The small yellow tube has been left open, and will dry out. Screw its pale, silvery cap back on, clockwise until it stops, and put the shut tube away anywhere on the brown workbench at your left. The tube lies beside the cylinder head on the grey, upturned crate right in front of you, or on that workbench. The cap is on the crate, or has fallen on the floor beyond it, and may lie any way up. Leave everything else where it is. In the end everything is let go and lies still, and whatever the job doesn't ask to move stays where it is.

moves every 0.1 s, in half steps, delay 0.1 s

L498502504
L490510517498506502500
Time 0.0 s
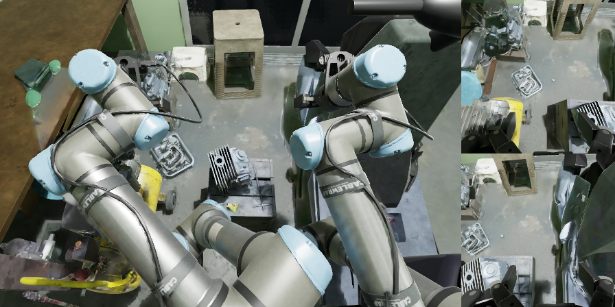C560 R567643375498588548600501501088 L444645372502589546600496503087

L482520539496514504500
L474534562491522505500
L470548584489528507500
L471568602487534509500
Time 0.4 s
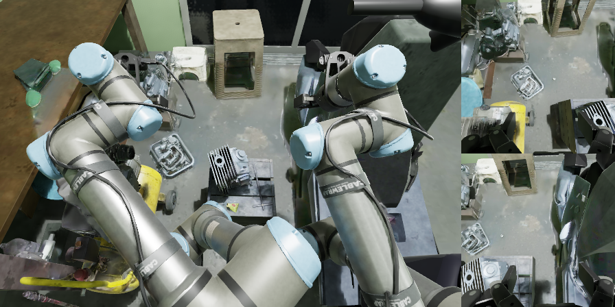C560 R567643375498588548600501501088 L439651382505591541600499491087

L475590618487540511500
L486614631485544511500
L499638641485548513500
L517660646483550512500
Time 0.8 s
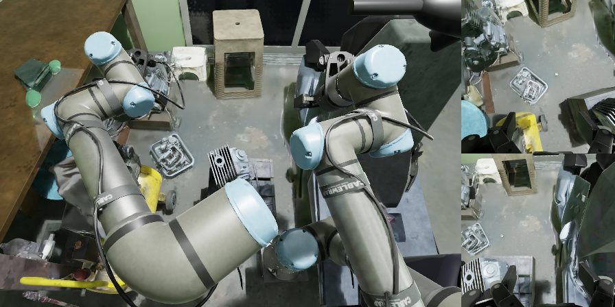C560 R567643375498588548600501501088 L436667402508594533595503468087

L535684644483552512500
L554704635483554512500
L574720619485554513500
L587728602485554513500
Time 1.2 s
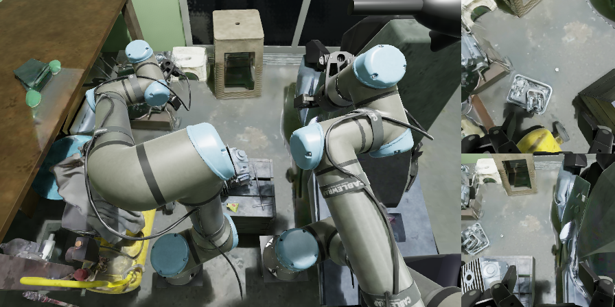C560 R567643375498588548600501501088 L445707431509598518575505435087

L599732579485552513500
L603728558485550513500
L603718535487546513500
L595700519489542511500
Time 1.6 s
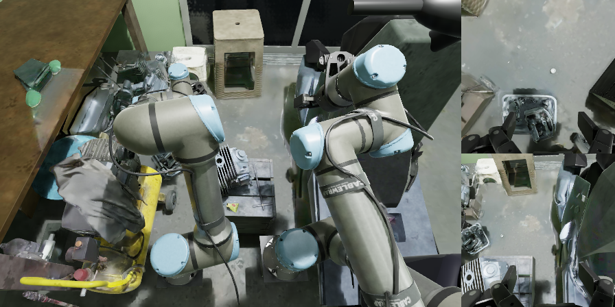C560 R567643375498588548600501501088 L461744442505600507554503416087

L584676502491536509500
L571644494491530505500
L553608491493522505500
L533566493496514504500
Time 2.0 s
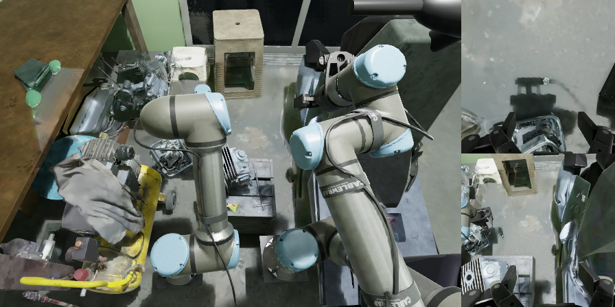C560 R567643375498588548600501501088 L477777442501600500532500405087

L514528495500506502500
L504506500
hold
hold
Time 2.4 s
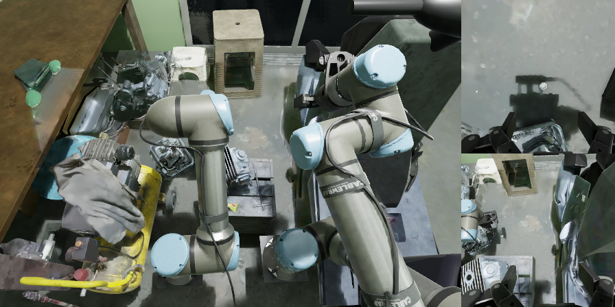C560 R567643375498588548600501501088 L479781442500600500529500404087

hold
L500538504
L499624506
L500702498
L501690490
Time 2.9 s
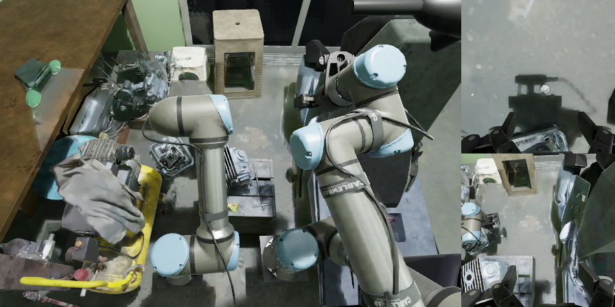C560 R567643375498588548600501501088 L479799442500600500529500404087

L501602490
L500526496
L502500500
hold
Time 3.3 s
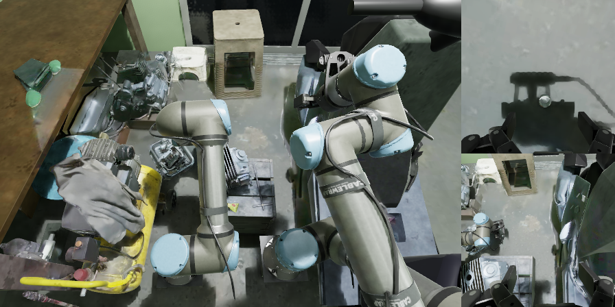C560 R567643375498588548600501501088 L479812441500600500529500404087

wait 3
R500500500500500500460 L500510500500500500460
R500500500500500500460 L498522500500500500460
R500500500500500500460 L498534498500500500460
R500500500500500500470 L498534498500500500471
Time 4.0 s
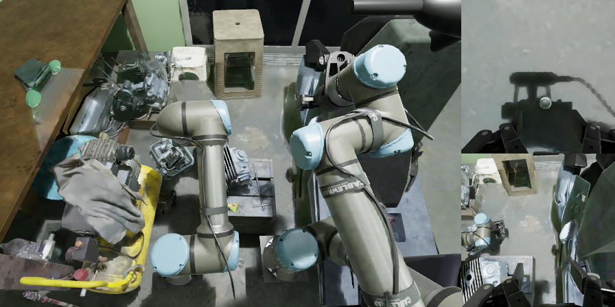C560 R567643375498588548600501501055 L479815441500600500529500404056

R500500500500500500486 L498532498500500500486
R500500500500500500493 L498532500500500500495
L498530500
L498524500
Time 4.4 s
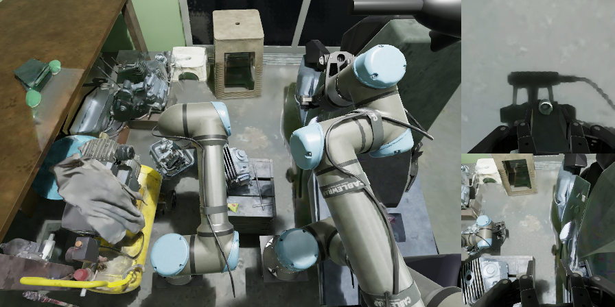C560 R567643375498588548600501501040 L479820441500600500529500404042

L498520498
L498520498
L500522498
L500516500
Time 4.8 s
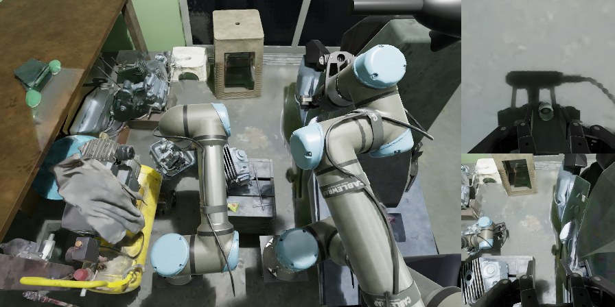C560 R567643375498588548600501501040 L479824441500600500529500404041

L500510500
hold
L500502498498500500460
L500502500500500500460
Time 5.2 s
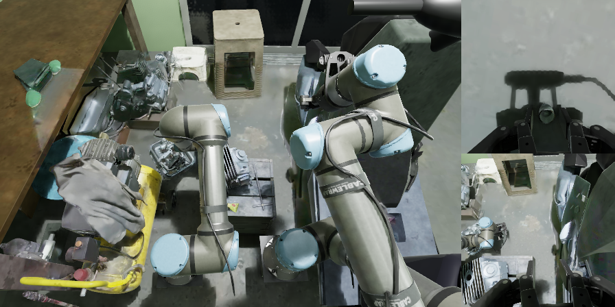C560 R567643375498588548600501501040 L479825441500600500529500404041

L500502498500500500460
L500500500500500500474
L500502498498500500478
L500500498498500500478
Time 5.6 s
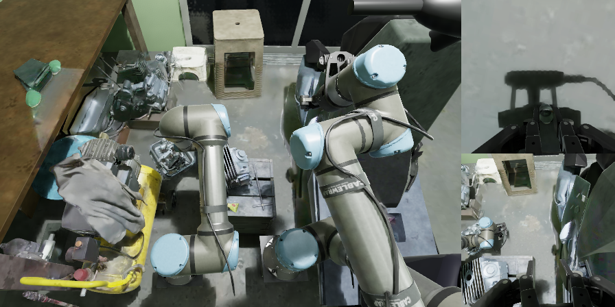C560 R567643375498588548600501501040 L479825441500600500529500404022

L500500500500500500478
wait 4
L500494498
L500490498
L500484500
L500484504
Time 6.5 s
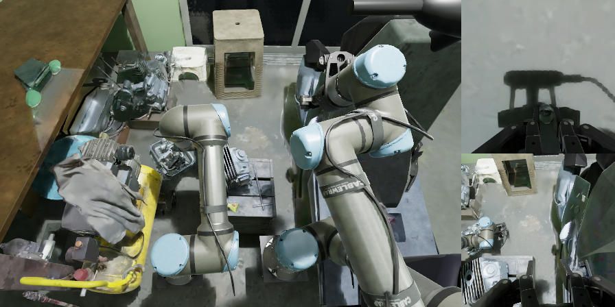C560 R567643375498588548600501501040 L479824441500600499529499404022

L500484502
L500486502
L500486502
L500488502
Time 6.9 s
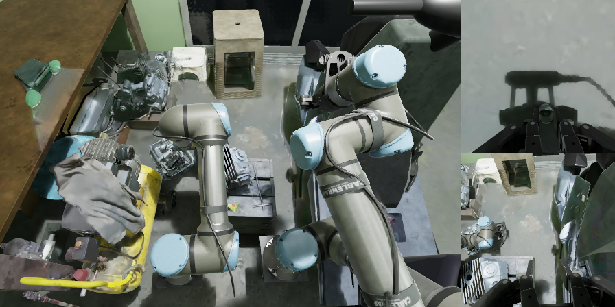C560 R567643375498588548600501501040 L479822441500600499529499404022

L500488502
L500490502
L500490502
L500492502
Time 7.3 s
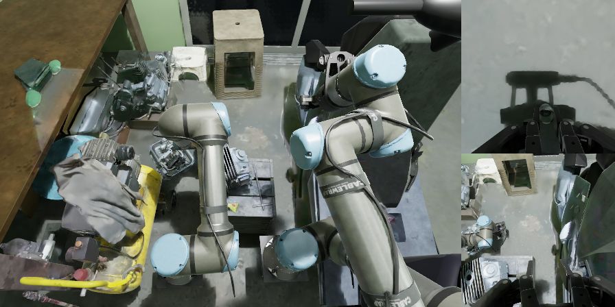C560 R567643375498588548600501501040 L479821441500600499529499404022

L500490502
L500492502
L500490502
L500492502
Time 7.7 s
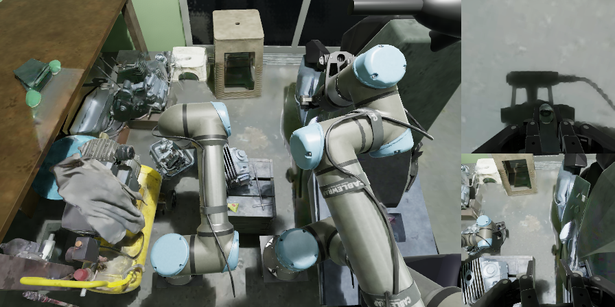C560 R567643375498588548600501501040 L479820441500600499529499404022

L500490502
L500490502
L500490502
L500492502
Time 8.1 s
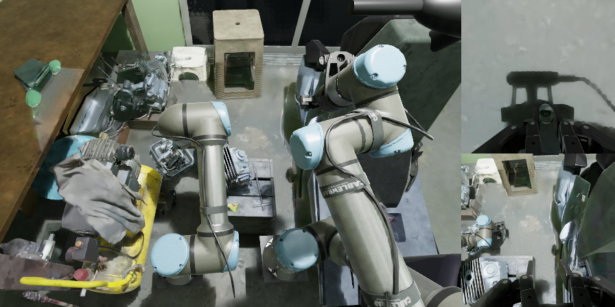C560 R567643375498588548600501501040 L479819441500600499529499404022

L500492502
L500494502
L498496502
hold
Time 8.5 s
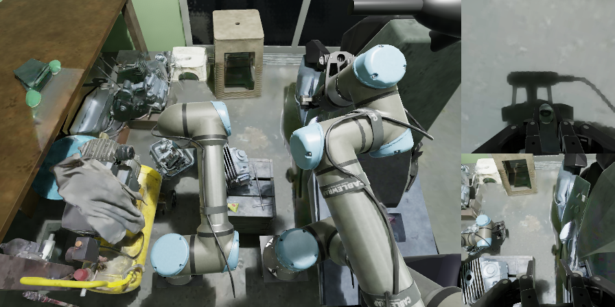C560 R567643375498588548600501501040 L479818441500600499529499404022

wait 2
L500498500
L502500496498502500490
L503502492494506497490
L505504488488510495490
L507504485486514495490
L508506479482516494490
L509506471481518492490
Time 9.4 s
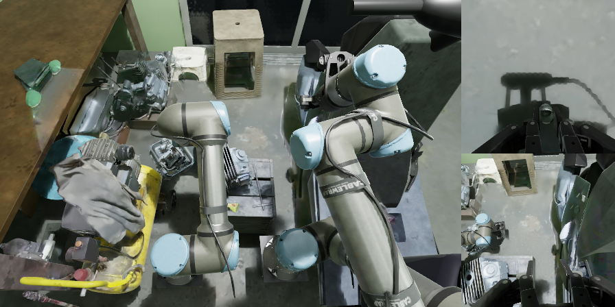C560 R567643375498588548600501501040 L480818438502600491521491403022

L511504467477522490490
L514502461473524488490
L514498459471526485490
L516494453470526481490
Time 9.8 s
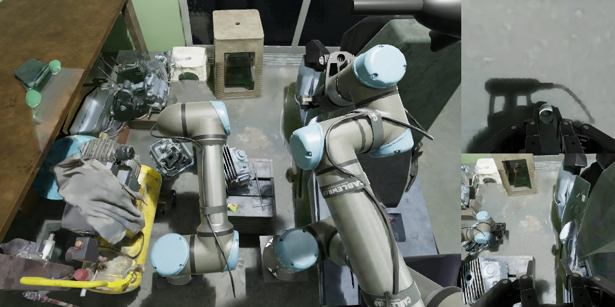C560 R567643375498588548600501501040 L482818432507597477508476403022

L516486451470526479490
L519478447468528477490
L519470445466528475490
L519462444467528471490
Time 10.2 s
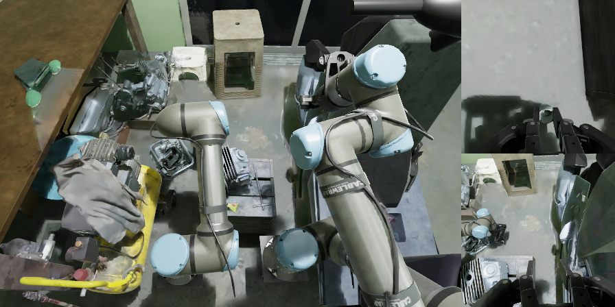C560 R567643375498588548600501501040 L486814422514587453484456412022

L519454444465526467490
L519444444465526465490
L521434446465524463490
L523422446465522461490
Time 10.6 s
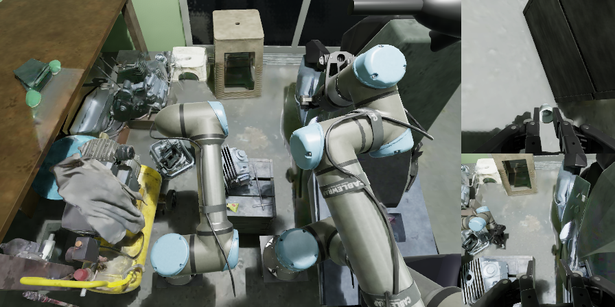C560 R567643375498588548600501501040 L489805413521573435462445426022

L523414450466518457490
L522404454466516455490
L520396458468514455490
L522388462468510453490
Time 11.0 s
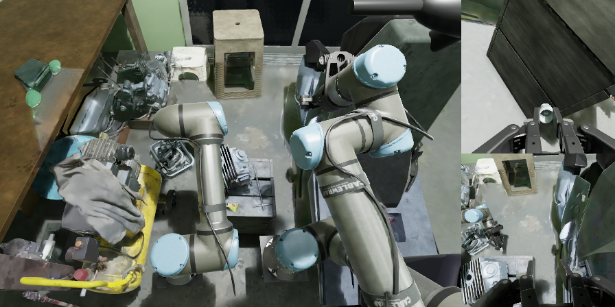C560 R567643375498588548600501501040 L494786403531546417436446446022

L521384468470506453490
L520378476470504453490
L518374482472502453490
L517370489472498453490
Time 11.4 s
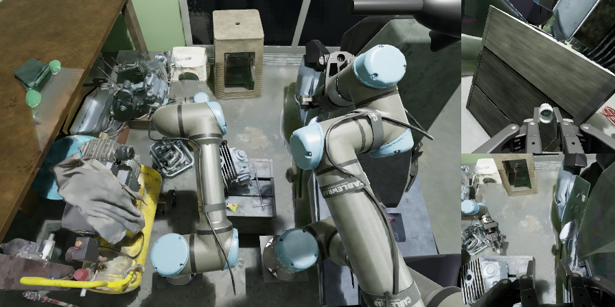C560 R567643375498588548600501501040 L497763398538519409420458458022

L517370493474494455490
L516372499476492458490
L514372505476490460490
L511376513477488462490
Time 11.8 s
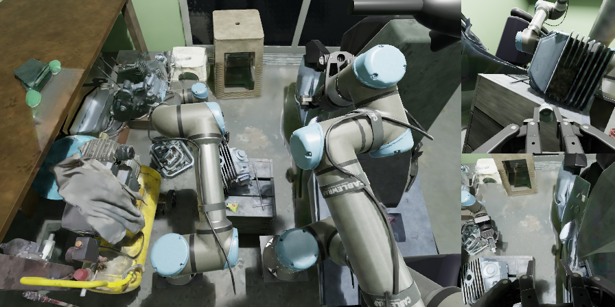C560 R567643375498588548600501501040 L500738398544493410412476459022

L511380517479486466490
L510386519481484468490
L510392521481484470490
L508398523482484472490
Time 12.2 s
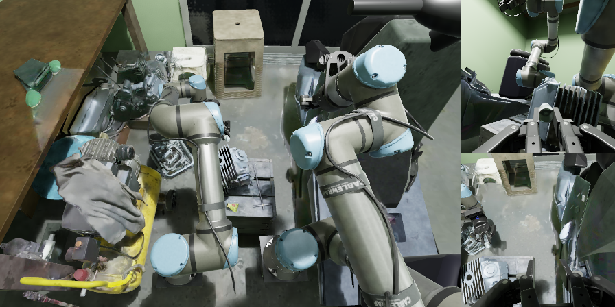C560 R567643375498588548600501501040 L502719401548474416412487454022

L506408525484484476490
L504418524488486479490
L504428524490486481490
L504438522489488483490
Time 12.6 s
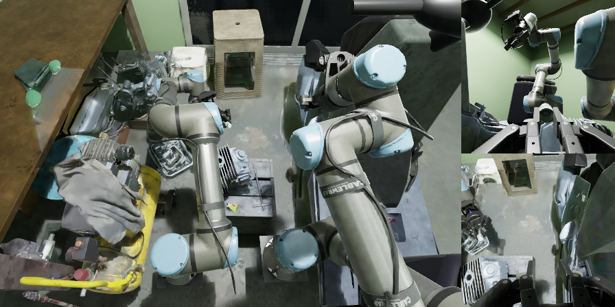C560 R567643375498588548600501501040 L503700406551458425416497445022

L504448518489488487490
L503460516493492491490
L501472512495494493490
L499482508
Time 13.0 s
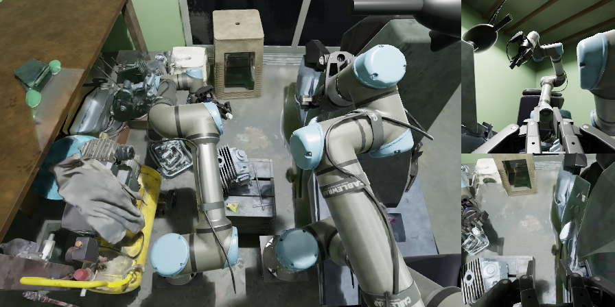C560 R567643375498588548600501501040 L503691409552451430420500441022

L500494502
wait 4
R498502504
R491506511502494498500
R482512526504486496500
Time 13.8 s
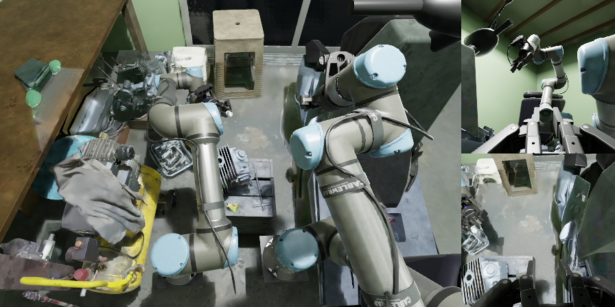C560 R567643375498588548600501502040 L503691409552450431420500440022

R472518540507476493500
R463524551509470491500
R455530558511464487500
R446538563513458485500
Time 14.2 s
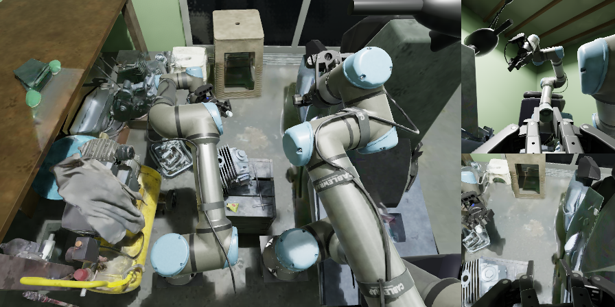C560 R561646384494585552598495520040 L503691409552450431420500440022

R440542567516454483500
R434548568518450482500
R428550566518446480500
R424556563520444478500
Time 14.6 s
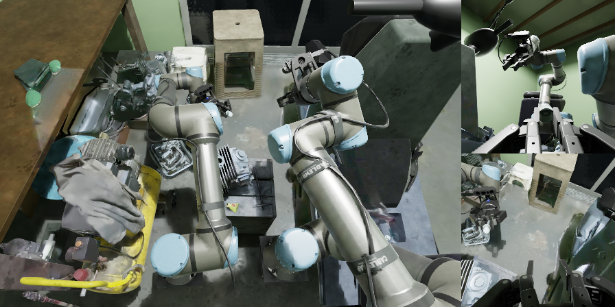C560 R549654396486580559586480547040 L503691409552450431420500440022

R422558557524442476500
R423560551526442474500
R424558541529442472500
R425558533531442473500
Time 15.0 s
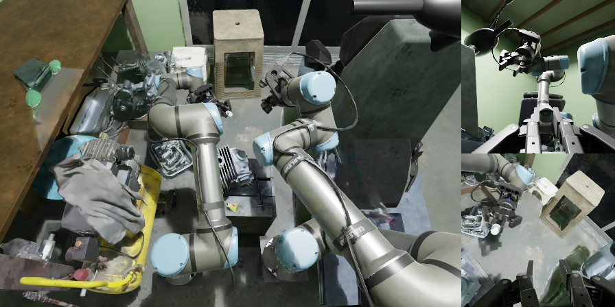C560 R537663405477574563563462568040 L503691409552450431420500440022

R428558524533442471500
R430558516533444471500
R435554506533448471500
R440550499533452473500
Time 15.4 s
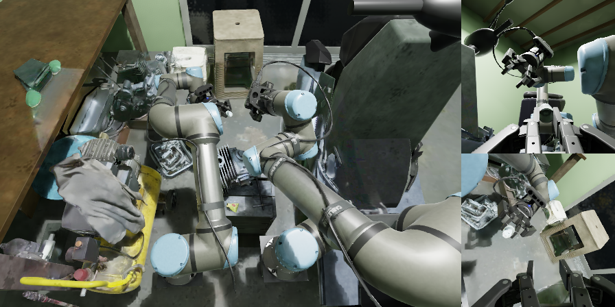C560 R522675410464564568523435573040 L503691409552450431420500440022

R446544493533454473500
R453542488532458475500
R459536484530460475500
R465532483528466478500
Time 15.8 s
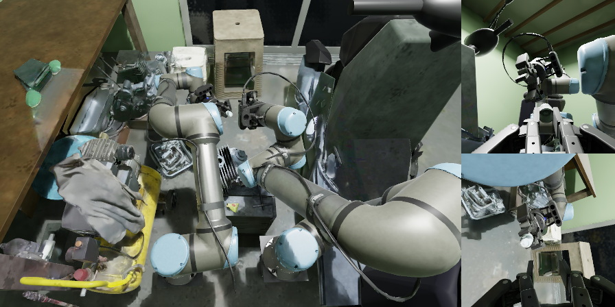C560 R513682408455556569492420560040 L503691409552450431420500440022

R471526483526470480500
R476522482522476484500
R481516484517480486500
R487512487513486489500
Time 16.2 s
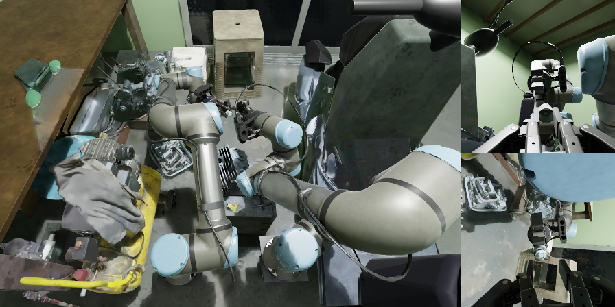C560 R509686405450552569475415546040 L503691409552450431420500440022

R493508491509492495500
R496504496
hold
hold
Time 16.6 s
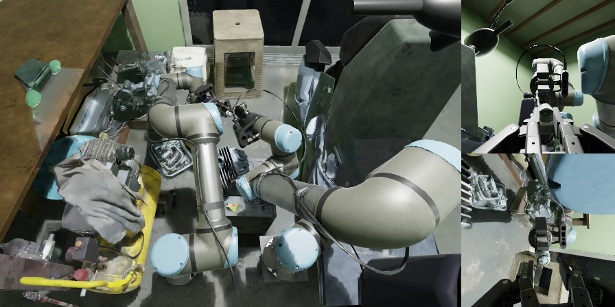C560 R508687404448550569470413540040 L503691409552450431420500440022

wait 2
R498504504
R495506506
R493506507
R493504507
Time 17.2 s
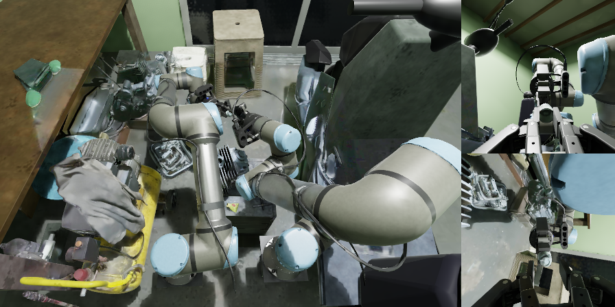C560 R507688404448550569470413540040 L503691409552450431420500440022

R493504507
R495504506
R496502504
R496502504
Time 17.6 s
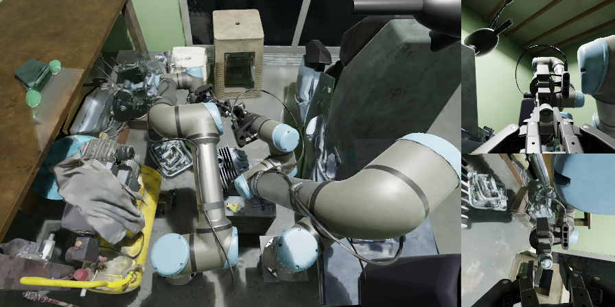C560 R506689406448550569470413540040 L503691409552450431420500440022

R495502506
R495502506
R497502506
R498502504
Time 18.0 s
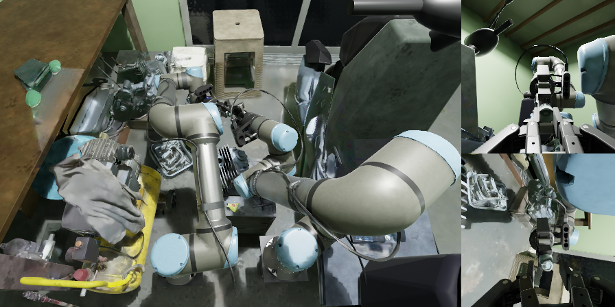C560 R506689406448550569470413540040 L503691409552450431420500440022

R498502504
R496500504
R496500504
R496502504
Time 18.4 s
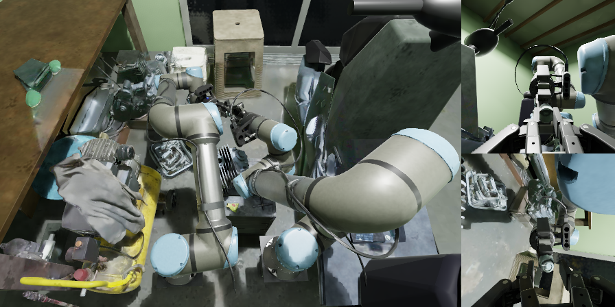C560 R505690407448550569470413540040 L503691409552450431420500440022

R495502506
R495502506
R498500504
hold
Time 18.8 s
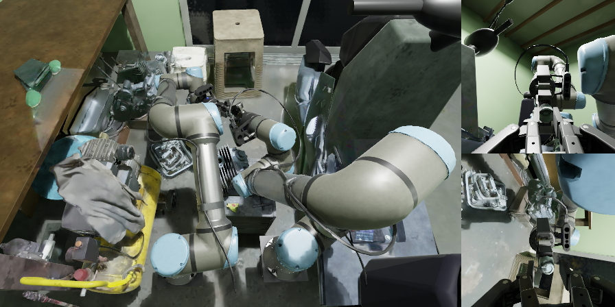C560 R505690408448550569470413540040 L503691409552450431420500440022

hold
R498500502500500500460
R498500502500500500460
R500500500500500500461
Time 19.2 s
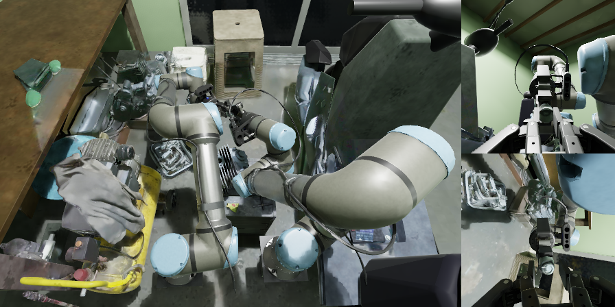C560 R505690408448550569470413540023 L503691409552450431420500440022

R500500500500500500477
R500500500500500500478
R500500500500500500478
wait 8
L500500500500500500528
L500500500500500500528
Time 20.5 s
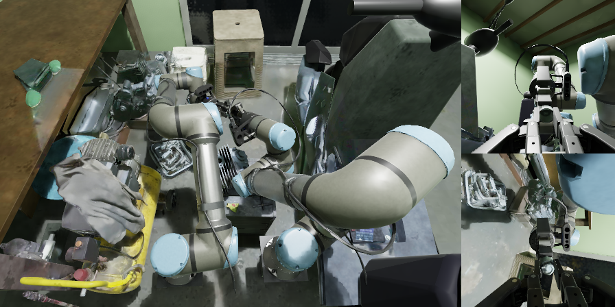C560 R505690408448550569470413540023 L503691409552450431420500440022

L500500500500500500528
L500500500500500500520
L500500500500500500507
hold
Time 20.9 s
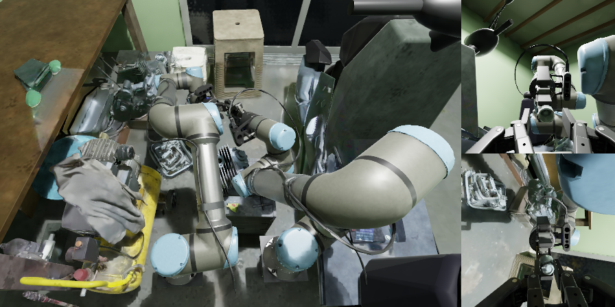C560 R505690408448550569470413540023 L503691409552450431420500440050

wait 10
R502498496
R505496494
R507494493
R505496492
R505496492
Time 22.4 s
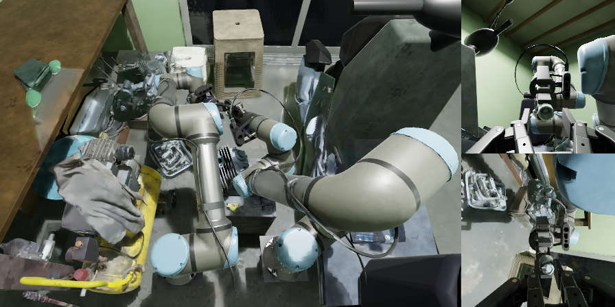C560 R505689407448550569470413540023 L503691409552450431420500440050

R505498492
R505498494
R505498494
R505498494
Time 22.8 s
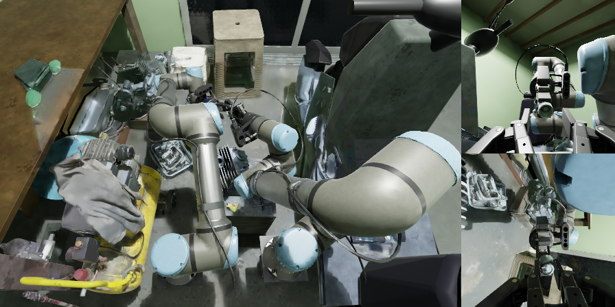C560 R506689406448550569470413540023 L503691409552450431420500440050

R505498494
R504498496
R502498496
R504498496
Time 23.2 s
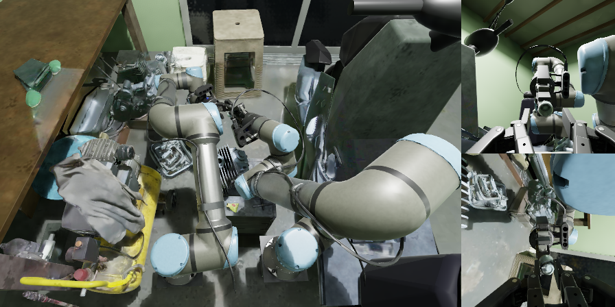C560 R507688405448550569470413540023 L503691409552450431420500440050

R503498494
R505498494
R503498494
R504500496
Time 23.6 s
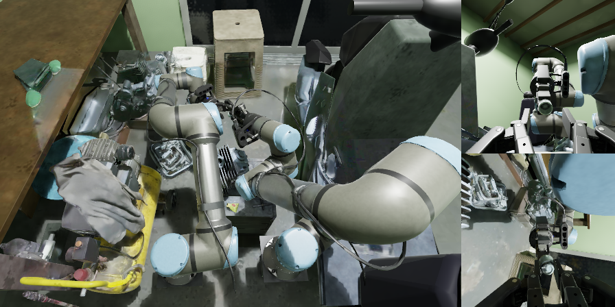C560 R507688404448550569470413540023 L503691409552450431420500440050

R502500496
hold
hold
hold
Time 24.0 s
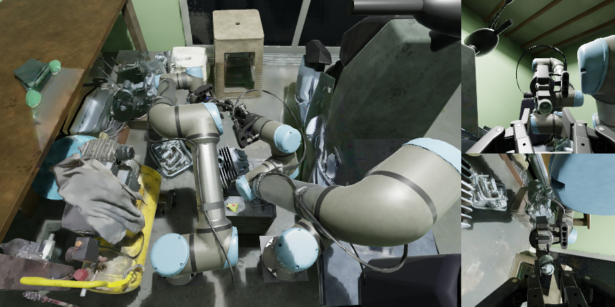C560 R507688404448550569470413540023 L503691409552450431420500440050

hold
R502502500
R504508500496498496490
R506514503495498489490
R510522505491498483490
R514526505490498481490
R518530502486494477490
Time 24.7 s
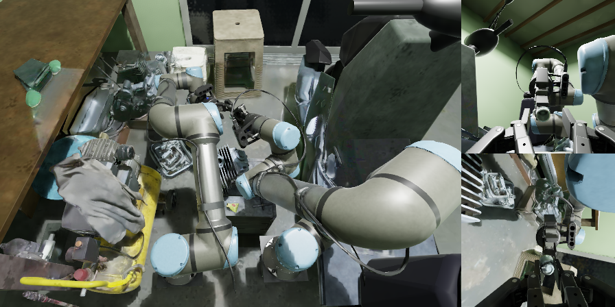C560 R509692404452558566462419544023 L503691409552450431420500440050

R522534498484494474490
R527536494482492472490
R533538489481492470490
R540536484479490468490
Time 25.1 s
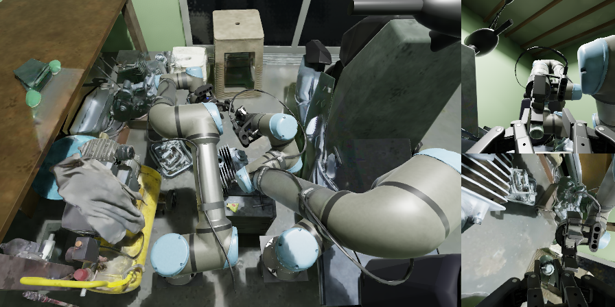C560 R514699403461573556446432551023 L503691409552450431420500440050

R542532476477488468490
R547530470475488468490
R552524463473486469490
R554520457473486469490
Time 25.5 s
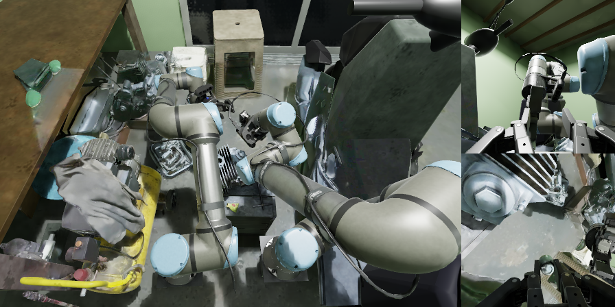C560 R521704398472586542432451555023 L503691409552450431420500440050

R557514451472486471490
R555510447472486473490
R555504445472486477490
R551498444474486480490
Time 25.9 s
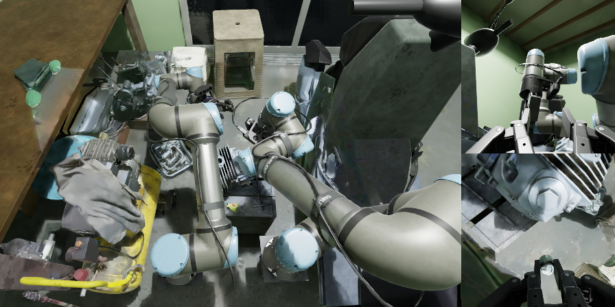C560 R533708387487597521419478554023 L503691409552450431420500440050

R549494446476486482490
R545492450477488484490
R540492455481490488490
R532490463485492491490
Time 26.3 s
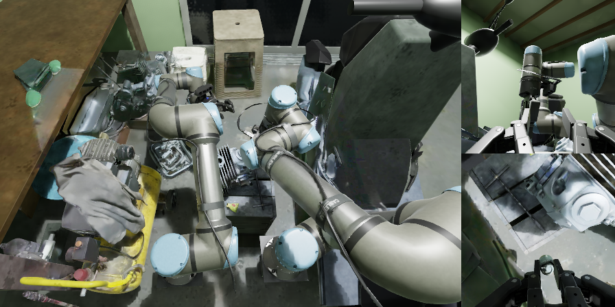C560 R540707379496600507414493550023 L503691409552450431420500440050

R523490472489494493490
R514492483492496495490
R507496495
hold
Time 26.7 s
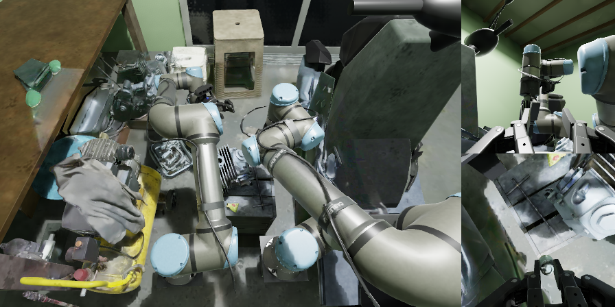C560 R544706374500600499412500547023 L503691409552450431420500440050

hold
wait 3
R498518502
R495558508
R495608508
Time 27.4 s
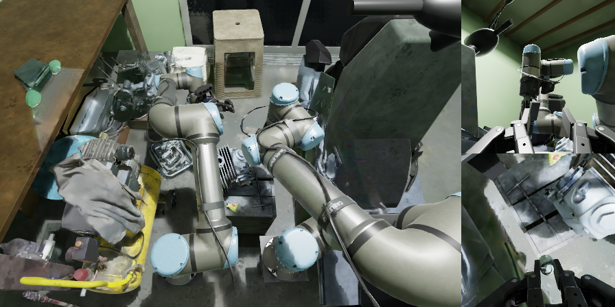C560 R544707374500600500412500547023 L503691409552450431420500440050

R500636502
R505630490
R505590488
R503542492
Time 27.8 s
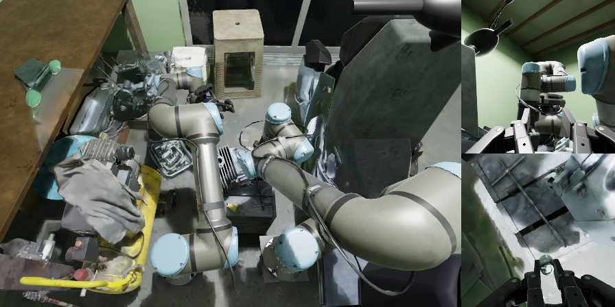C560 R544729374500600500412500547023 L503691409552450431420500440050

R500512498
hold
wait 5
R500508498
R500514498
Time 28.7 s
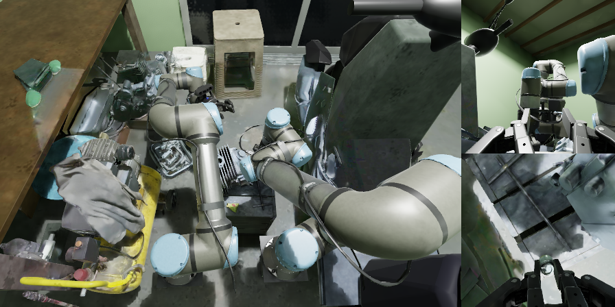C560 R544733374500600500412500547023 L503691409552450431420500440050

R500520498
R500518500
R500516500
R502514500
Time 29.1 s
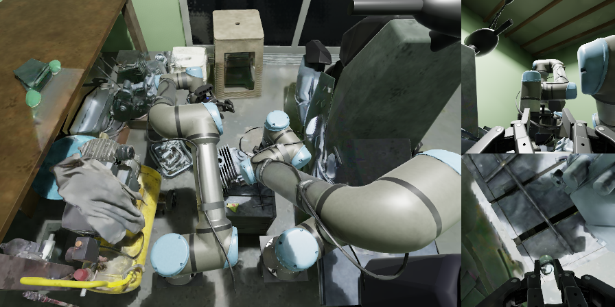C560 R544736374500600500412500547023 L503691409552450431420500440050

R502510500
R502510500
R500508500
R500510500
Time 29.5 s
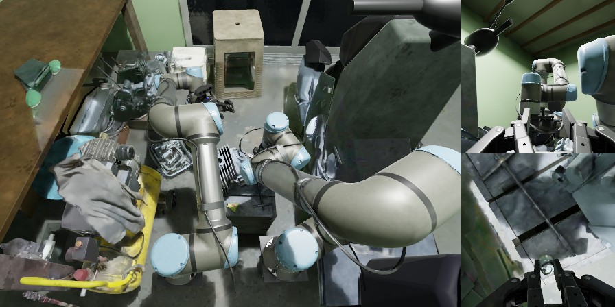C560 R545738374500600500412500547023 L503691409552450431420500440050

R500508500
R500510500
R500508498
R500508498
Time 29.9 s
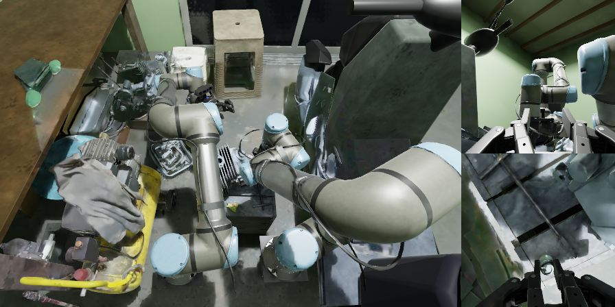C560 R545740374500600500412500547023 L503691409552450431420500440050

R500506500
R500506500
R500504500
R502504500
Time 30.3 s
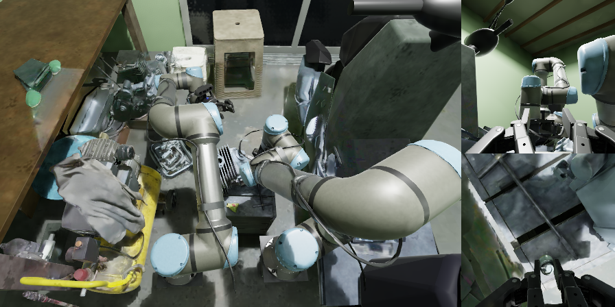C560 R545741373500600500412500547023 L503691409552450431420500440050

R500506500
R500504500
R500504500
R500504500
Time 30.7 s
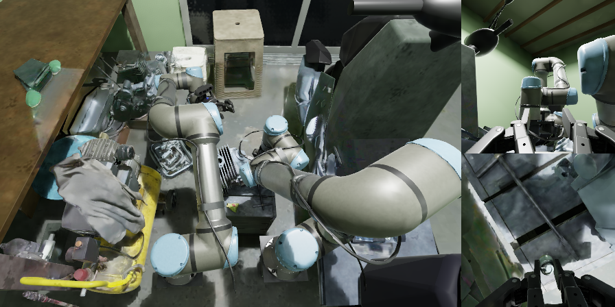C560 R545742373500600499412500547023 L503691409552450431420500440050

R500506500
R500506500
R500506500
hold
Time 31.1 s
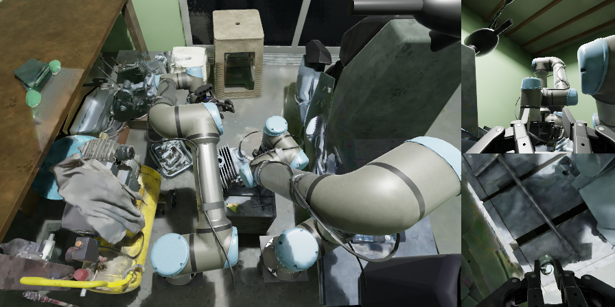C560 R544743374500600500412500547023 L503691409552450431420500440050

hold
hold
hold
R500500500502500500514
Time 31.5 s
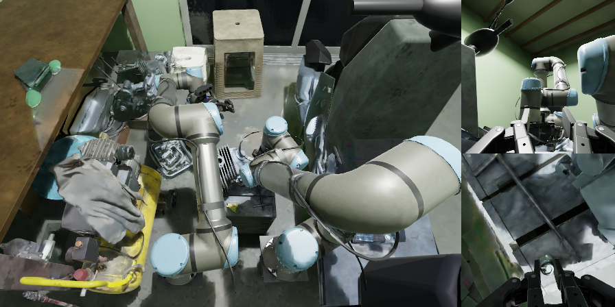C560 R545743373500600500412500547023 L503691409552450431420500440050

R500500500502500500514
R500498500500500500514
R500498500500500500507
hold
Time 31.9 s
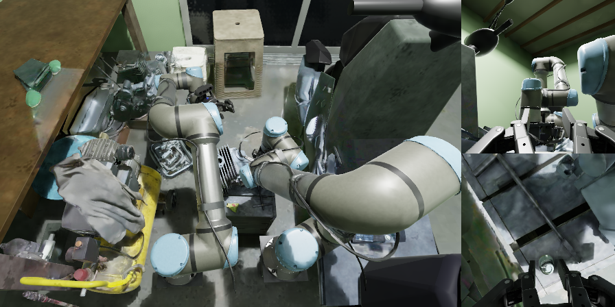C560 R545743373500600500412501547036 L503691409552450431420500440050

hold
hold
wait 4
R500488500
R500476500
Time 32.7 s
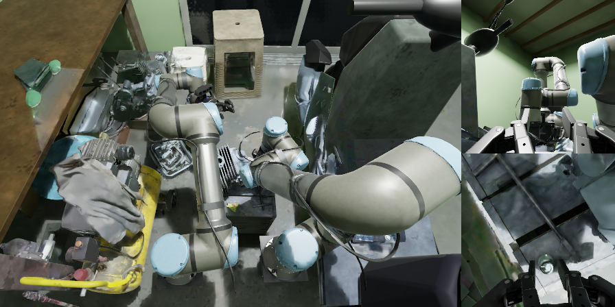C560 R545743373500600500412500547036 L503691409552450431420500440050

R500466502
R500466502
R500466502
R500468502
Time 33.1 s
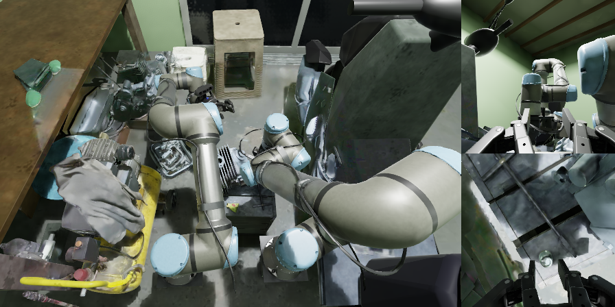C560 R545737373500600500412500547036 L503691409552450431420500440050

R500480502
R500492504
hold
hold
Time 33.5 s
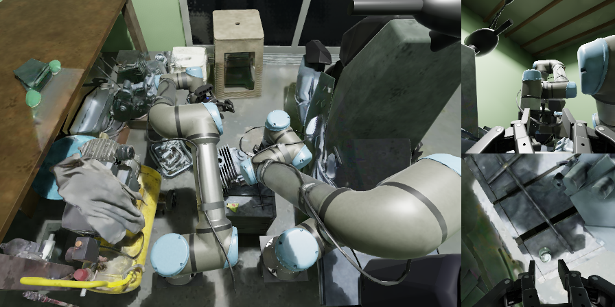C560 R545734373500600500412500547036 L503691409552450431420500440050

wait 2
R500484504500502502500
R503444510501506506500
R509386513505510512500
R519332510506514519500
R531298493508516521500
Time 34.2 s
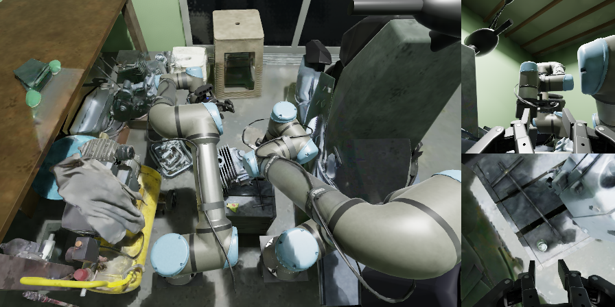C560 R546717375494600502415494552036 L503691409552450431420500440050

R541288470510516521500
R545300448510516519500
R539336441509512517500
R526394454505508511500
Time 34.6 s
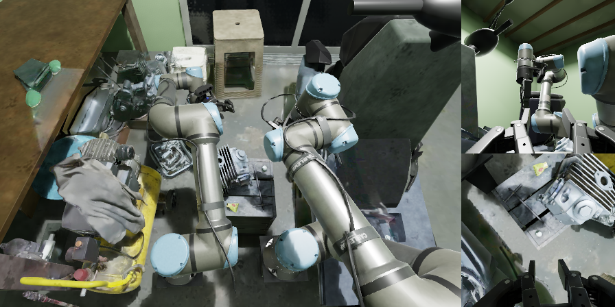C560 R554680368482598509422480559036 L503691409552450431420500440050

R512454477504502504500
R503490494
hold
hold
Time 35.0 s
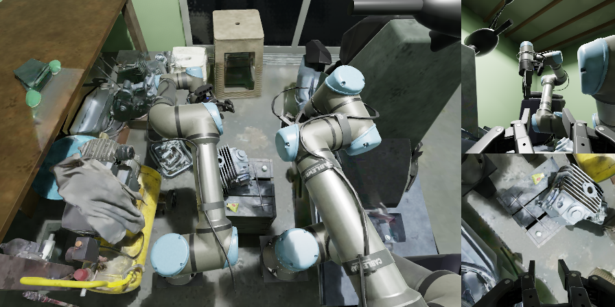C560 R555675365480597511423478560036 L503691409552450431420500440050

hold
L502500498502500500500
L507496489508500499500
L512492475516502495500
L520486460525504492500
L525484446533506491500
L528482432541508488500
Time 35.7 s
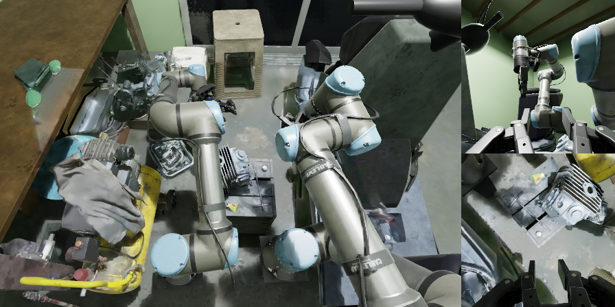C560 R555675365480597511423478560036 L506690404549457425419509442050

L531482421548510484500
L532484411554514481500
L533488405558516479500
L529494398562520476500
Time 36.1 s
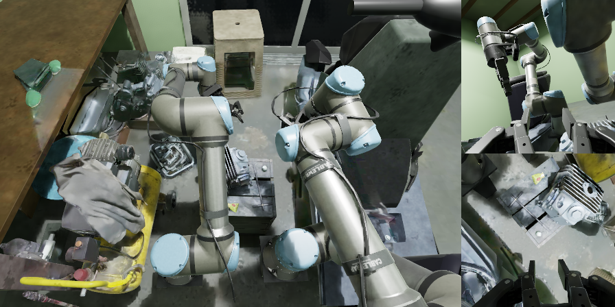C560 R555675365480597511423478560036 L512687389540478411418534454050

L528500394565524474500
L524506392567528472500
L522512394567530470500
L517518397567534468500
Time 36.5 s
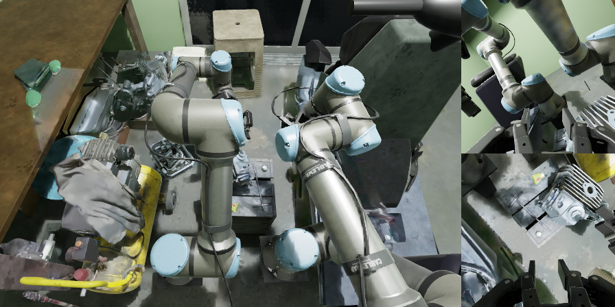C560 R555675365480597511423478560036 L517688367523516404423563492050

L515522401569538466500
L511528405569542468500
L506530412567544468500
L503534420565546470500
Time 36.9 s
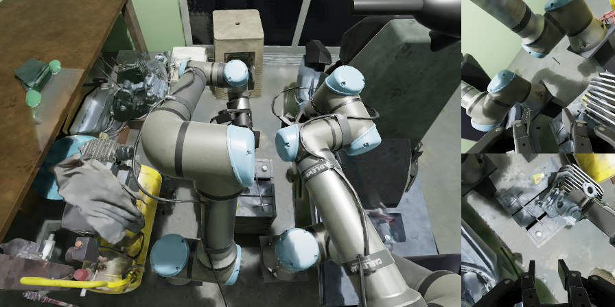C560 R555675365480597511423478560036 L520693350506554416441570540050

L500534430565548470500
L500534436563548474500
L499532444558548475500
L498532452556546479500
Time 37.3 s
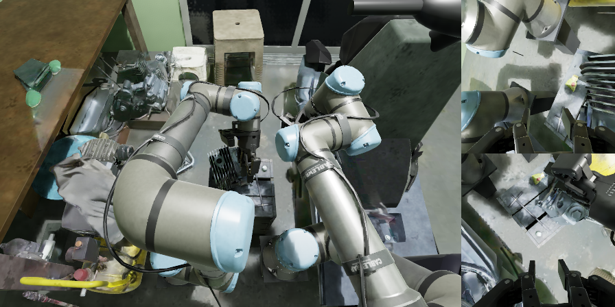C560 R555675365480597511423478560036 L520700338497582443472554580050

L500530460554544481500
L499526466550542482500
L499522470546538484500
L498518474541534488500
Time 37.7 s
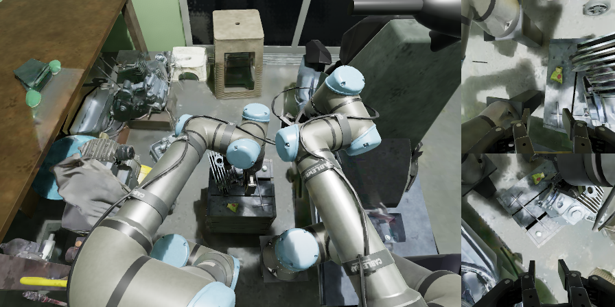C560 R555675365480597511423478560036 L520705331496597474501526597050

L498516480537530489500
L497512484531526493500
L497510488525520494500
L499506490516514495500
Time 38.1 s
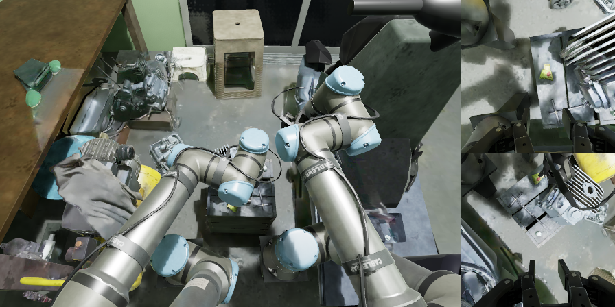C560 R555675365480597511423478560036 L519707328499600493517507598050

L501504494510508497500
hold
hold
hold
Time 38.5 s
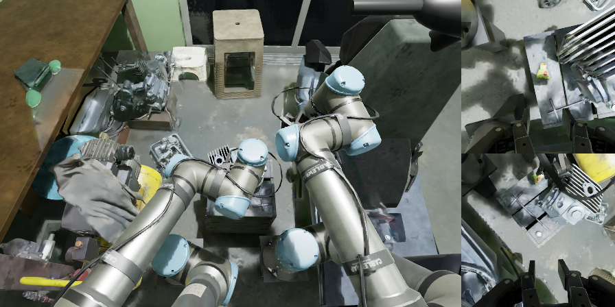C560 R555675365480597511423478560036 L519708327501600500522500597050

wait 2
L500514502500500504500
L499548506501500508500
L499590508503500516500
L496612504504500518500
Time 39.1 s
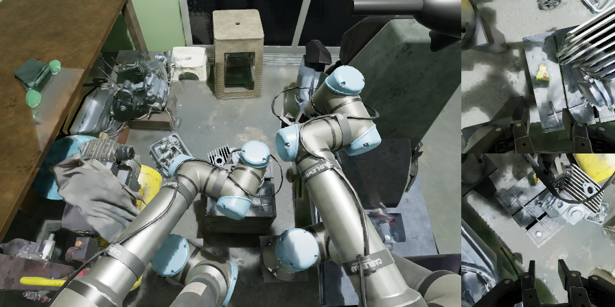C560 R555675365480597511423478560036 L519713327497600500522500598050

L494606495504500518500
L493574493503500512500
L496536496501500506500
L498510500
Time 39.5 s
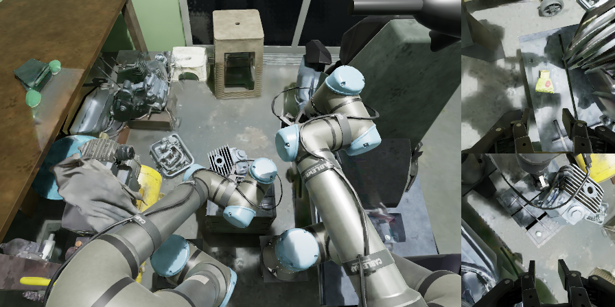C560 R555675365480597511423478560036 L518730327487599503522500598050

hold
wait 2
L492508503501504506500
L484518505503506510500
L479524506505508514500
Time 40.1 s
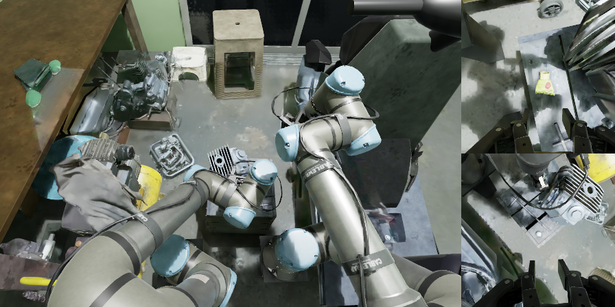C560 R555675365480597511423478560036 L517731327485599503523500597050

L479524506505508514500
L484520505503506512500
L484520505503506510500
L482522504503504510500
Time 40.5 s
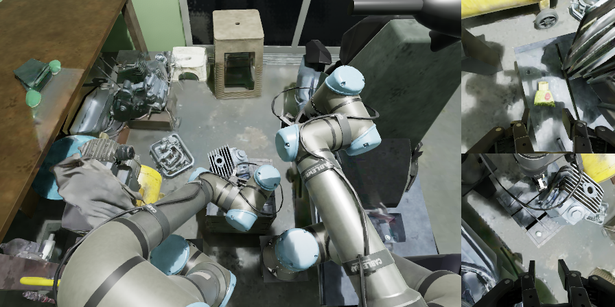C560 R555675365480597511423478560036 L513736329476597507528500596050

L479526506503506510500
L482522504501506510500
L486522505501504506500
L488522503
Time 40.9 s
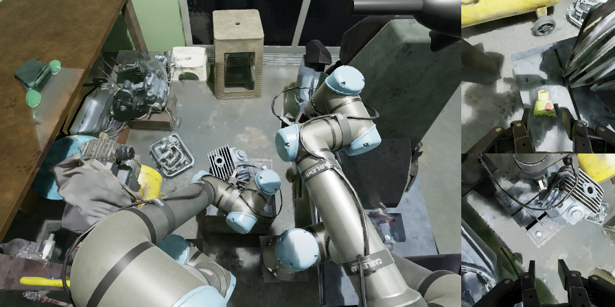C560 R555675365480597511423478560036 L510740330471595510531500595050

L488526503
L490524503
L492518503
L494514501
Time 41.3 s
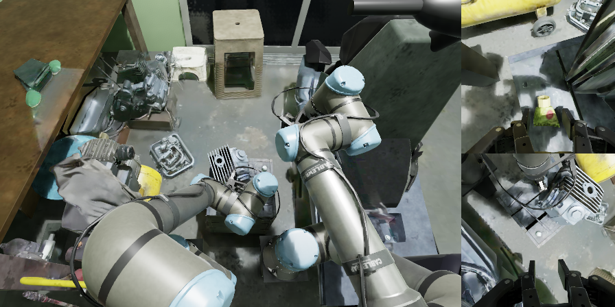C560 R555675365480597511423478560036 L508744330471595510531500595050

L496508500
L498504500
L500500500500500500460
L498500500500500500460
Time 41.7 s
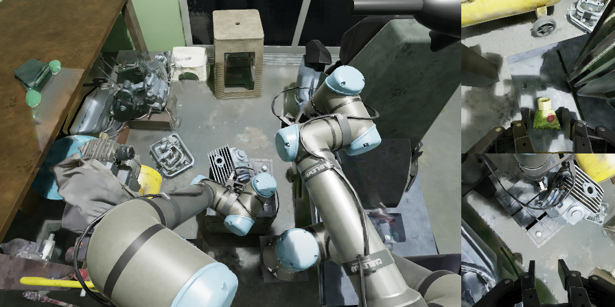C560 R555675365480597511423478560036 L508745330471595510531500595049

L500500500500500500460
L500500500500500500464
L500500500500500500465
L500500500500500500465
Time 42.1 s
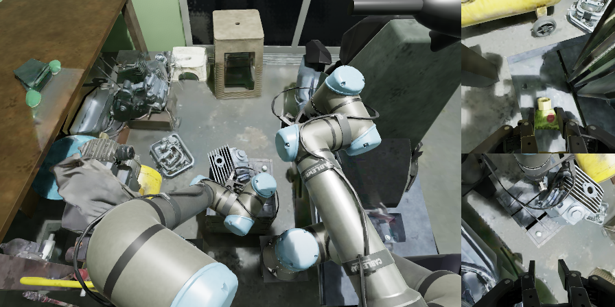C560 R555675365480597511423478560036 L508745330471595510531500595035

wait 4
L504488498
L510478497498500498490
L514470497
L514470497
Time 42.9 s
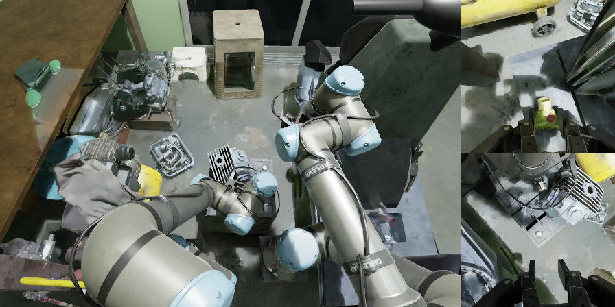C560 R555675365480597511423478560036 L509742330471595509531500595035

L514472497500498498490
L514474497
L512476497
L508484499
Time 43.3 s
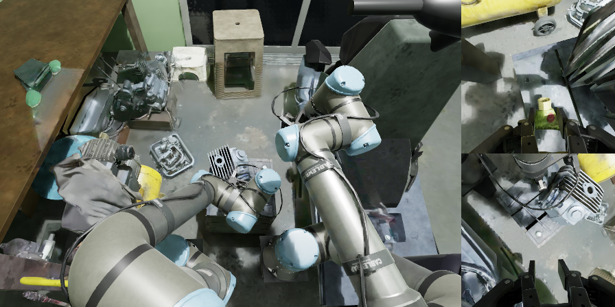C560 R555675365480597511423478560036 L511738329472596509530500595035

L508486499500498496490
L510488497499498494490
L512484497499496494490
L512488497498498496490
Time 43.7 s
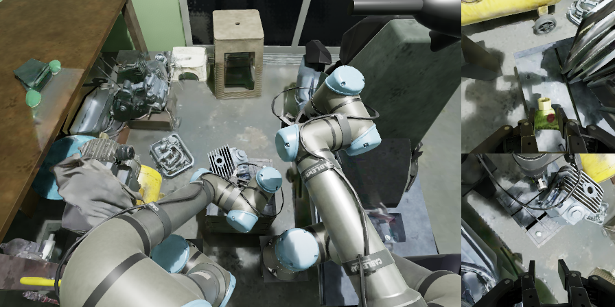C560 R555675365480597511423478560036 L513735328474596508529500596035

L512488499498498496490
L510490497498498496490
L508490499500498496490
L508492499500498496490
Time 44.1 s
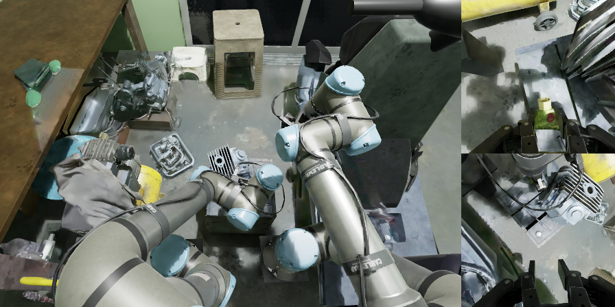C560 R555675365480597511423478560036 L515733328476597507527500596035

L508492499
L508492499498498496490
L506492499
L506492499
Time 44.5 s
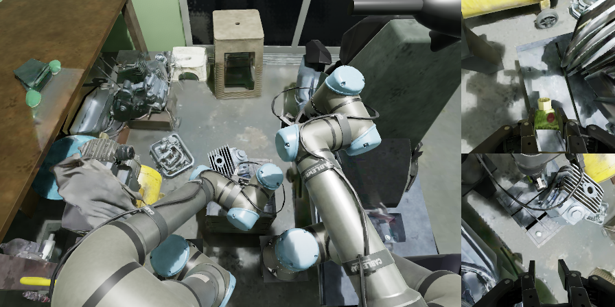C560 R555675365480597511423478560036 L516732328478597506527500596035

L504494498
L504494500500500498490
L504496500
L506494501500498496490
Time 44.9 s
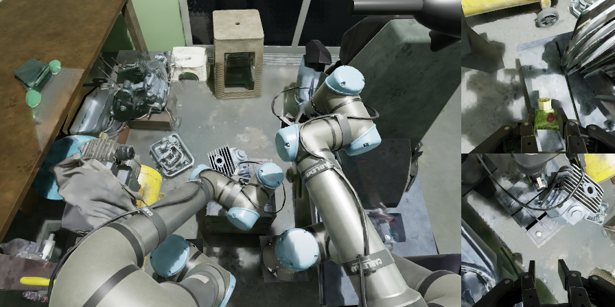C560 R555675365480597511423478560036 L516731327479598506526500596034

L504496498
L504494498
L504496498
L506494499498500498490
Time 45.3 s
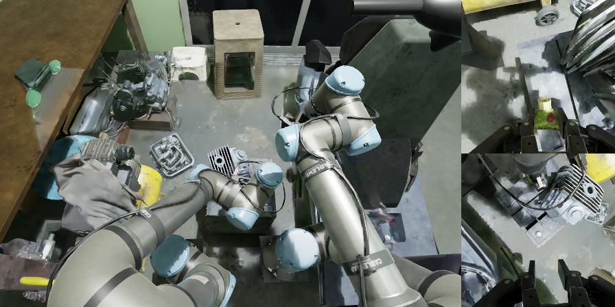C560 R555675365480597511423478560036 L517730327480598506526500597034

L506496501
L504494500
L504496500500498498490
L502496498
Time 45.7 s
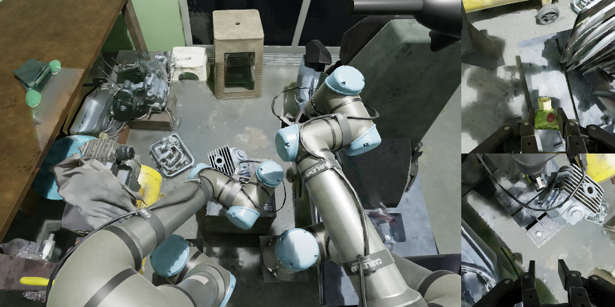C560 R555675365480597511423478560036 L518729327481598505525500597034

hold
hold
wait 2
L502486502498500498490
L503450506495498489490
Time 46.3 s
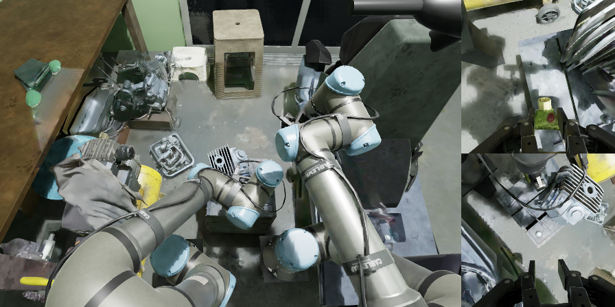C560 R555675365480597511423478560036 L518729327482598504525500597034

L505402511494498479490
L504370504494496473490
L502372496496496474490
L501406492498498482490
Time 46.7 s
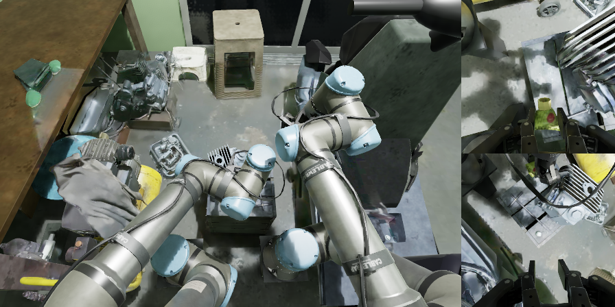C560 R555675365480597511423478560036 L519709327496600500523501597034

L498456496499500490490
L500488500
hold
hold
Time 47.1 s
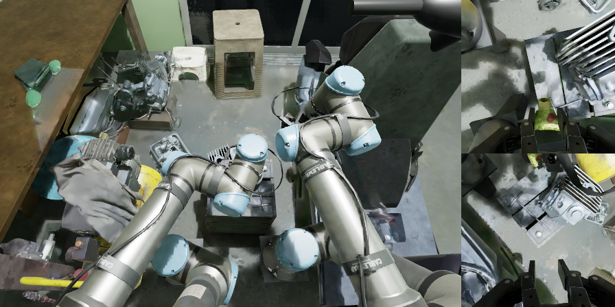C560 R555675365480597511423478560036 L518703327500600500522500597034

hold
L502498502500498500490
L501496508498492500490
L503494514494484499490
L504492522490474497490
L507490531486464497490
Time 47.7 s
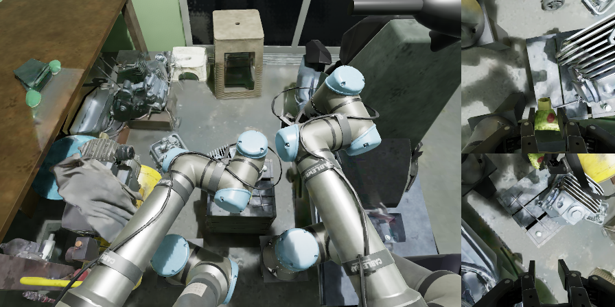C560 R555675365480597511423478560036 L519702329501600497514503599034

L506488541484456497490
L506486549480448498490
L505484557478442498490
L504484567474434498490
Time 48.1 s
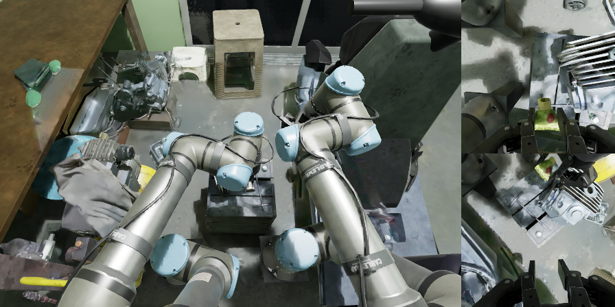C560 R555675365480597511423478560036 L520700338506599486482515597034

L501484574472430497490
L499484582470426499490
L494486588468424501490
L487488595466420501490
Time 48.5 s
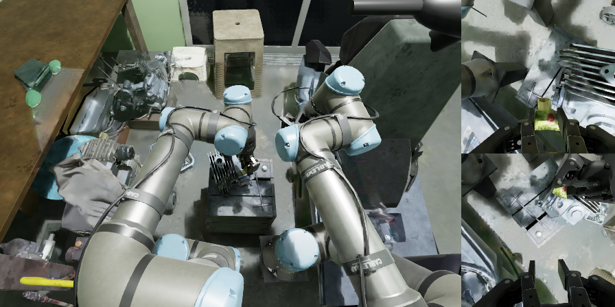C560 R555675365480597511423478560036 L520697352516595473441531575034

L481490601462418501490
L476490604460416502490
L470494608457416504490
L462496611457418504490
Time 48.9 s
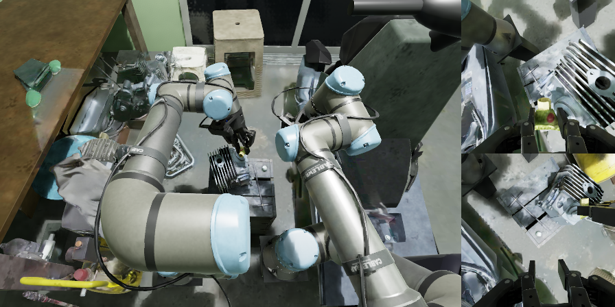C560 R555675365480597511423478560036 L516695371532587463413543525034

L454500612456420502490
L448502610454422502490
L442506607454424502490
L436508603454428502490
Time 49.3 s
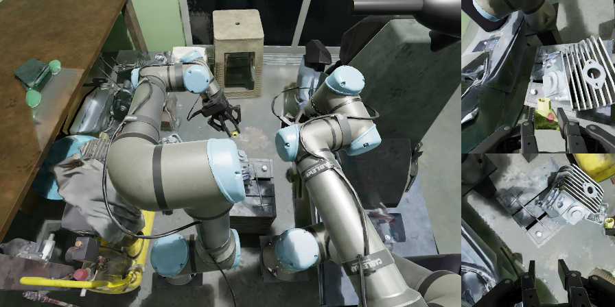C560 R555675365480597511423478560036 L508695389549578460413542474034

L435510597454432500490
L434512590456438500490
L434514582458444500490
L435514574462450499490
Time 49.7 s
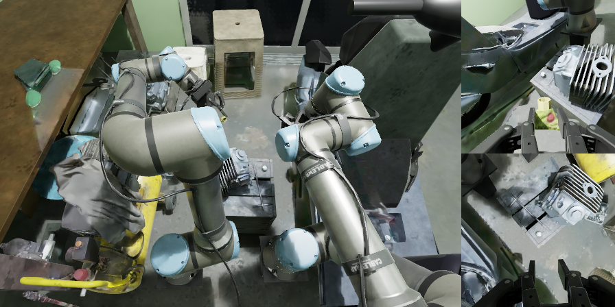C560 R555675365480597511423478560036 L497697407565567464433527430034

L440514563466456497490
L447512551470462497490
L456510540476470498490
L467508529482478498490
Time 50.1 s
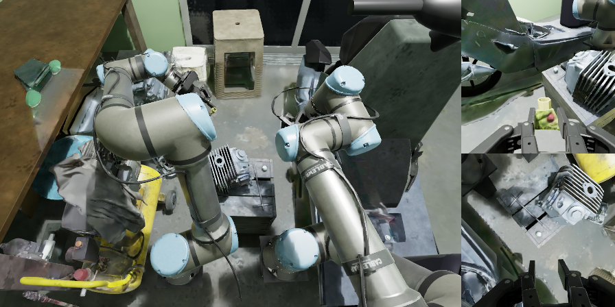C560 R555675365480597511423478560036 L485699419576558470458509410034

L478506518490488499490
L491504507494496499490
hold
hold
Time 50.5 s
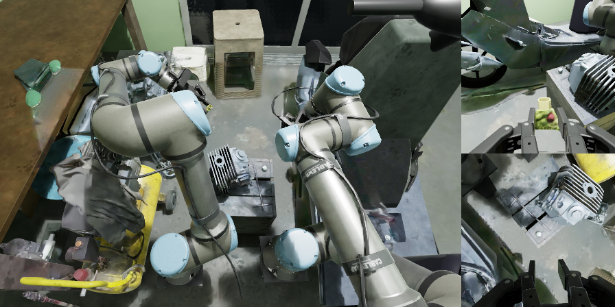C560 R555675365480597511423478560036 L482700422578556472462505407034

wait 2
R493500509
R471500535504496504500
R439500575507492511500
R406502610511488515500
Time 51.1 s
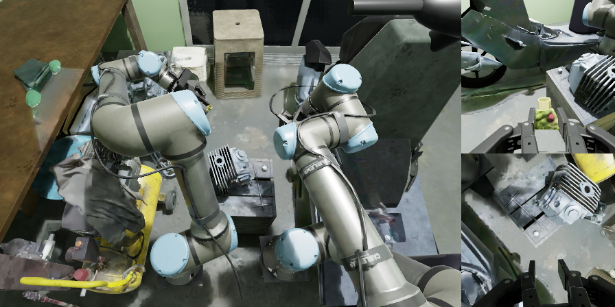C560 R551675371477597513422474557036 L482700421578556471462505407034

R377510633512486517500
R354518645514482519500
R340528644514480521500
R333536635514478523500
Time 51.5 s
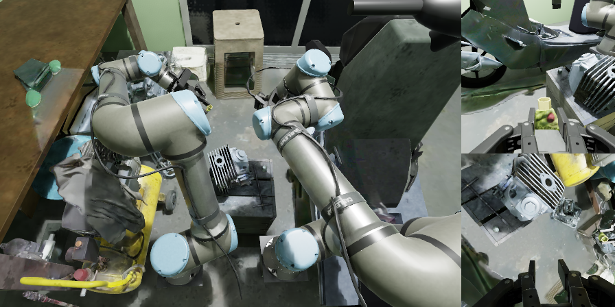C560 R526677397464592518421460546036 L482700421578556471462505407034

R333544619514480523500
R344548598512480521500
R365546576511484517500
R395538553509486513500
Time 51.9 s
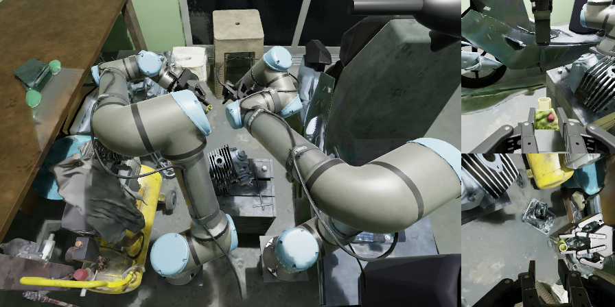C560 R497686416450584519422446532036 L482700421578556471462505407034

R433526532505492509500
R471512513
R494502503
hold
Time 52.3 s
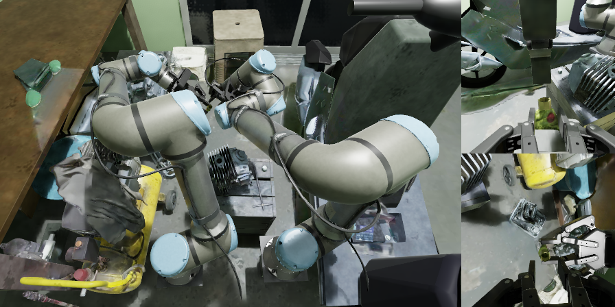C560 R489689420446582520423443528036 L482700421578556471462505407034

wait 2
R496504502506492499500
R492510501510486499500
R490514501514482497500
R492516499512484497500
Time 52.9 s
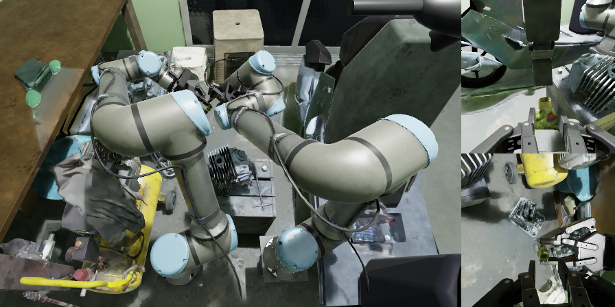C560 R487690420445581520421442520036 L482700421578556471462505407034

R492516501510486497500
R494516501508488499500
R494514499508488499500
R496510500506492499500
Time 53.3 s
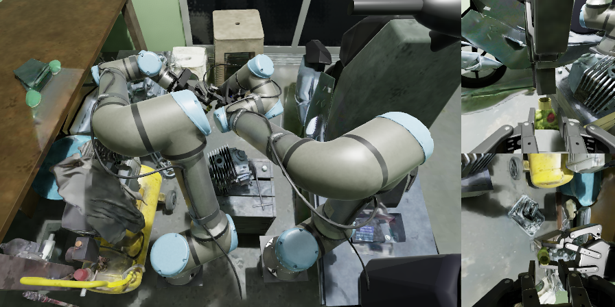C560 R486692420445581521419442509036 L482700421578556471462505407034

R496510500504494498500
R496510502
R496510500
R496510500
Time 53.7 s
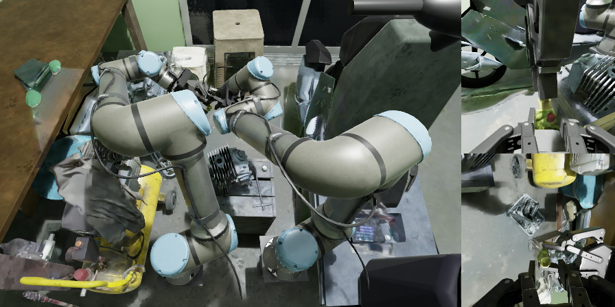C560 R486693420445580521419442506036 L482700421578556471462505407034

R496508500
R496510502500498500500
R498508502
R498508502
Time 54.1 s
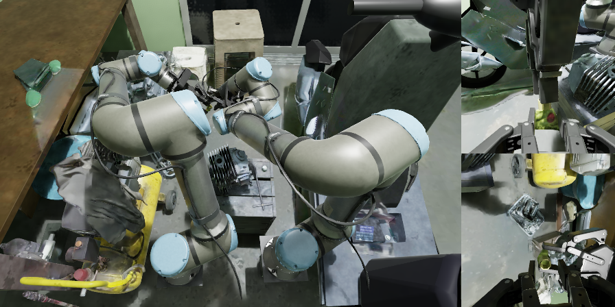C560 R485694420444580521419442505036 L482700421578556471462505407034

R498506502
R498506502
R496506502
R496508502
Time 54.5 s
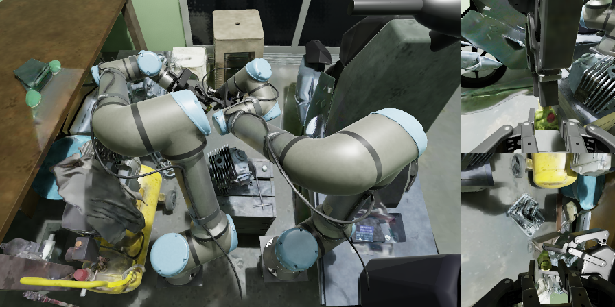C560 R484694421444580521419442505036 L482700421578556471462505407034

R496508502
R498506502
R498506502
R498506500
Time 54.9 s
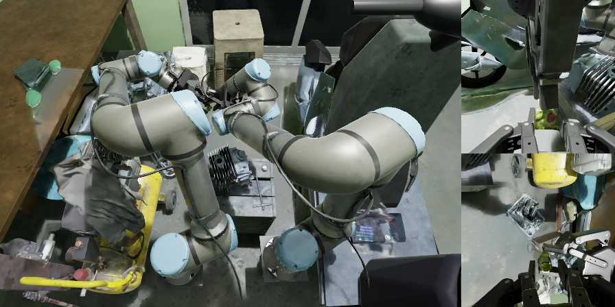C560 R484695421444580521419442505036 L482700421578556471462505407034

R498504500
R500502500500500498464
R500502500500500498464
R500502500500500500465
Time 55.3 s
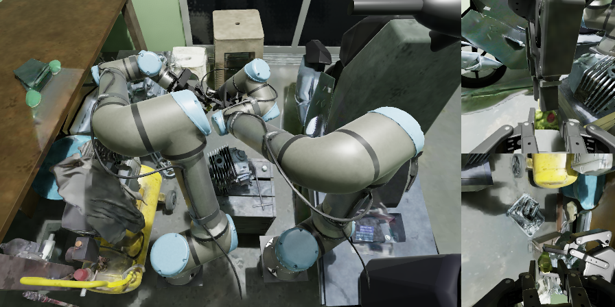C560 R484696421445581521418443505027 L482700421578556471462505407034

R500500500502500500481
R500500500502500500483
R500500500500500500483
R500500500500500500483
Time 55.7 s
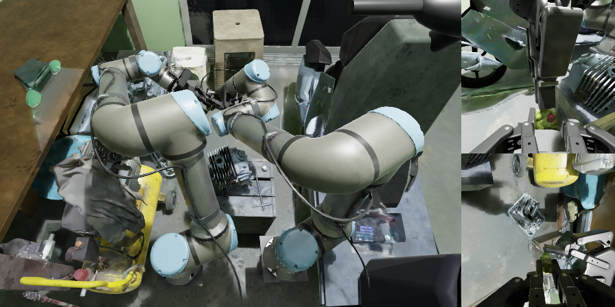C560 R484696421445581521418443505017 L482700422578556471462505408034

hold
hold
hold
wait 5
L500500500500500500516
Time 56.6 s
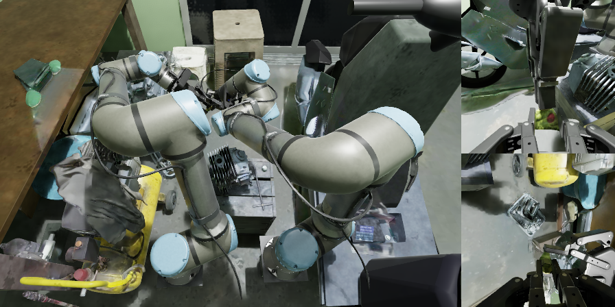C560 R484696421445581521418443505017 L482700422578556471462505407034

L500500500500500500516
L500500500500500500516
L500500500500500500511
hold
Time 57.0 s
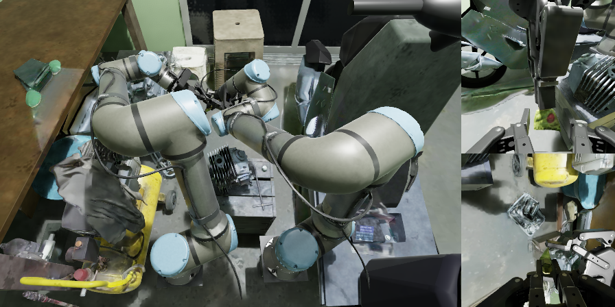C560 R484696421445580521418442505017 L482700422578556471462505407050

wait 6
R500500500525464490490
R500500500548428480490
R500500500567402474490
R500500500566404476490
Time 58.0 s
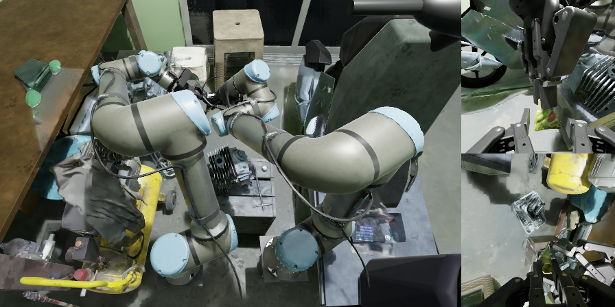C560 R484696421445581521419455462017 L482700422578556471462505407050

R500500502566404476490
R500502500566404476490
R500502500567404474490
R500500502567404474490
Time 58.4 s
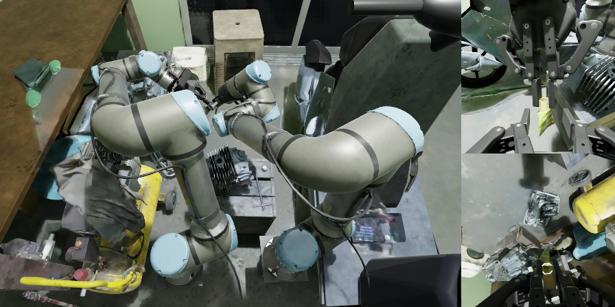C560 R483695421444580521457494410017 L482700422578556471462505407050

R502502500542440484490 L500502500500498502500
R500502502517476493490 L502504500
L502504500500498504500
L502502500498498504500
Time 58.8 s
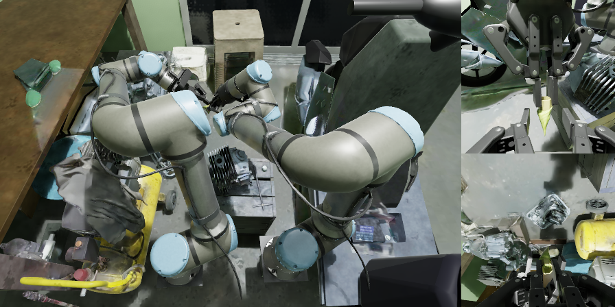C560 R484695421445580522482514403017 L483701422577557472463504407050

L502502498
L504502498498498504500
L504504498
L502504500500498504500
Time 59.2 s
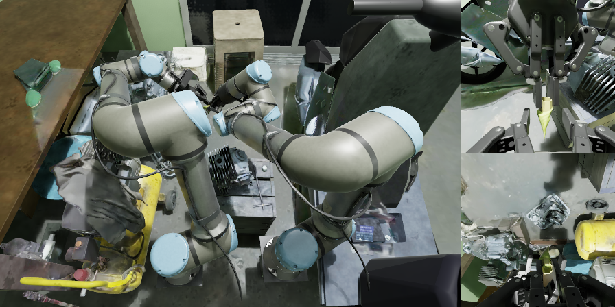C560 R484696421445580522482514403017 L483701422576558472464502407050

L502504500500498504500
hold
hold
hold
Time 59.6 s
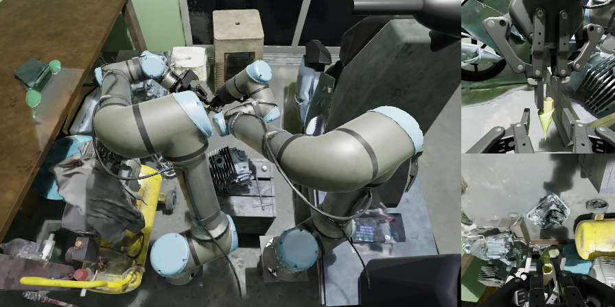C560 R484696421445580522482514403017 L484702422576559472465501406050

L500498500500500502460
L500500500500500502460
L500500500500500500460
L500500500500500500466
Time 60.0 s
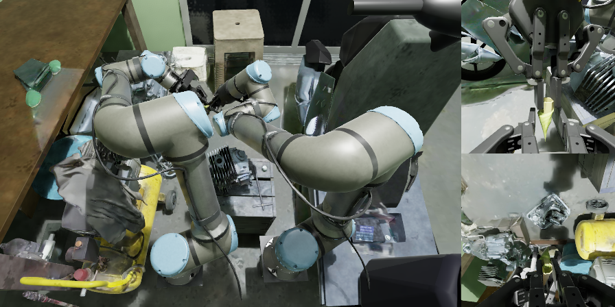C560 R483696421445580521482514403017 L484702422575560473465501406019

L500500498498500500481
L500500498498498500482
L500500498498500500482
L500500498500500500482
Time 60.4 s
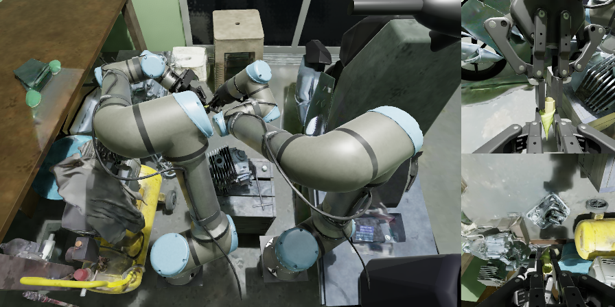C560 R483696421444580521482514403017 L483702422576560473466501406017

hold
hold
hold
hold
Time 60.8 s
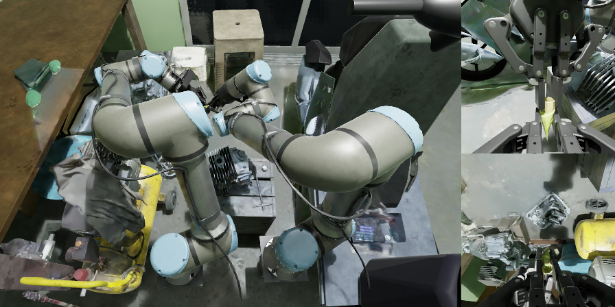C560 R483696421444580521482514403017 L483702422575560473465501406017

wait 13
R504500500500500500523
R504500500500500500523
R504500500500500500523
R502500500500500500514
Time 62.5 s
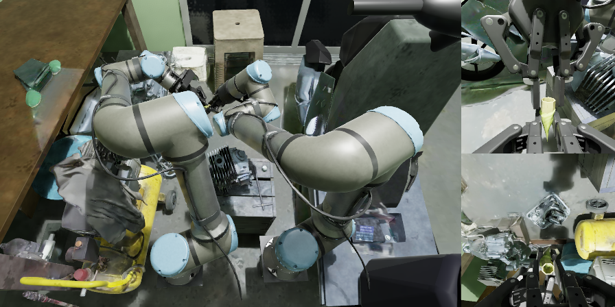C560 R483696421444580521482514403039 L483702422575560473465501406017

hold
hold
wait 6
R506490497
R513482493
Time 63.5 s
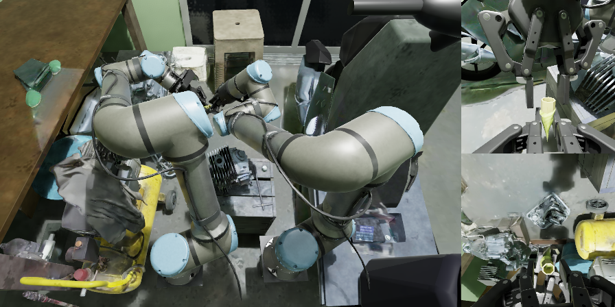C560 R484695421444580521482514403040 L483702422575560473465501406017

R517474493
R519474494
R519472494
R510478497
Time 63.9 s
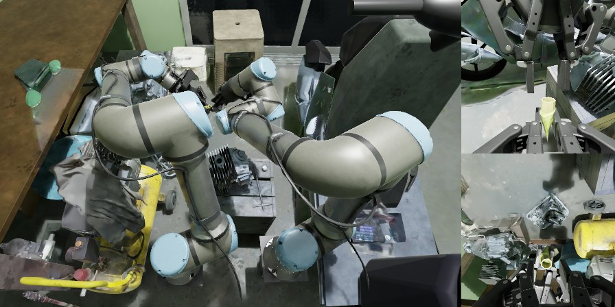C560 R487691419445580521482513403040 L483702422575560473465501406017

R502488500
R498496502
hold
R502500500498502500500
R506506497494506499500
R513512491490512499500
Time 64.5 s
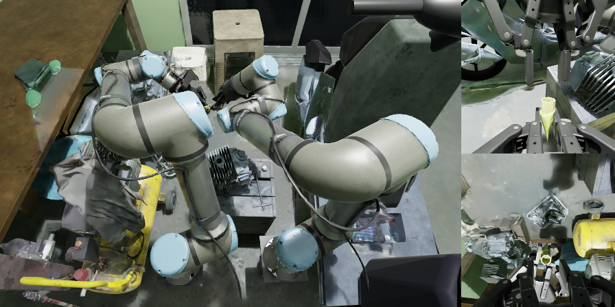C560 R488690419445581521481513403040 L483702422575560473465501406017

R521520486486520497500
R530526481480528496500
R536534475476534496500
R543538470472538495500
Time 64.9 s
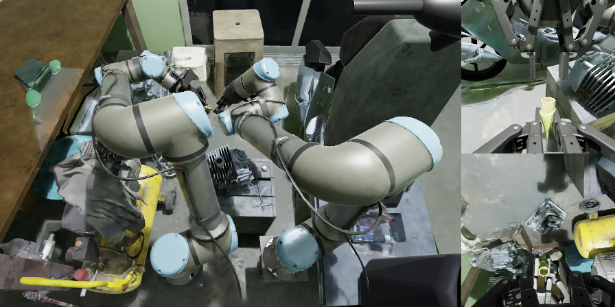C560 R492694417449584520468504405040 L483702422575560473465501406017

R549542464470544495500
R556544461468548493500
R560548457468552493500
R564550456469556491500
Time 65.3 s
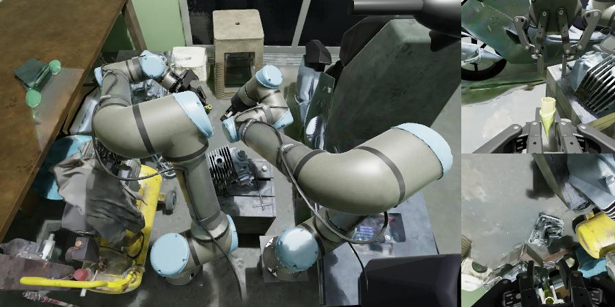C560 R501701410457589517443488419040 L483702422575560473465501406017

R567550452469560491500
R569550448469562489500
R569550446471562489500
R571550444473562488500
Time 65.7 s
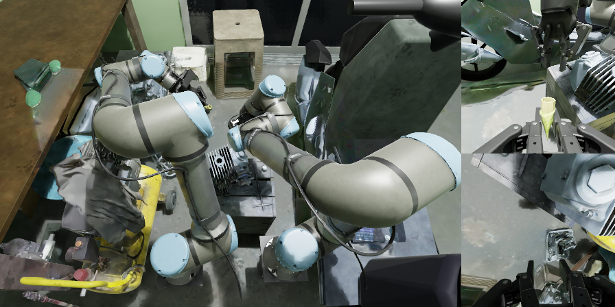C560 R515712400470595512414479454040 L483702422575560473465501406017

R571548444475562486500
R571544444477560486500
R569542444479560486500
R567538446483558486500
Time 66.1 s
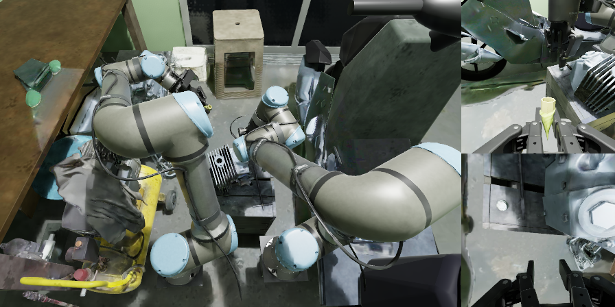C560 R526719391481598507402482489040 L483702422575560473465501406017

R563536447485554485500
R561532451489550485500
R554530455489544487500
R548524460493540487500
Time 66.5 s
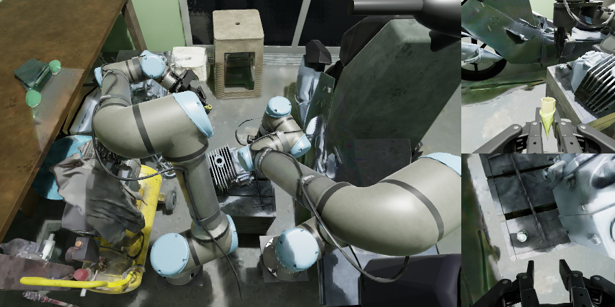C560 R539726380493600503404493528040 L483702422575560473465501406017

R541520466493534489500
R535516471497528492500
R524514478497520494500
R515508487498512496500
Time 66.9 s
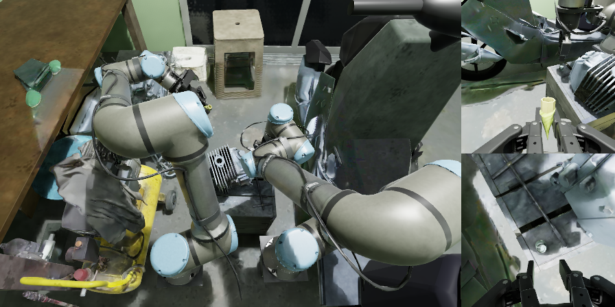C560 R546729375499600500411499545040 L483702422575560473465501406017

R507504495
hold
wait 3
R498512498
R496522498
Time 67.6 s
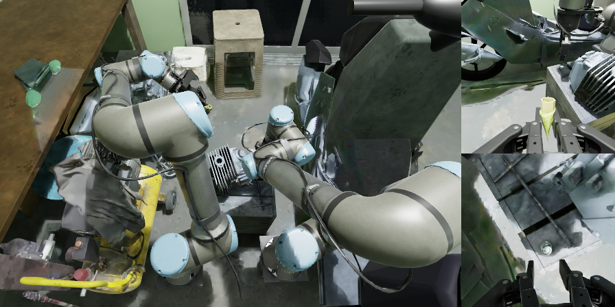C560 R546730374500600500412500547040 L483702422575560473465501406017

R492532495
R492532495
R494524495
R496524498
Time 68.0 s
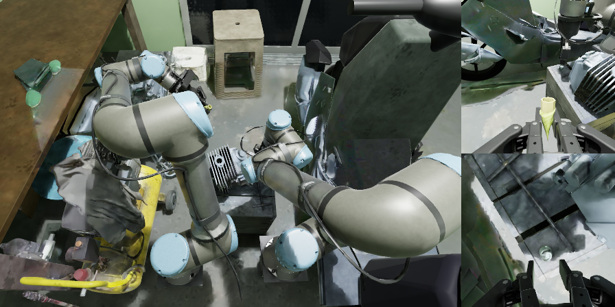C560 R545735374500600500412500547040 L483702422575560473465501406017

R496528498
R496534496
R498532498
R500532498
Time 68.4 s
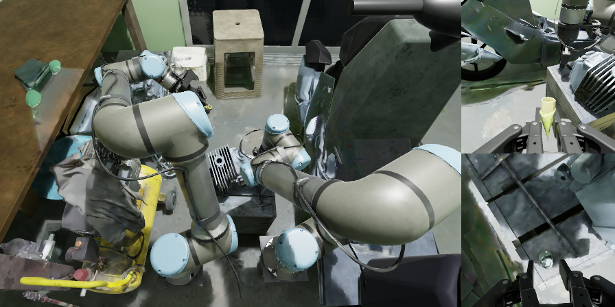C560 R545741373500600500412500547040 L483702422575560473465501406017

R500524500
R500514498
hold
R500502500500500500460
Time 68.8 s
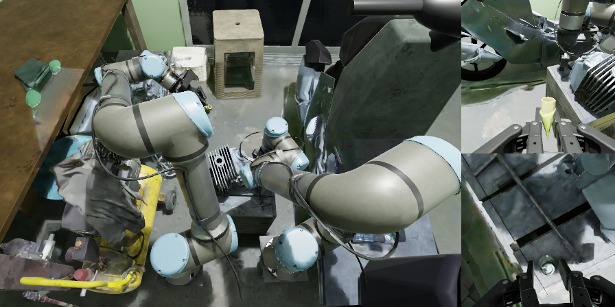C560 R545743373500600500412500547040 L483702422575560473465501406017

R500502500500500500460
R500502500500500500461
R500500500500500500477
R500500500500500500478
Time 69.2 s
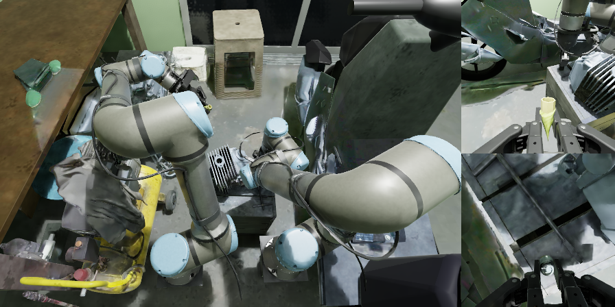C560 R545744373500600500412500547023 L483702422575560473465501406017

R500500500500500500478
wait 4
R500488500
R502476502
R502466504
R504466504
R502466502
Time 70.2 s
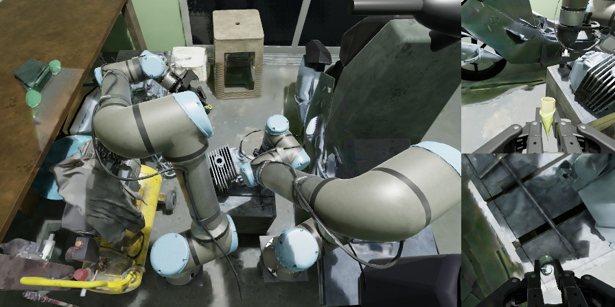C560 R545739373500600500412500547023 L483702422575560473465501406017

R502472502
R504474504
R505472507
R507466507
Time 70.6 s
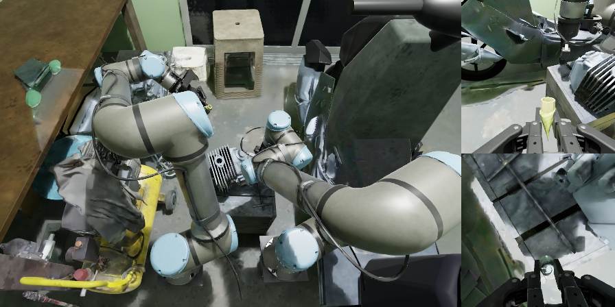C560 R546734374500600500412500547023 L483702422575560473465501406017

R507466507
R507466507
R505474507
R502486504
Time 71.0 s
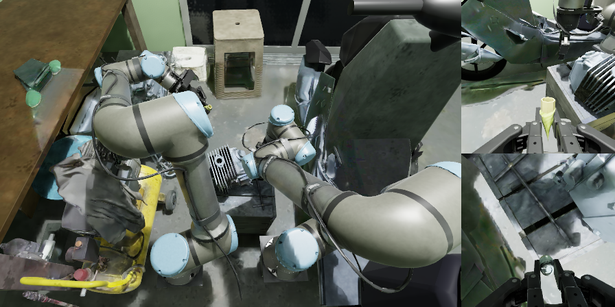C560 R547728375500600500412500547023 L483702422575560473465501406017

R500496502
hold
hold
R474484524503500506490
R406446582512498527490
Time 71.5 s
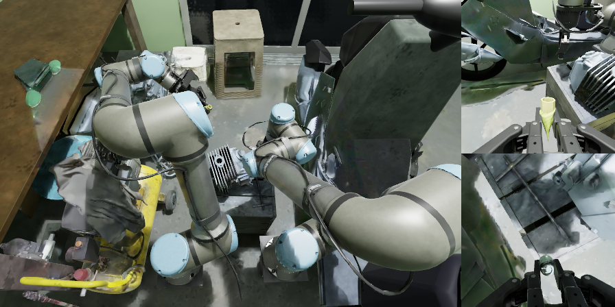C560 R547728375500600500412500547023 L483702422575560473465501406017

R320390650524496550490
R262340689532490569490
R338386624522492546490
R347378611522488544490
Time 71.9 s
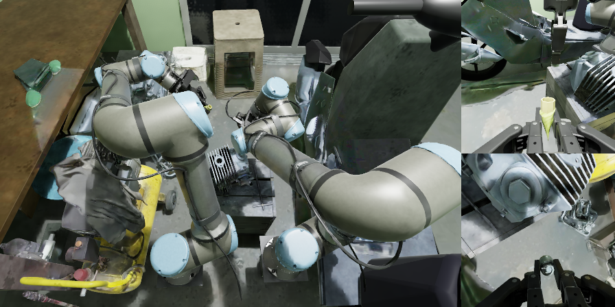C560 R511704404465592515417461540023 L483702422575560473465501406017

R357374597520486542490
R355368597522486544490
R436442538508494521490
R485488509
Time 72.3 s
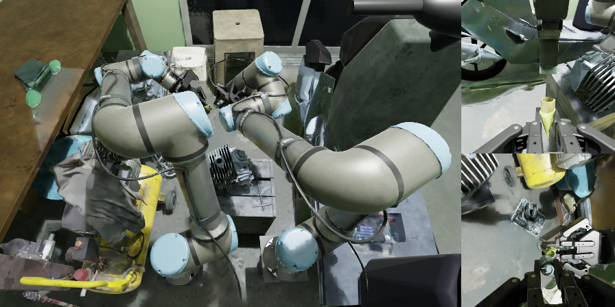C560 R492686418445581521425441530023 L483702422575560473465501406017

hold
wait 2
R496508502
R492512503
R490516503
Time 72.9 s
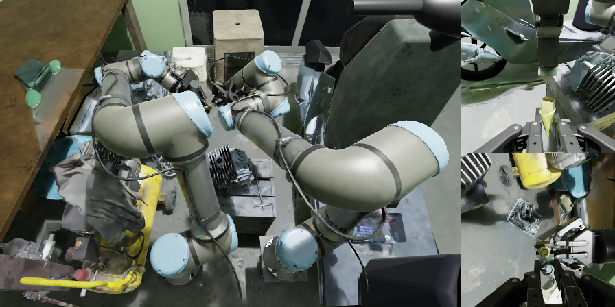C560 R490686419444580522426440530023 L483702422575560473465501406017

R490516501500500498490
R492514501
R492512501
R494510501
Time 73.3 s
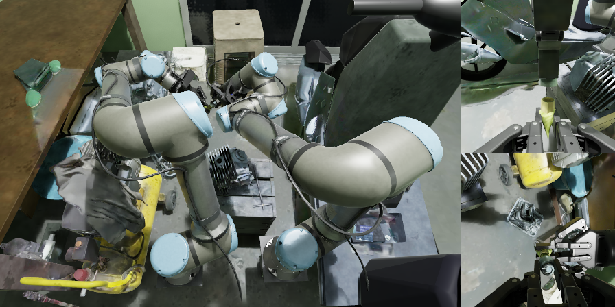C560 R489689419445580522425441530023 L483702422575560473465501406017

R494510501
R494510501
R494510499
R496510500
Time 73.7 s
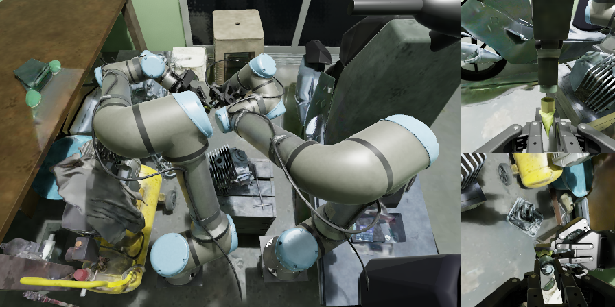C560 R488690419445580522425441530023 L483702422575560473465501406017

R496510500
R496508500500500498490
R498506500
R498504500
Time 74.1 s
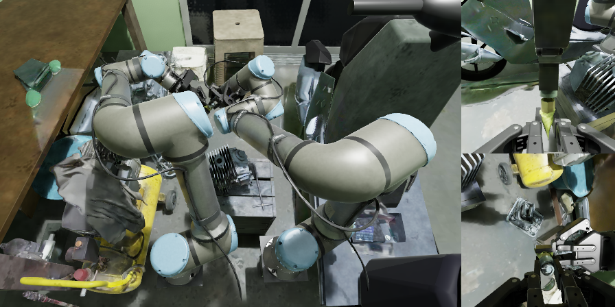C560 R487691420445581522425441529023 L483702422575560473465501406017

R498504500
R496506500
R496506502
R496506500
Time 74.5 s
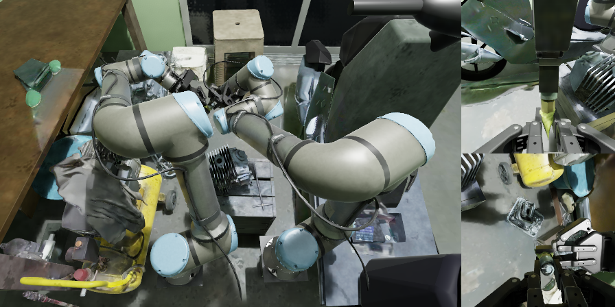C560 R486692420445581522425441529023 L483702422575560473465501406017

R498506500
R496506502
R496508502
R496506500
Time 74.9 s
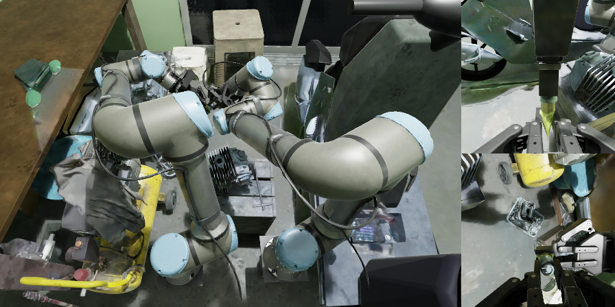C560 R486693420445581522425441529023 L483702422575560473465501406017

R498506500
R498504500
R498504500
hold
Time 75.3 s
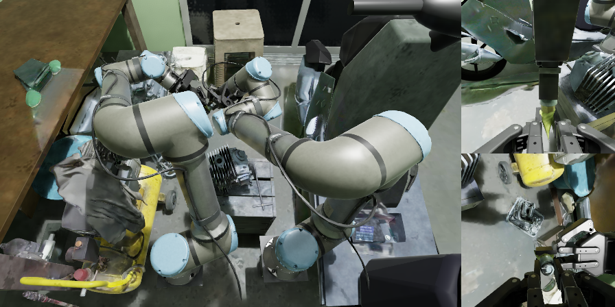C560 R485693420445581522425441529023 L483702422575560473465501406017

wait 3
R500504500
R498506500
R498506500
R498506500
R498504500
R498506500
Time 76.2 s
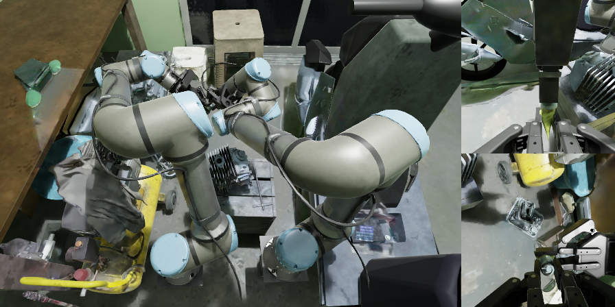C560 R485694420445581522425441529023 L483702422575560473465501406017

R498506500
R498506502
R498506502
R498506500
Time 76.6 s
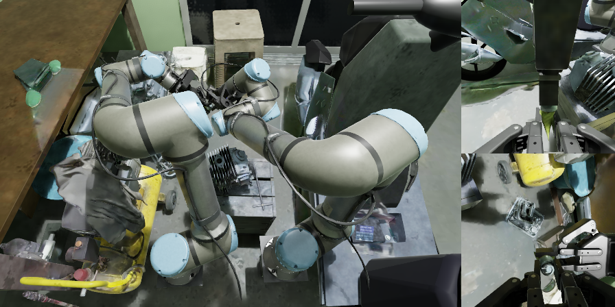C560 R484695421445581522425441529023 L483702422575560473465501406017

R498506500475534508490
R500504500454568518490
R500502500438592524490
R500502500438592524490
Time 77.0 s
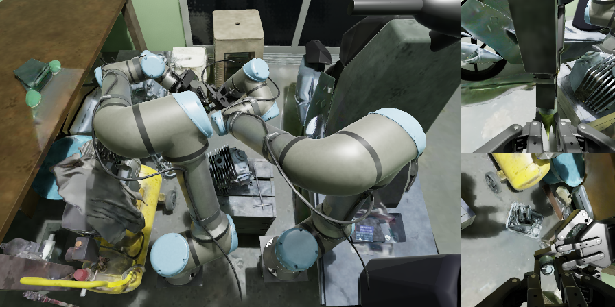C560 R484695421445581522446446565023 L483702422575560473465501406017

R500502498438592524490
R500502498438592524490
R502502498438592524490
R500502498437592526490
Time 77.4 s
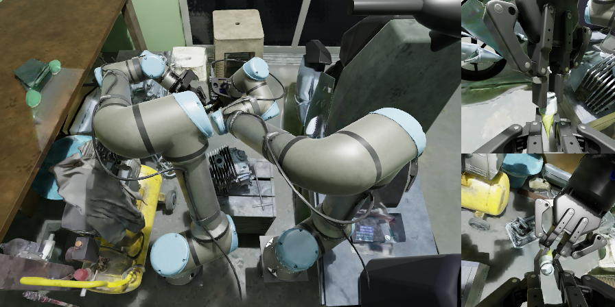C560 R484695420446581522496471596023 L483702421575560473465501406017

R500502500437592526490
R500502500438592524490 L502500500500500500481
R500502498438590524490 L502500500500500500480
R500502500438592524490 L502500500500500500480
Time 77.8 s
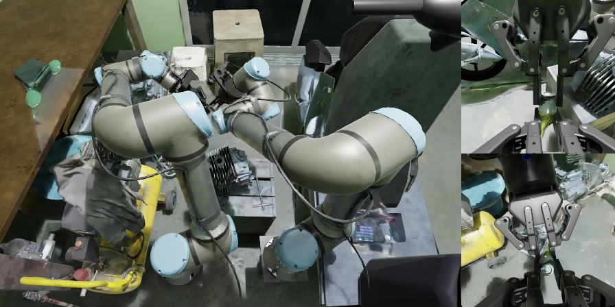C560 R484696420446581522559518579024 L483702421575560473465501406020

R498500500439592527490 L500500500500500500480
R498500500438592524490
R500500498438592524490
R500502500438590524490
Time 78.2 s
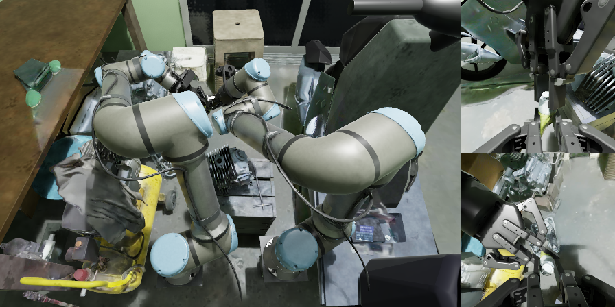C560 R484695420446581522583548529024 L483702422575560473465501406020

R500500500439592527490
R500500502439592527490
R500500500438592524490
R500500502438590524490
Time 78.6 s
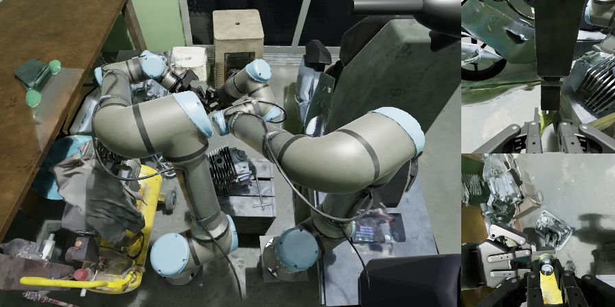C560 R483695420445581522566558452024 L484702421575560473465501406020

R500500500461558514490
R502502502485524507490
R502500500
hold
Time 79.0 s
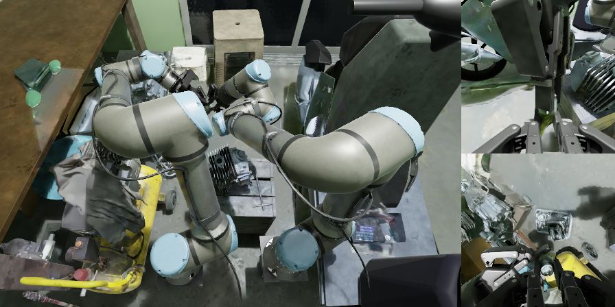C560 R483695420445581522547552428023 L484702422575560473465501406020

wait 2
R504496500
R506492499
R506492499
R506494501
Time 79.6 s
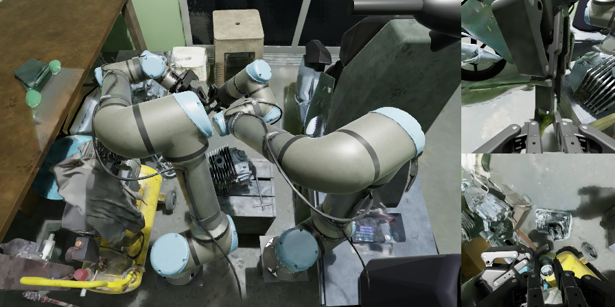C560 R484695420445581522547551428023 L484702421575560472465500406020

R504494502
R504494502 L498502504
R504494500 L498502502
R504494500 L498502502
R502494502 L498502504
R502496502 L496502504
R502496502 L496502504
R502496502 L498502504
R502496502 L498502504
R502496502 L498502502
R502496500 L498502502
R502496500500500500522 L496502502
R502496502500500500522 L496502502
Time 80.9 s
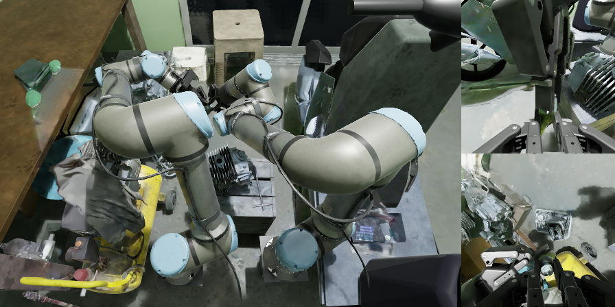C560 R484695420445581522547551428023 L484702421575560472465501406020

R502496502500500500522 L498502502
R502494502502500500515 L500502502
R500496500
hold
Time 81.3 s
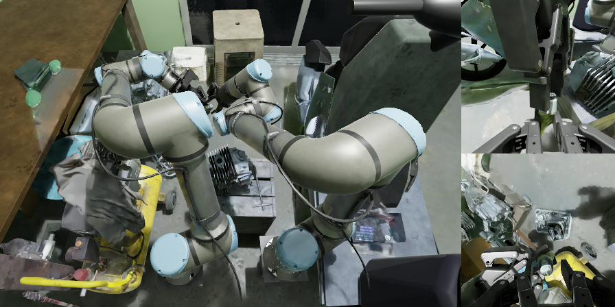C560 R484695420446581522547551428045 L484702421575560473465501406020

hold
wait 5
R508490499
R514480495
R519472494
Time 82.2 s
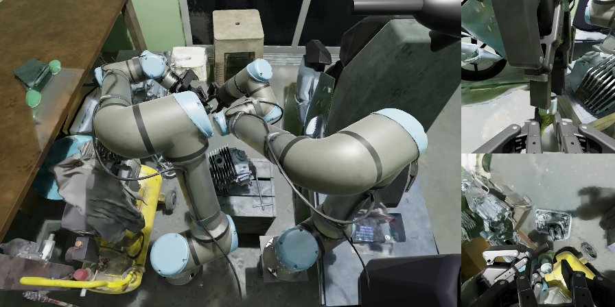C560 R485693419446581522547551428045 L484702421575560473465501406019

R519472494
R519472494
R519472494
R516474495
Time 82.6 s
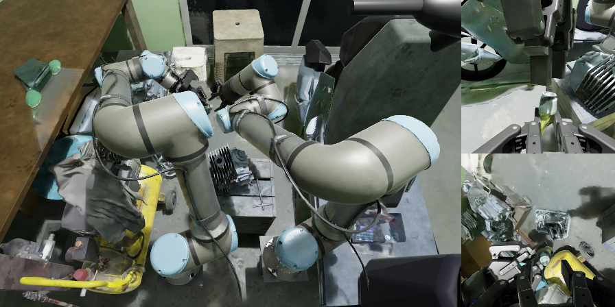C560 R488689418446581522547551428045 L484702421575560473465501406019

R510486499
R504494500
hold
hold
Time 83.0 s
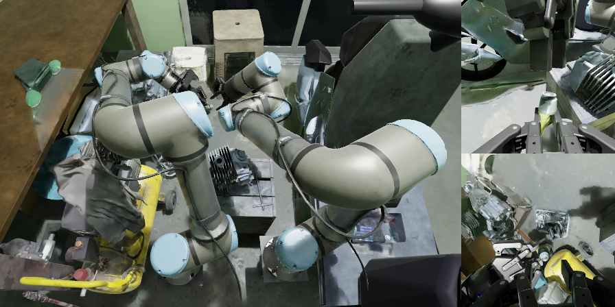C560 R489687418446581522547551428045 L484702421575560473465501406019

L478498504502498502490
L417492512505492511490
L325484520510484525490
L236470514512474539490
L165456494514466549490
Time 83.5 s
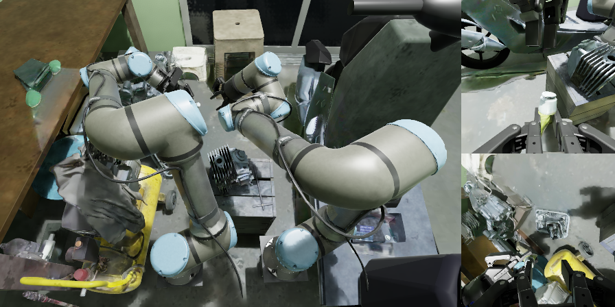C560 R489687418446581522547551428045 L457700424568571482473501404019

L268466485509476533490
L245456459507472539490
L192440418502462548490
L230444425502466542490
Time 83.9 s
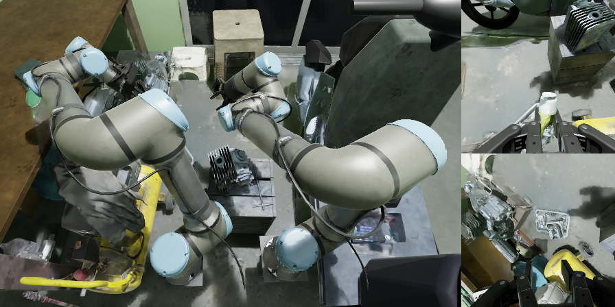C560 R489686418446581522547551428045 L403691417548588498493501400019

L243436392498466542490
L228420351494460548490
L263428366494464540490
L308428360493466535490
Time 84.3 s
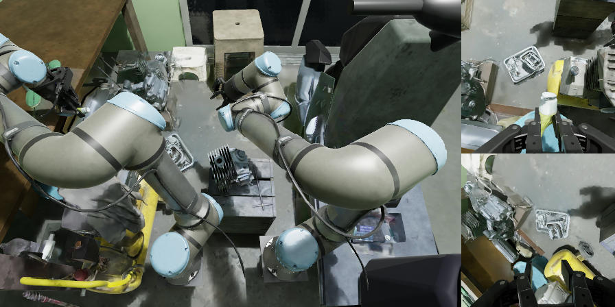C560 R489686418446581522547551428045 L354679393521598503517500402019

L323426347491466535490
L348436364493470530490
L403450397494478520490
L438464430497486514490
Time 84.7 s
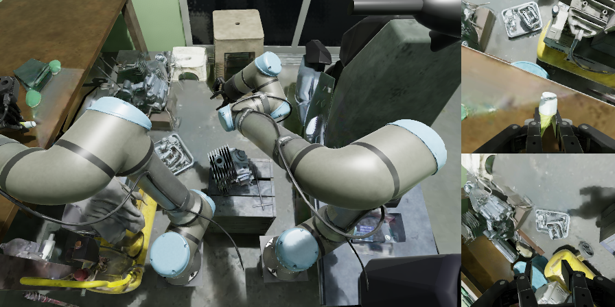C560 R489686418446581522547551428045 L331669374505600501532500405019

L449470441495488512490
L489490485
hold
hold
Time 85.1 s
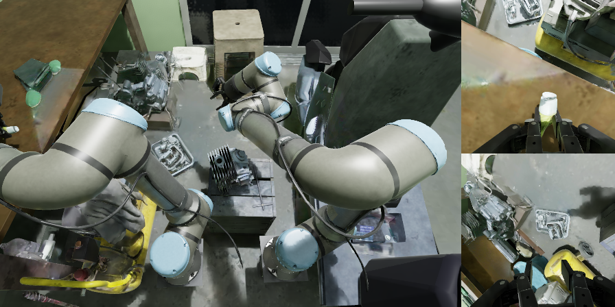C560 R489686418446581522547551428045 L324665366500600500538500407019

hold
L484520499
L456560498
L444576497
L466552499
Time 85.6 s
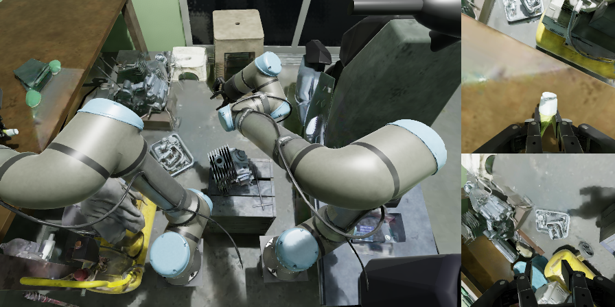C560 R489686418446581522547551428045 L318673365500600500538500407019

L490516499
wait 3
L500506500
L500510500
L500512500
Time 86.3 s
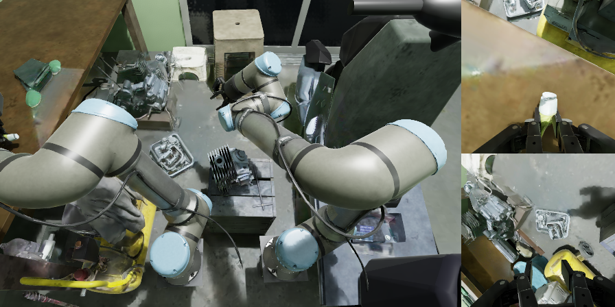C560 R489686418446581522547551428045 L317676365500600500538500407019

L500510500
L500510500
L500510500
L500508500
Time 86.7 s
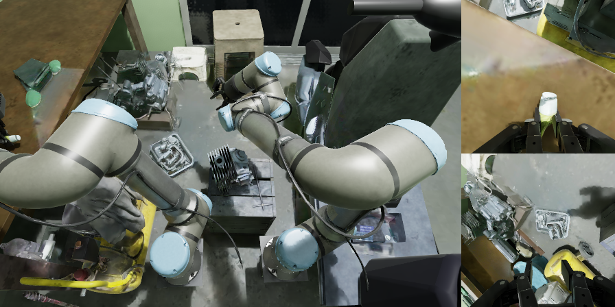C560 R489686418446581522547551428045 L317678365500600500538500407019

L500506500
L500506500
L500506500
L500506500
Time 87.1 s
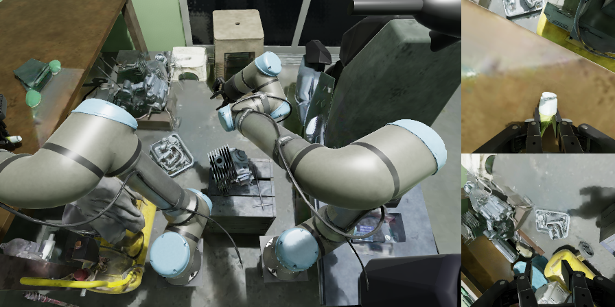C560 R489686418446581522547551428045 L317679365500600500538500407020

L500506500
L500508500
L498506500
L498506500
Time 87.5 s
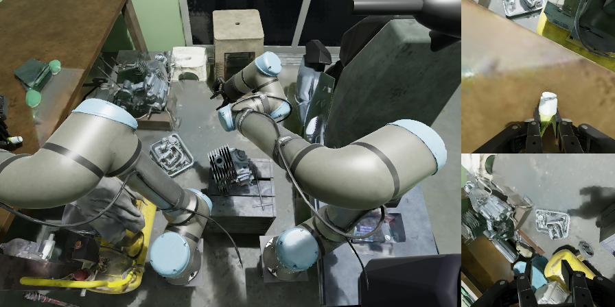C560 R489686418446581522547551428045 L317680365500600500538500407020

L500506500
L500506500
L500506500
L500504500
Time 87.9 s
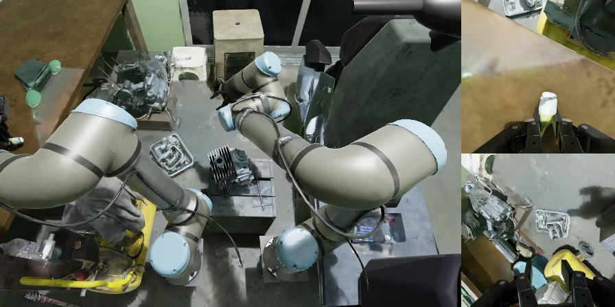C560 R489686418446581522547551428045 L317681365500600500538500407020

hold
hold
hold
hold
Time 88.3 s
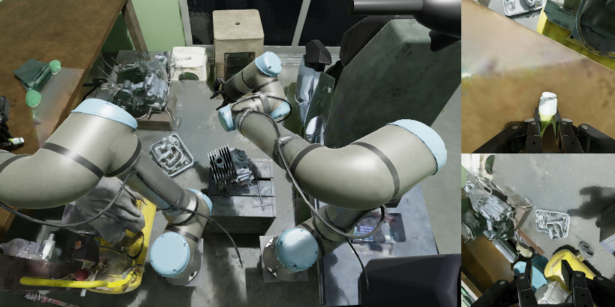C560 R489686418446581522547551428045 L317681365500600500538500407020

L500500500502500500540
L500500500502500500540
L500500500502500500540
L500498500500500500533
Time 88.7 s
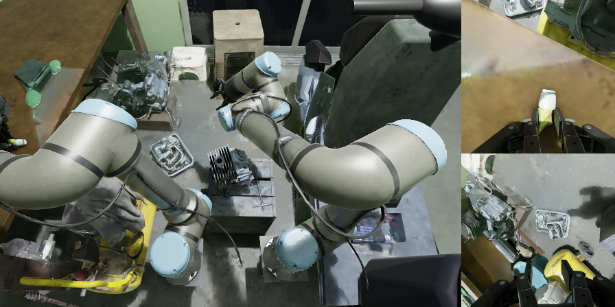C560 R489686418446581522547551428045 L317681365500600500538500407038

L500498500500500500521
L500498500500500500509
hold
hold
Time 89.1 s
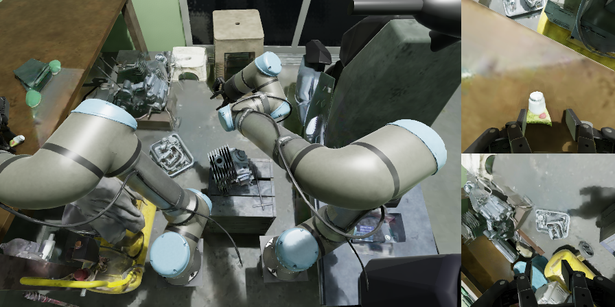C560 R489686418446581522547551428045 L317681365500600500538500407060

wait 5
L500488500
L500476500
L500468500
L500468500
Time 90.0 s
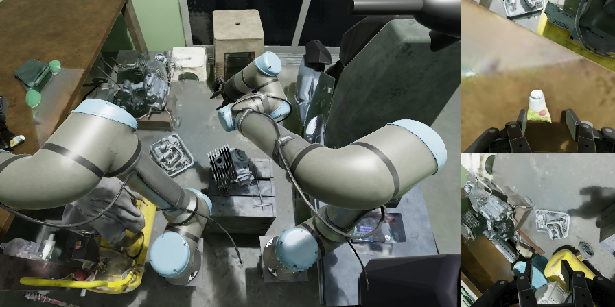C560 R489686418446581522547551428045 L317678365500600500538500407060

L500468500
L500468500
L500468500
L500468500
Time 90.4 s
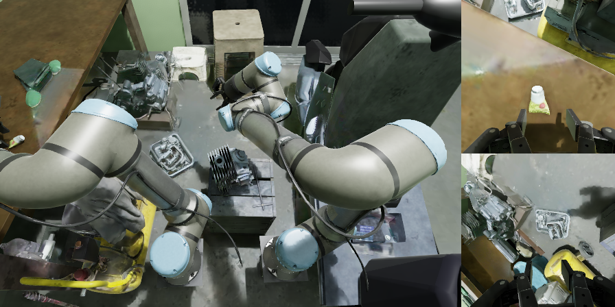C560 R489686418446581522547551428045 L317672365500600500538500407060

L500468500
L500470500
L500482500
L500496500
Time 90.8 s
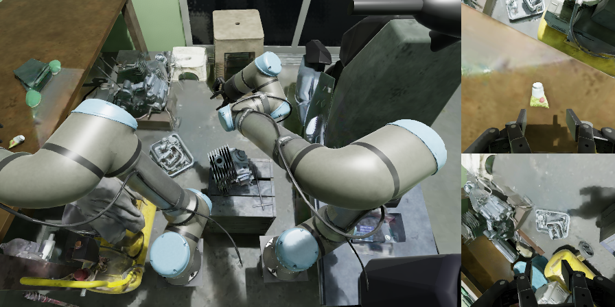C560 R489686418446581522547551428045 L317666365500600500538501407060

hold
L500504500
L500504500
L500504500
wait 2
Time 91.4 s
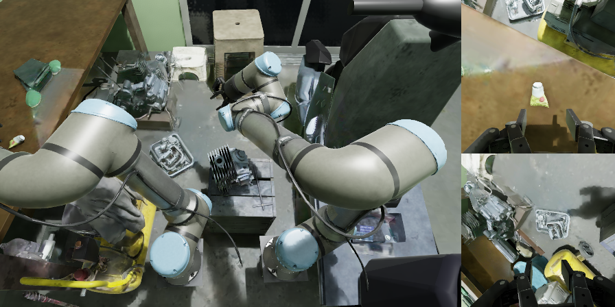C560 R489686418446581522547551428045 L317666365500600500538500407060

hold
hold
hold
hold
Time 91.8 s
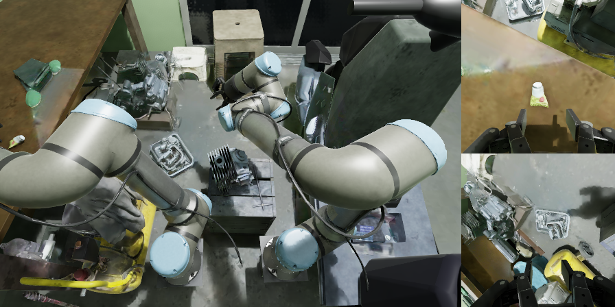C560 R489686418446581522547551428045 L317666365500600500538500407060

hold
hold
hold
hold
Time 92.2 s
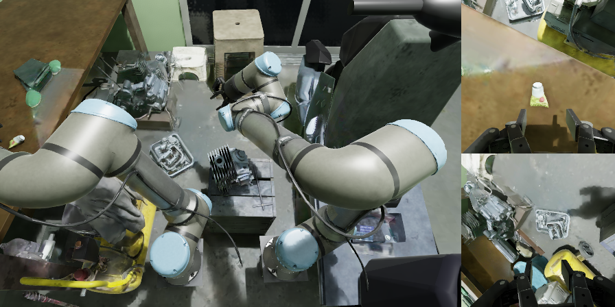C560 R489686418446581522547551428045 L317666365500600500538500407060

hold
hold
hold
hold
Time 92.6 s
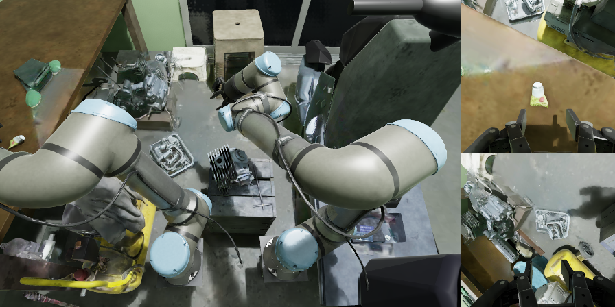C560 R489686418446581522547551428045 L317666365500600500538500407060

done
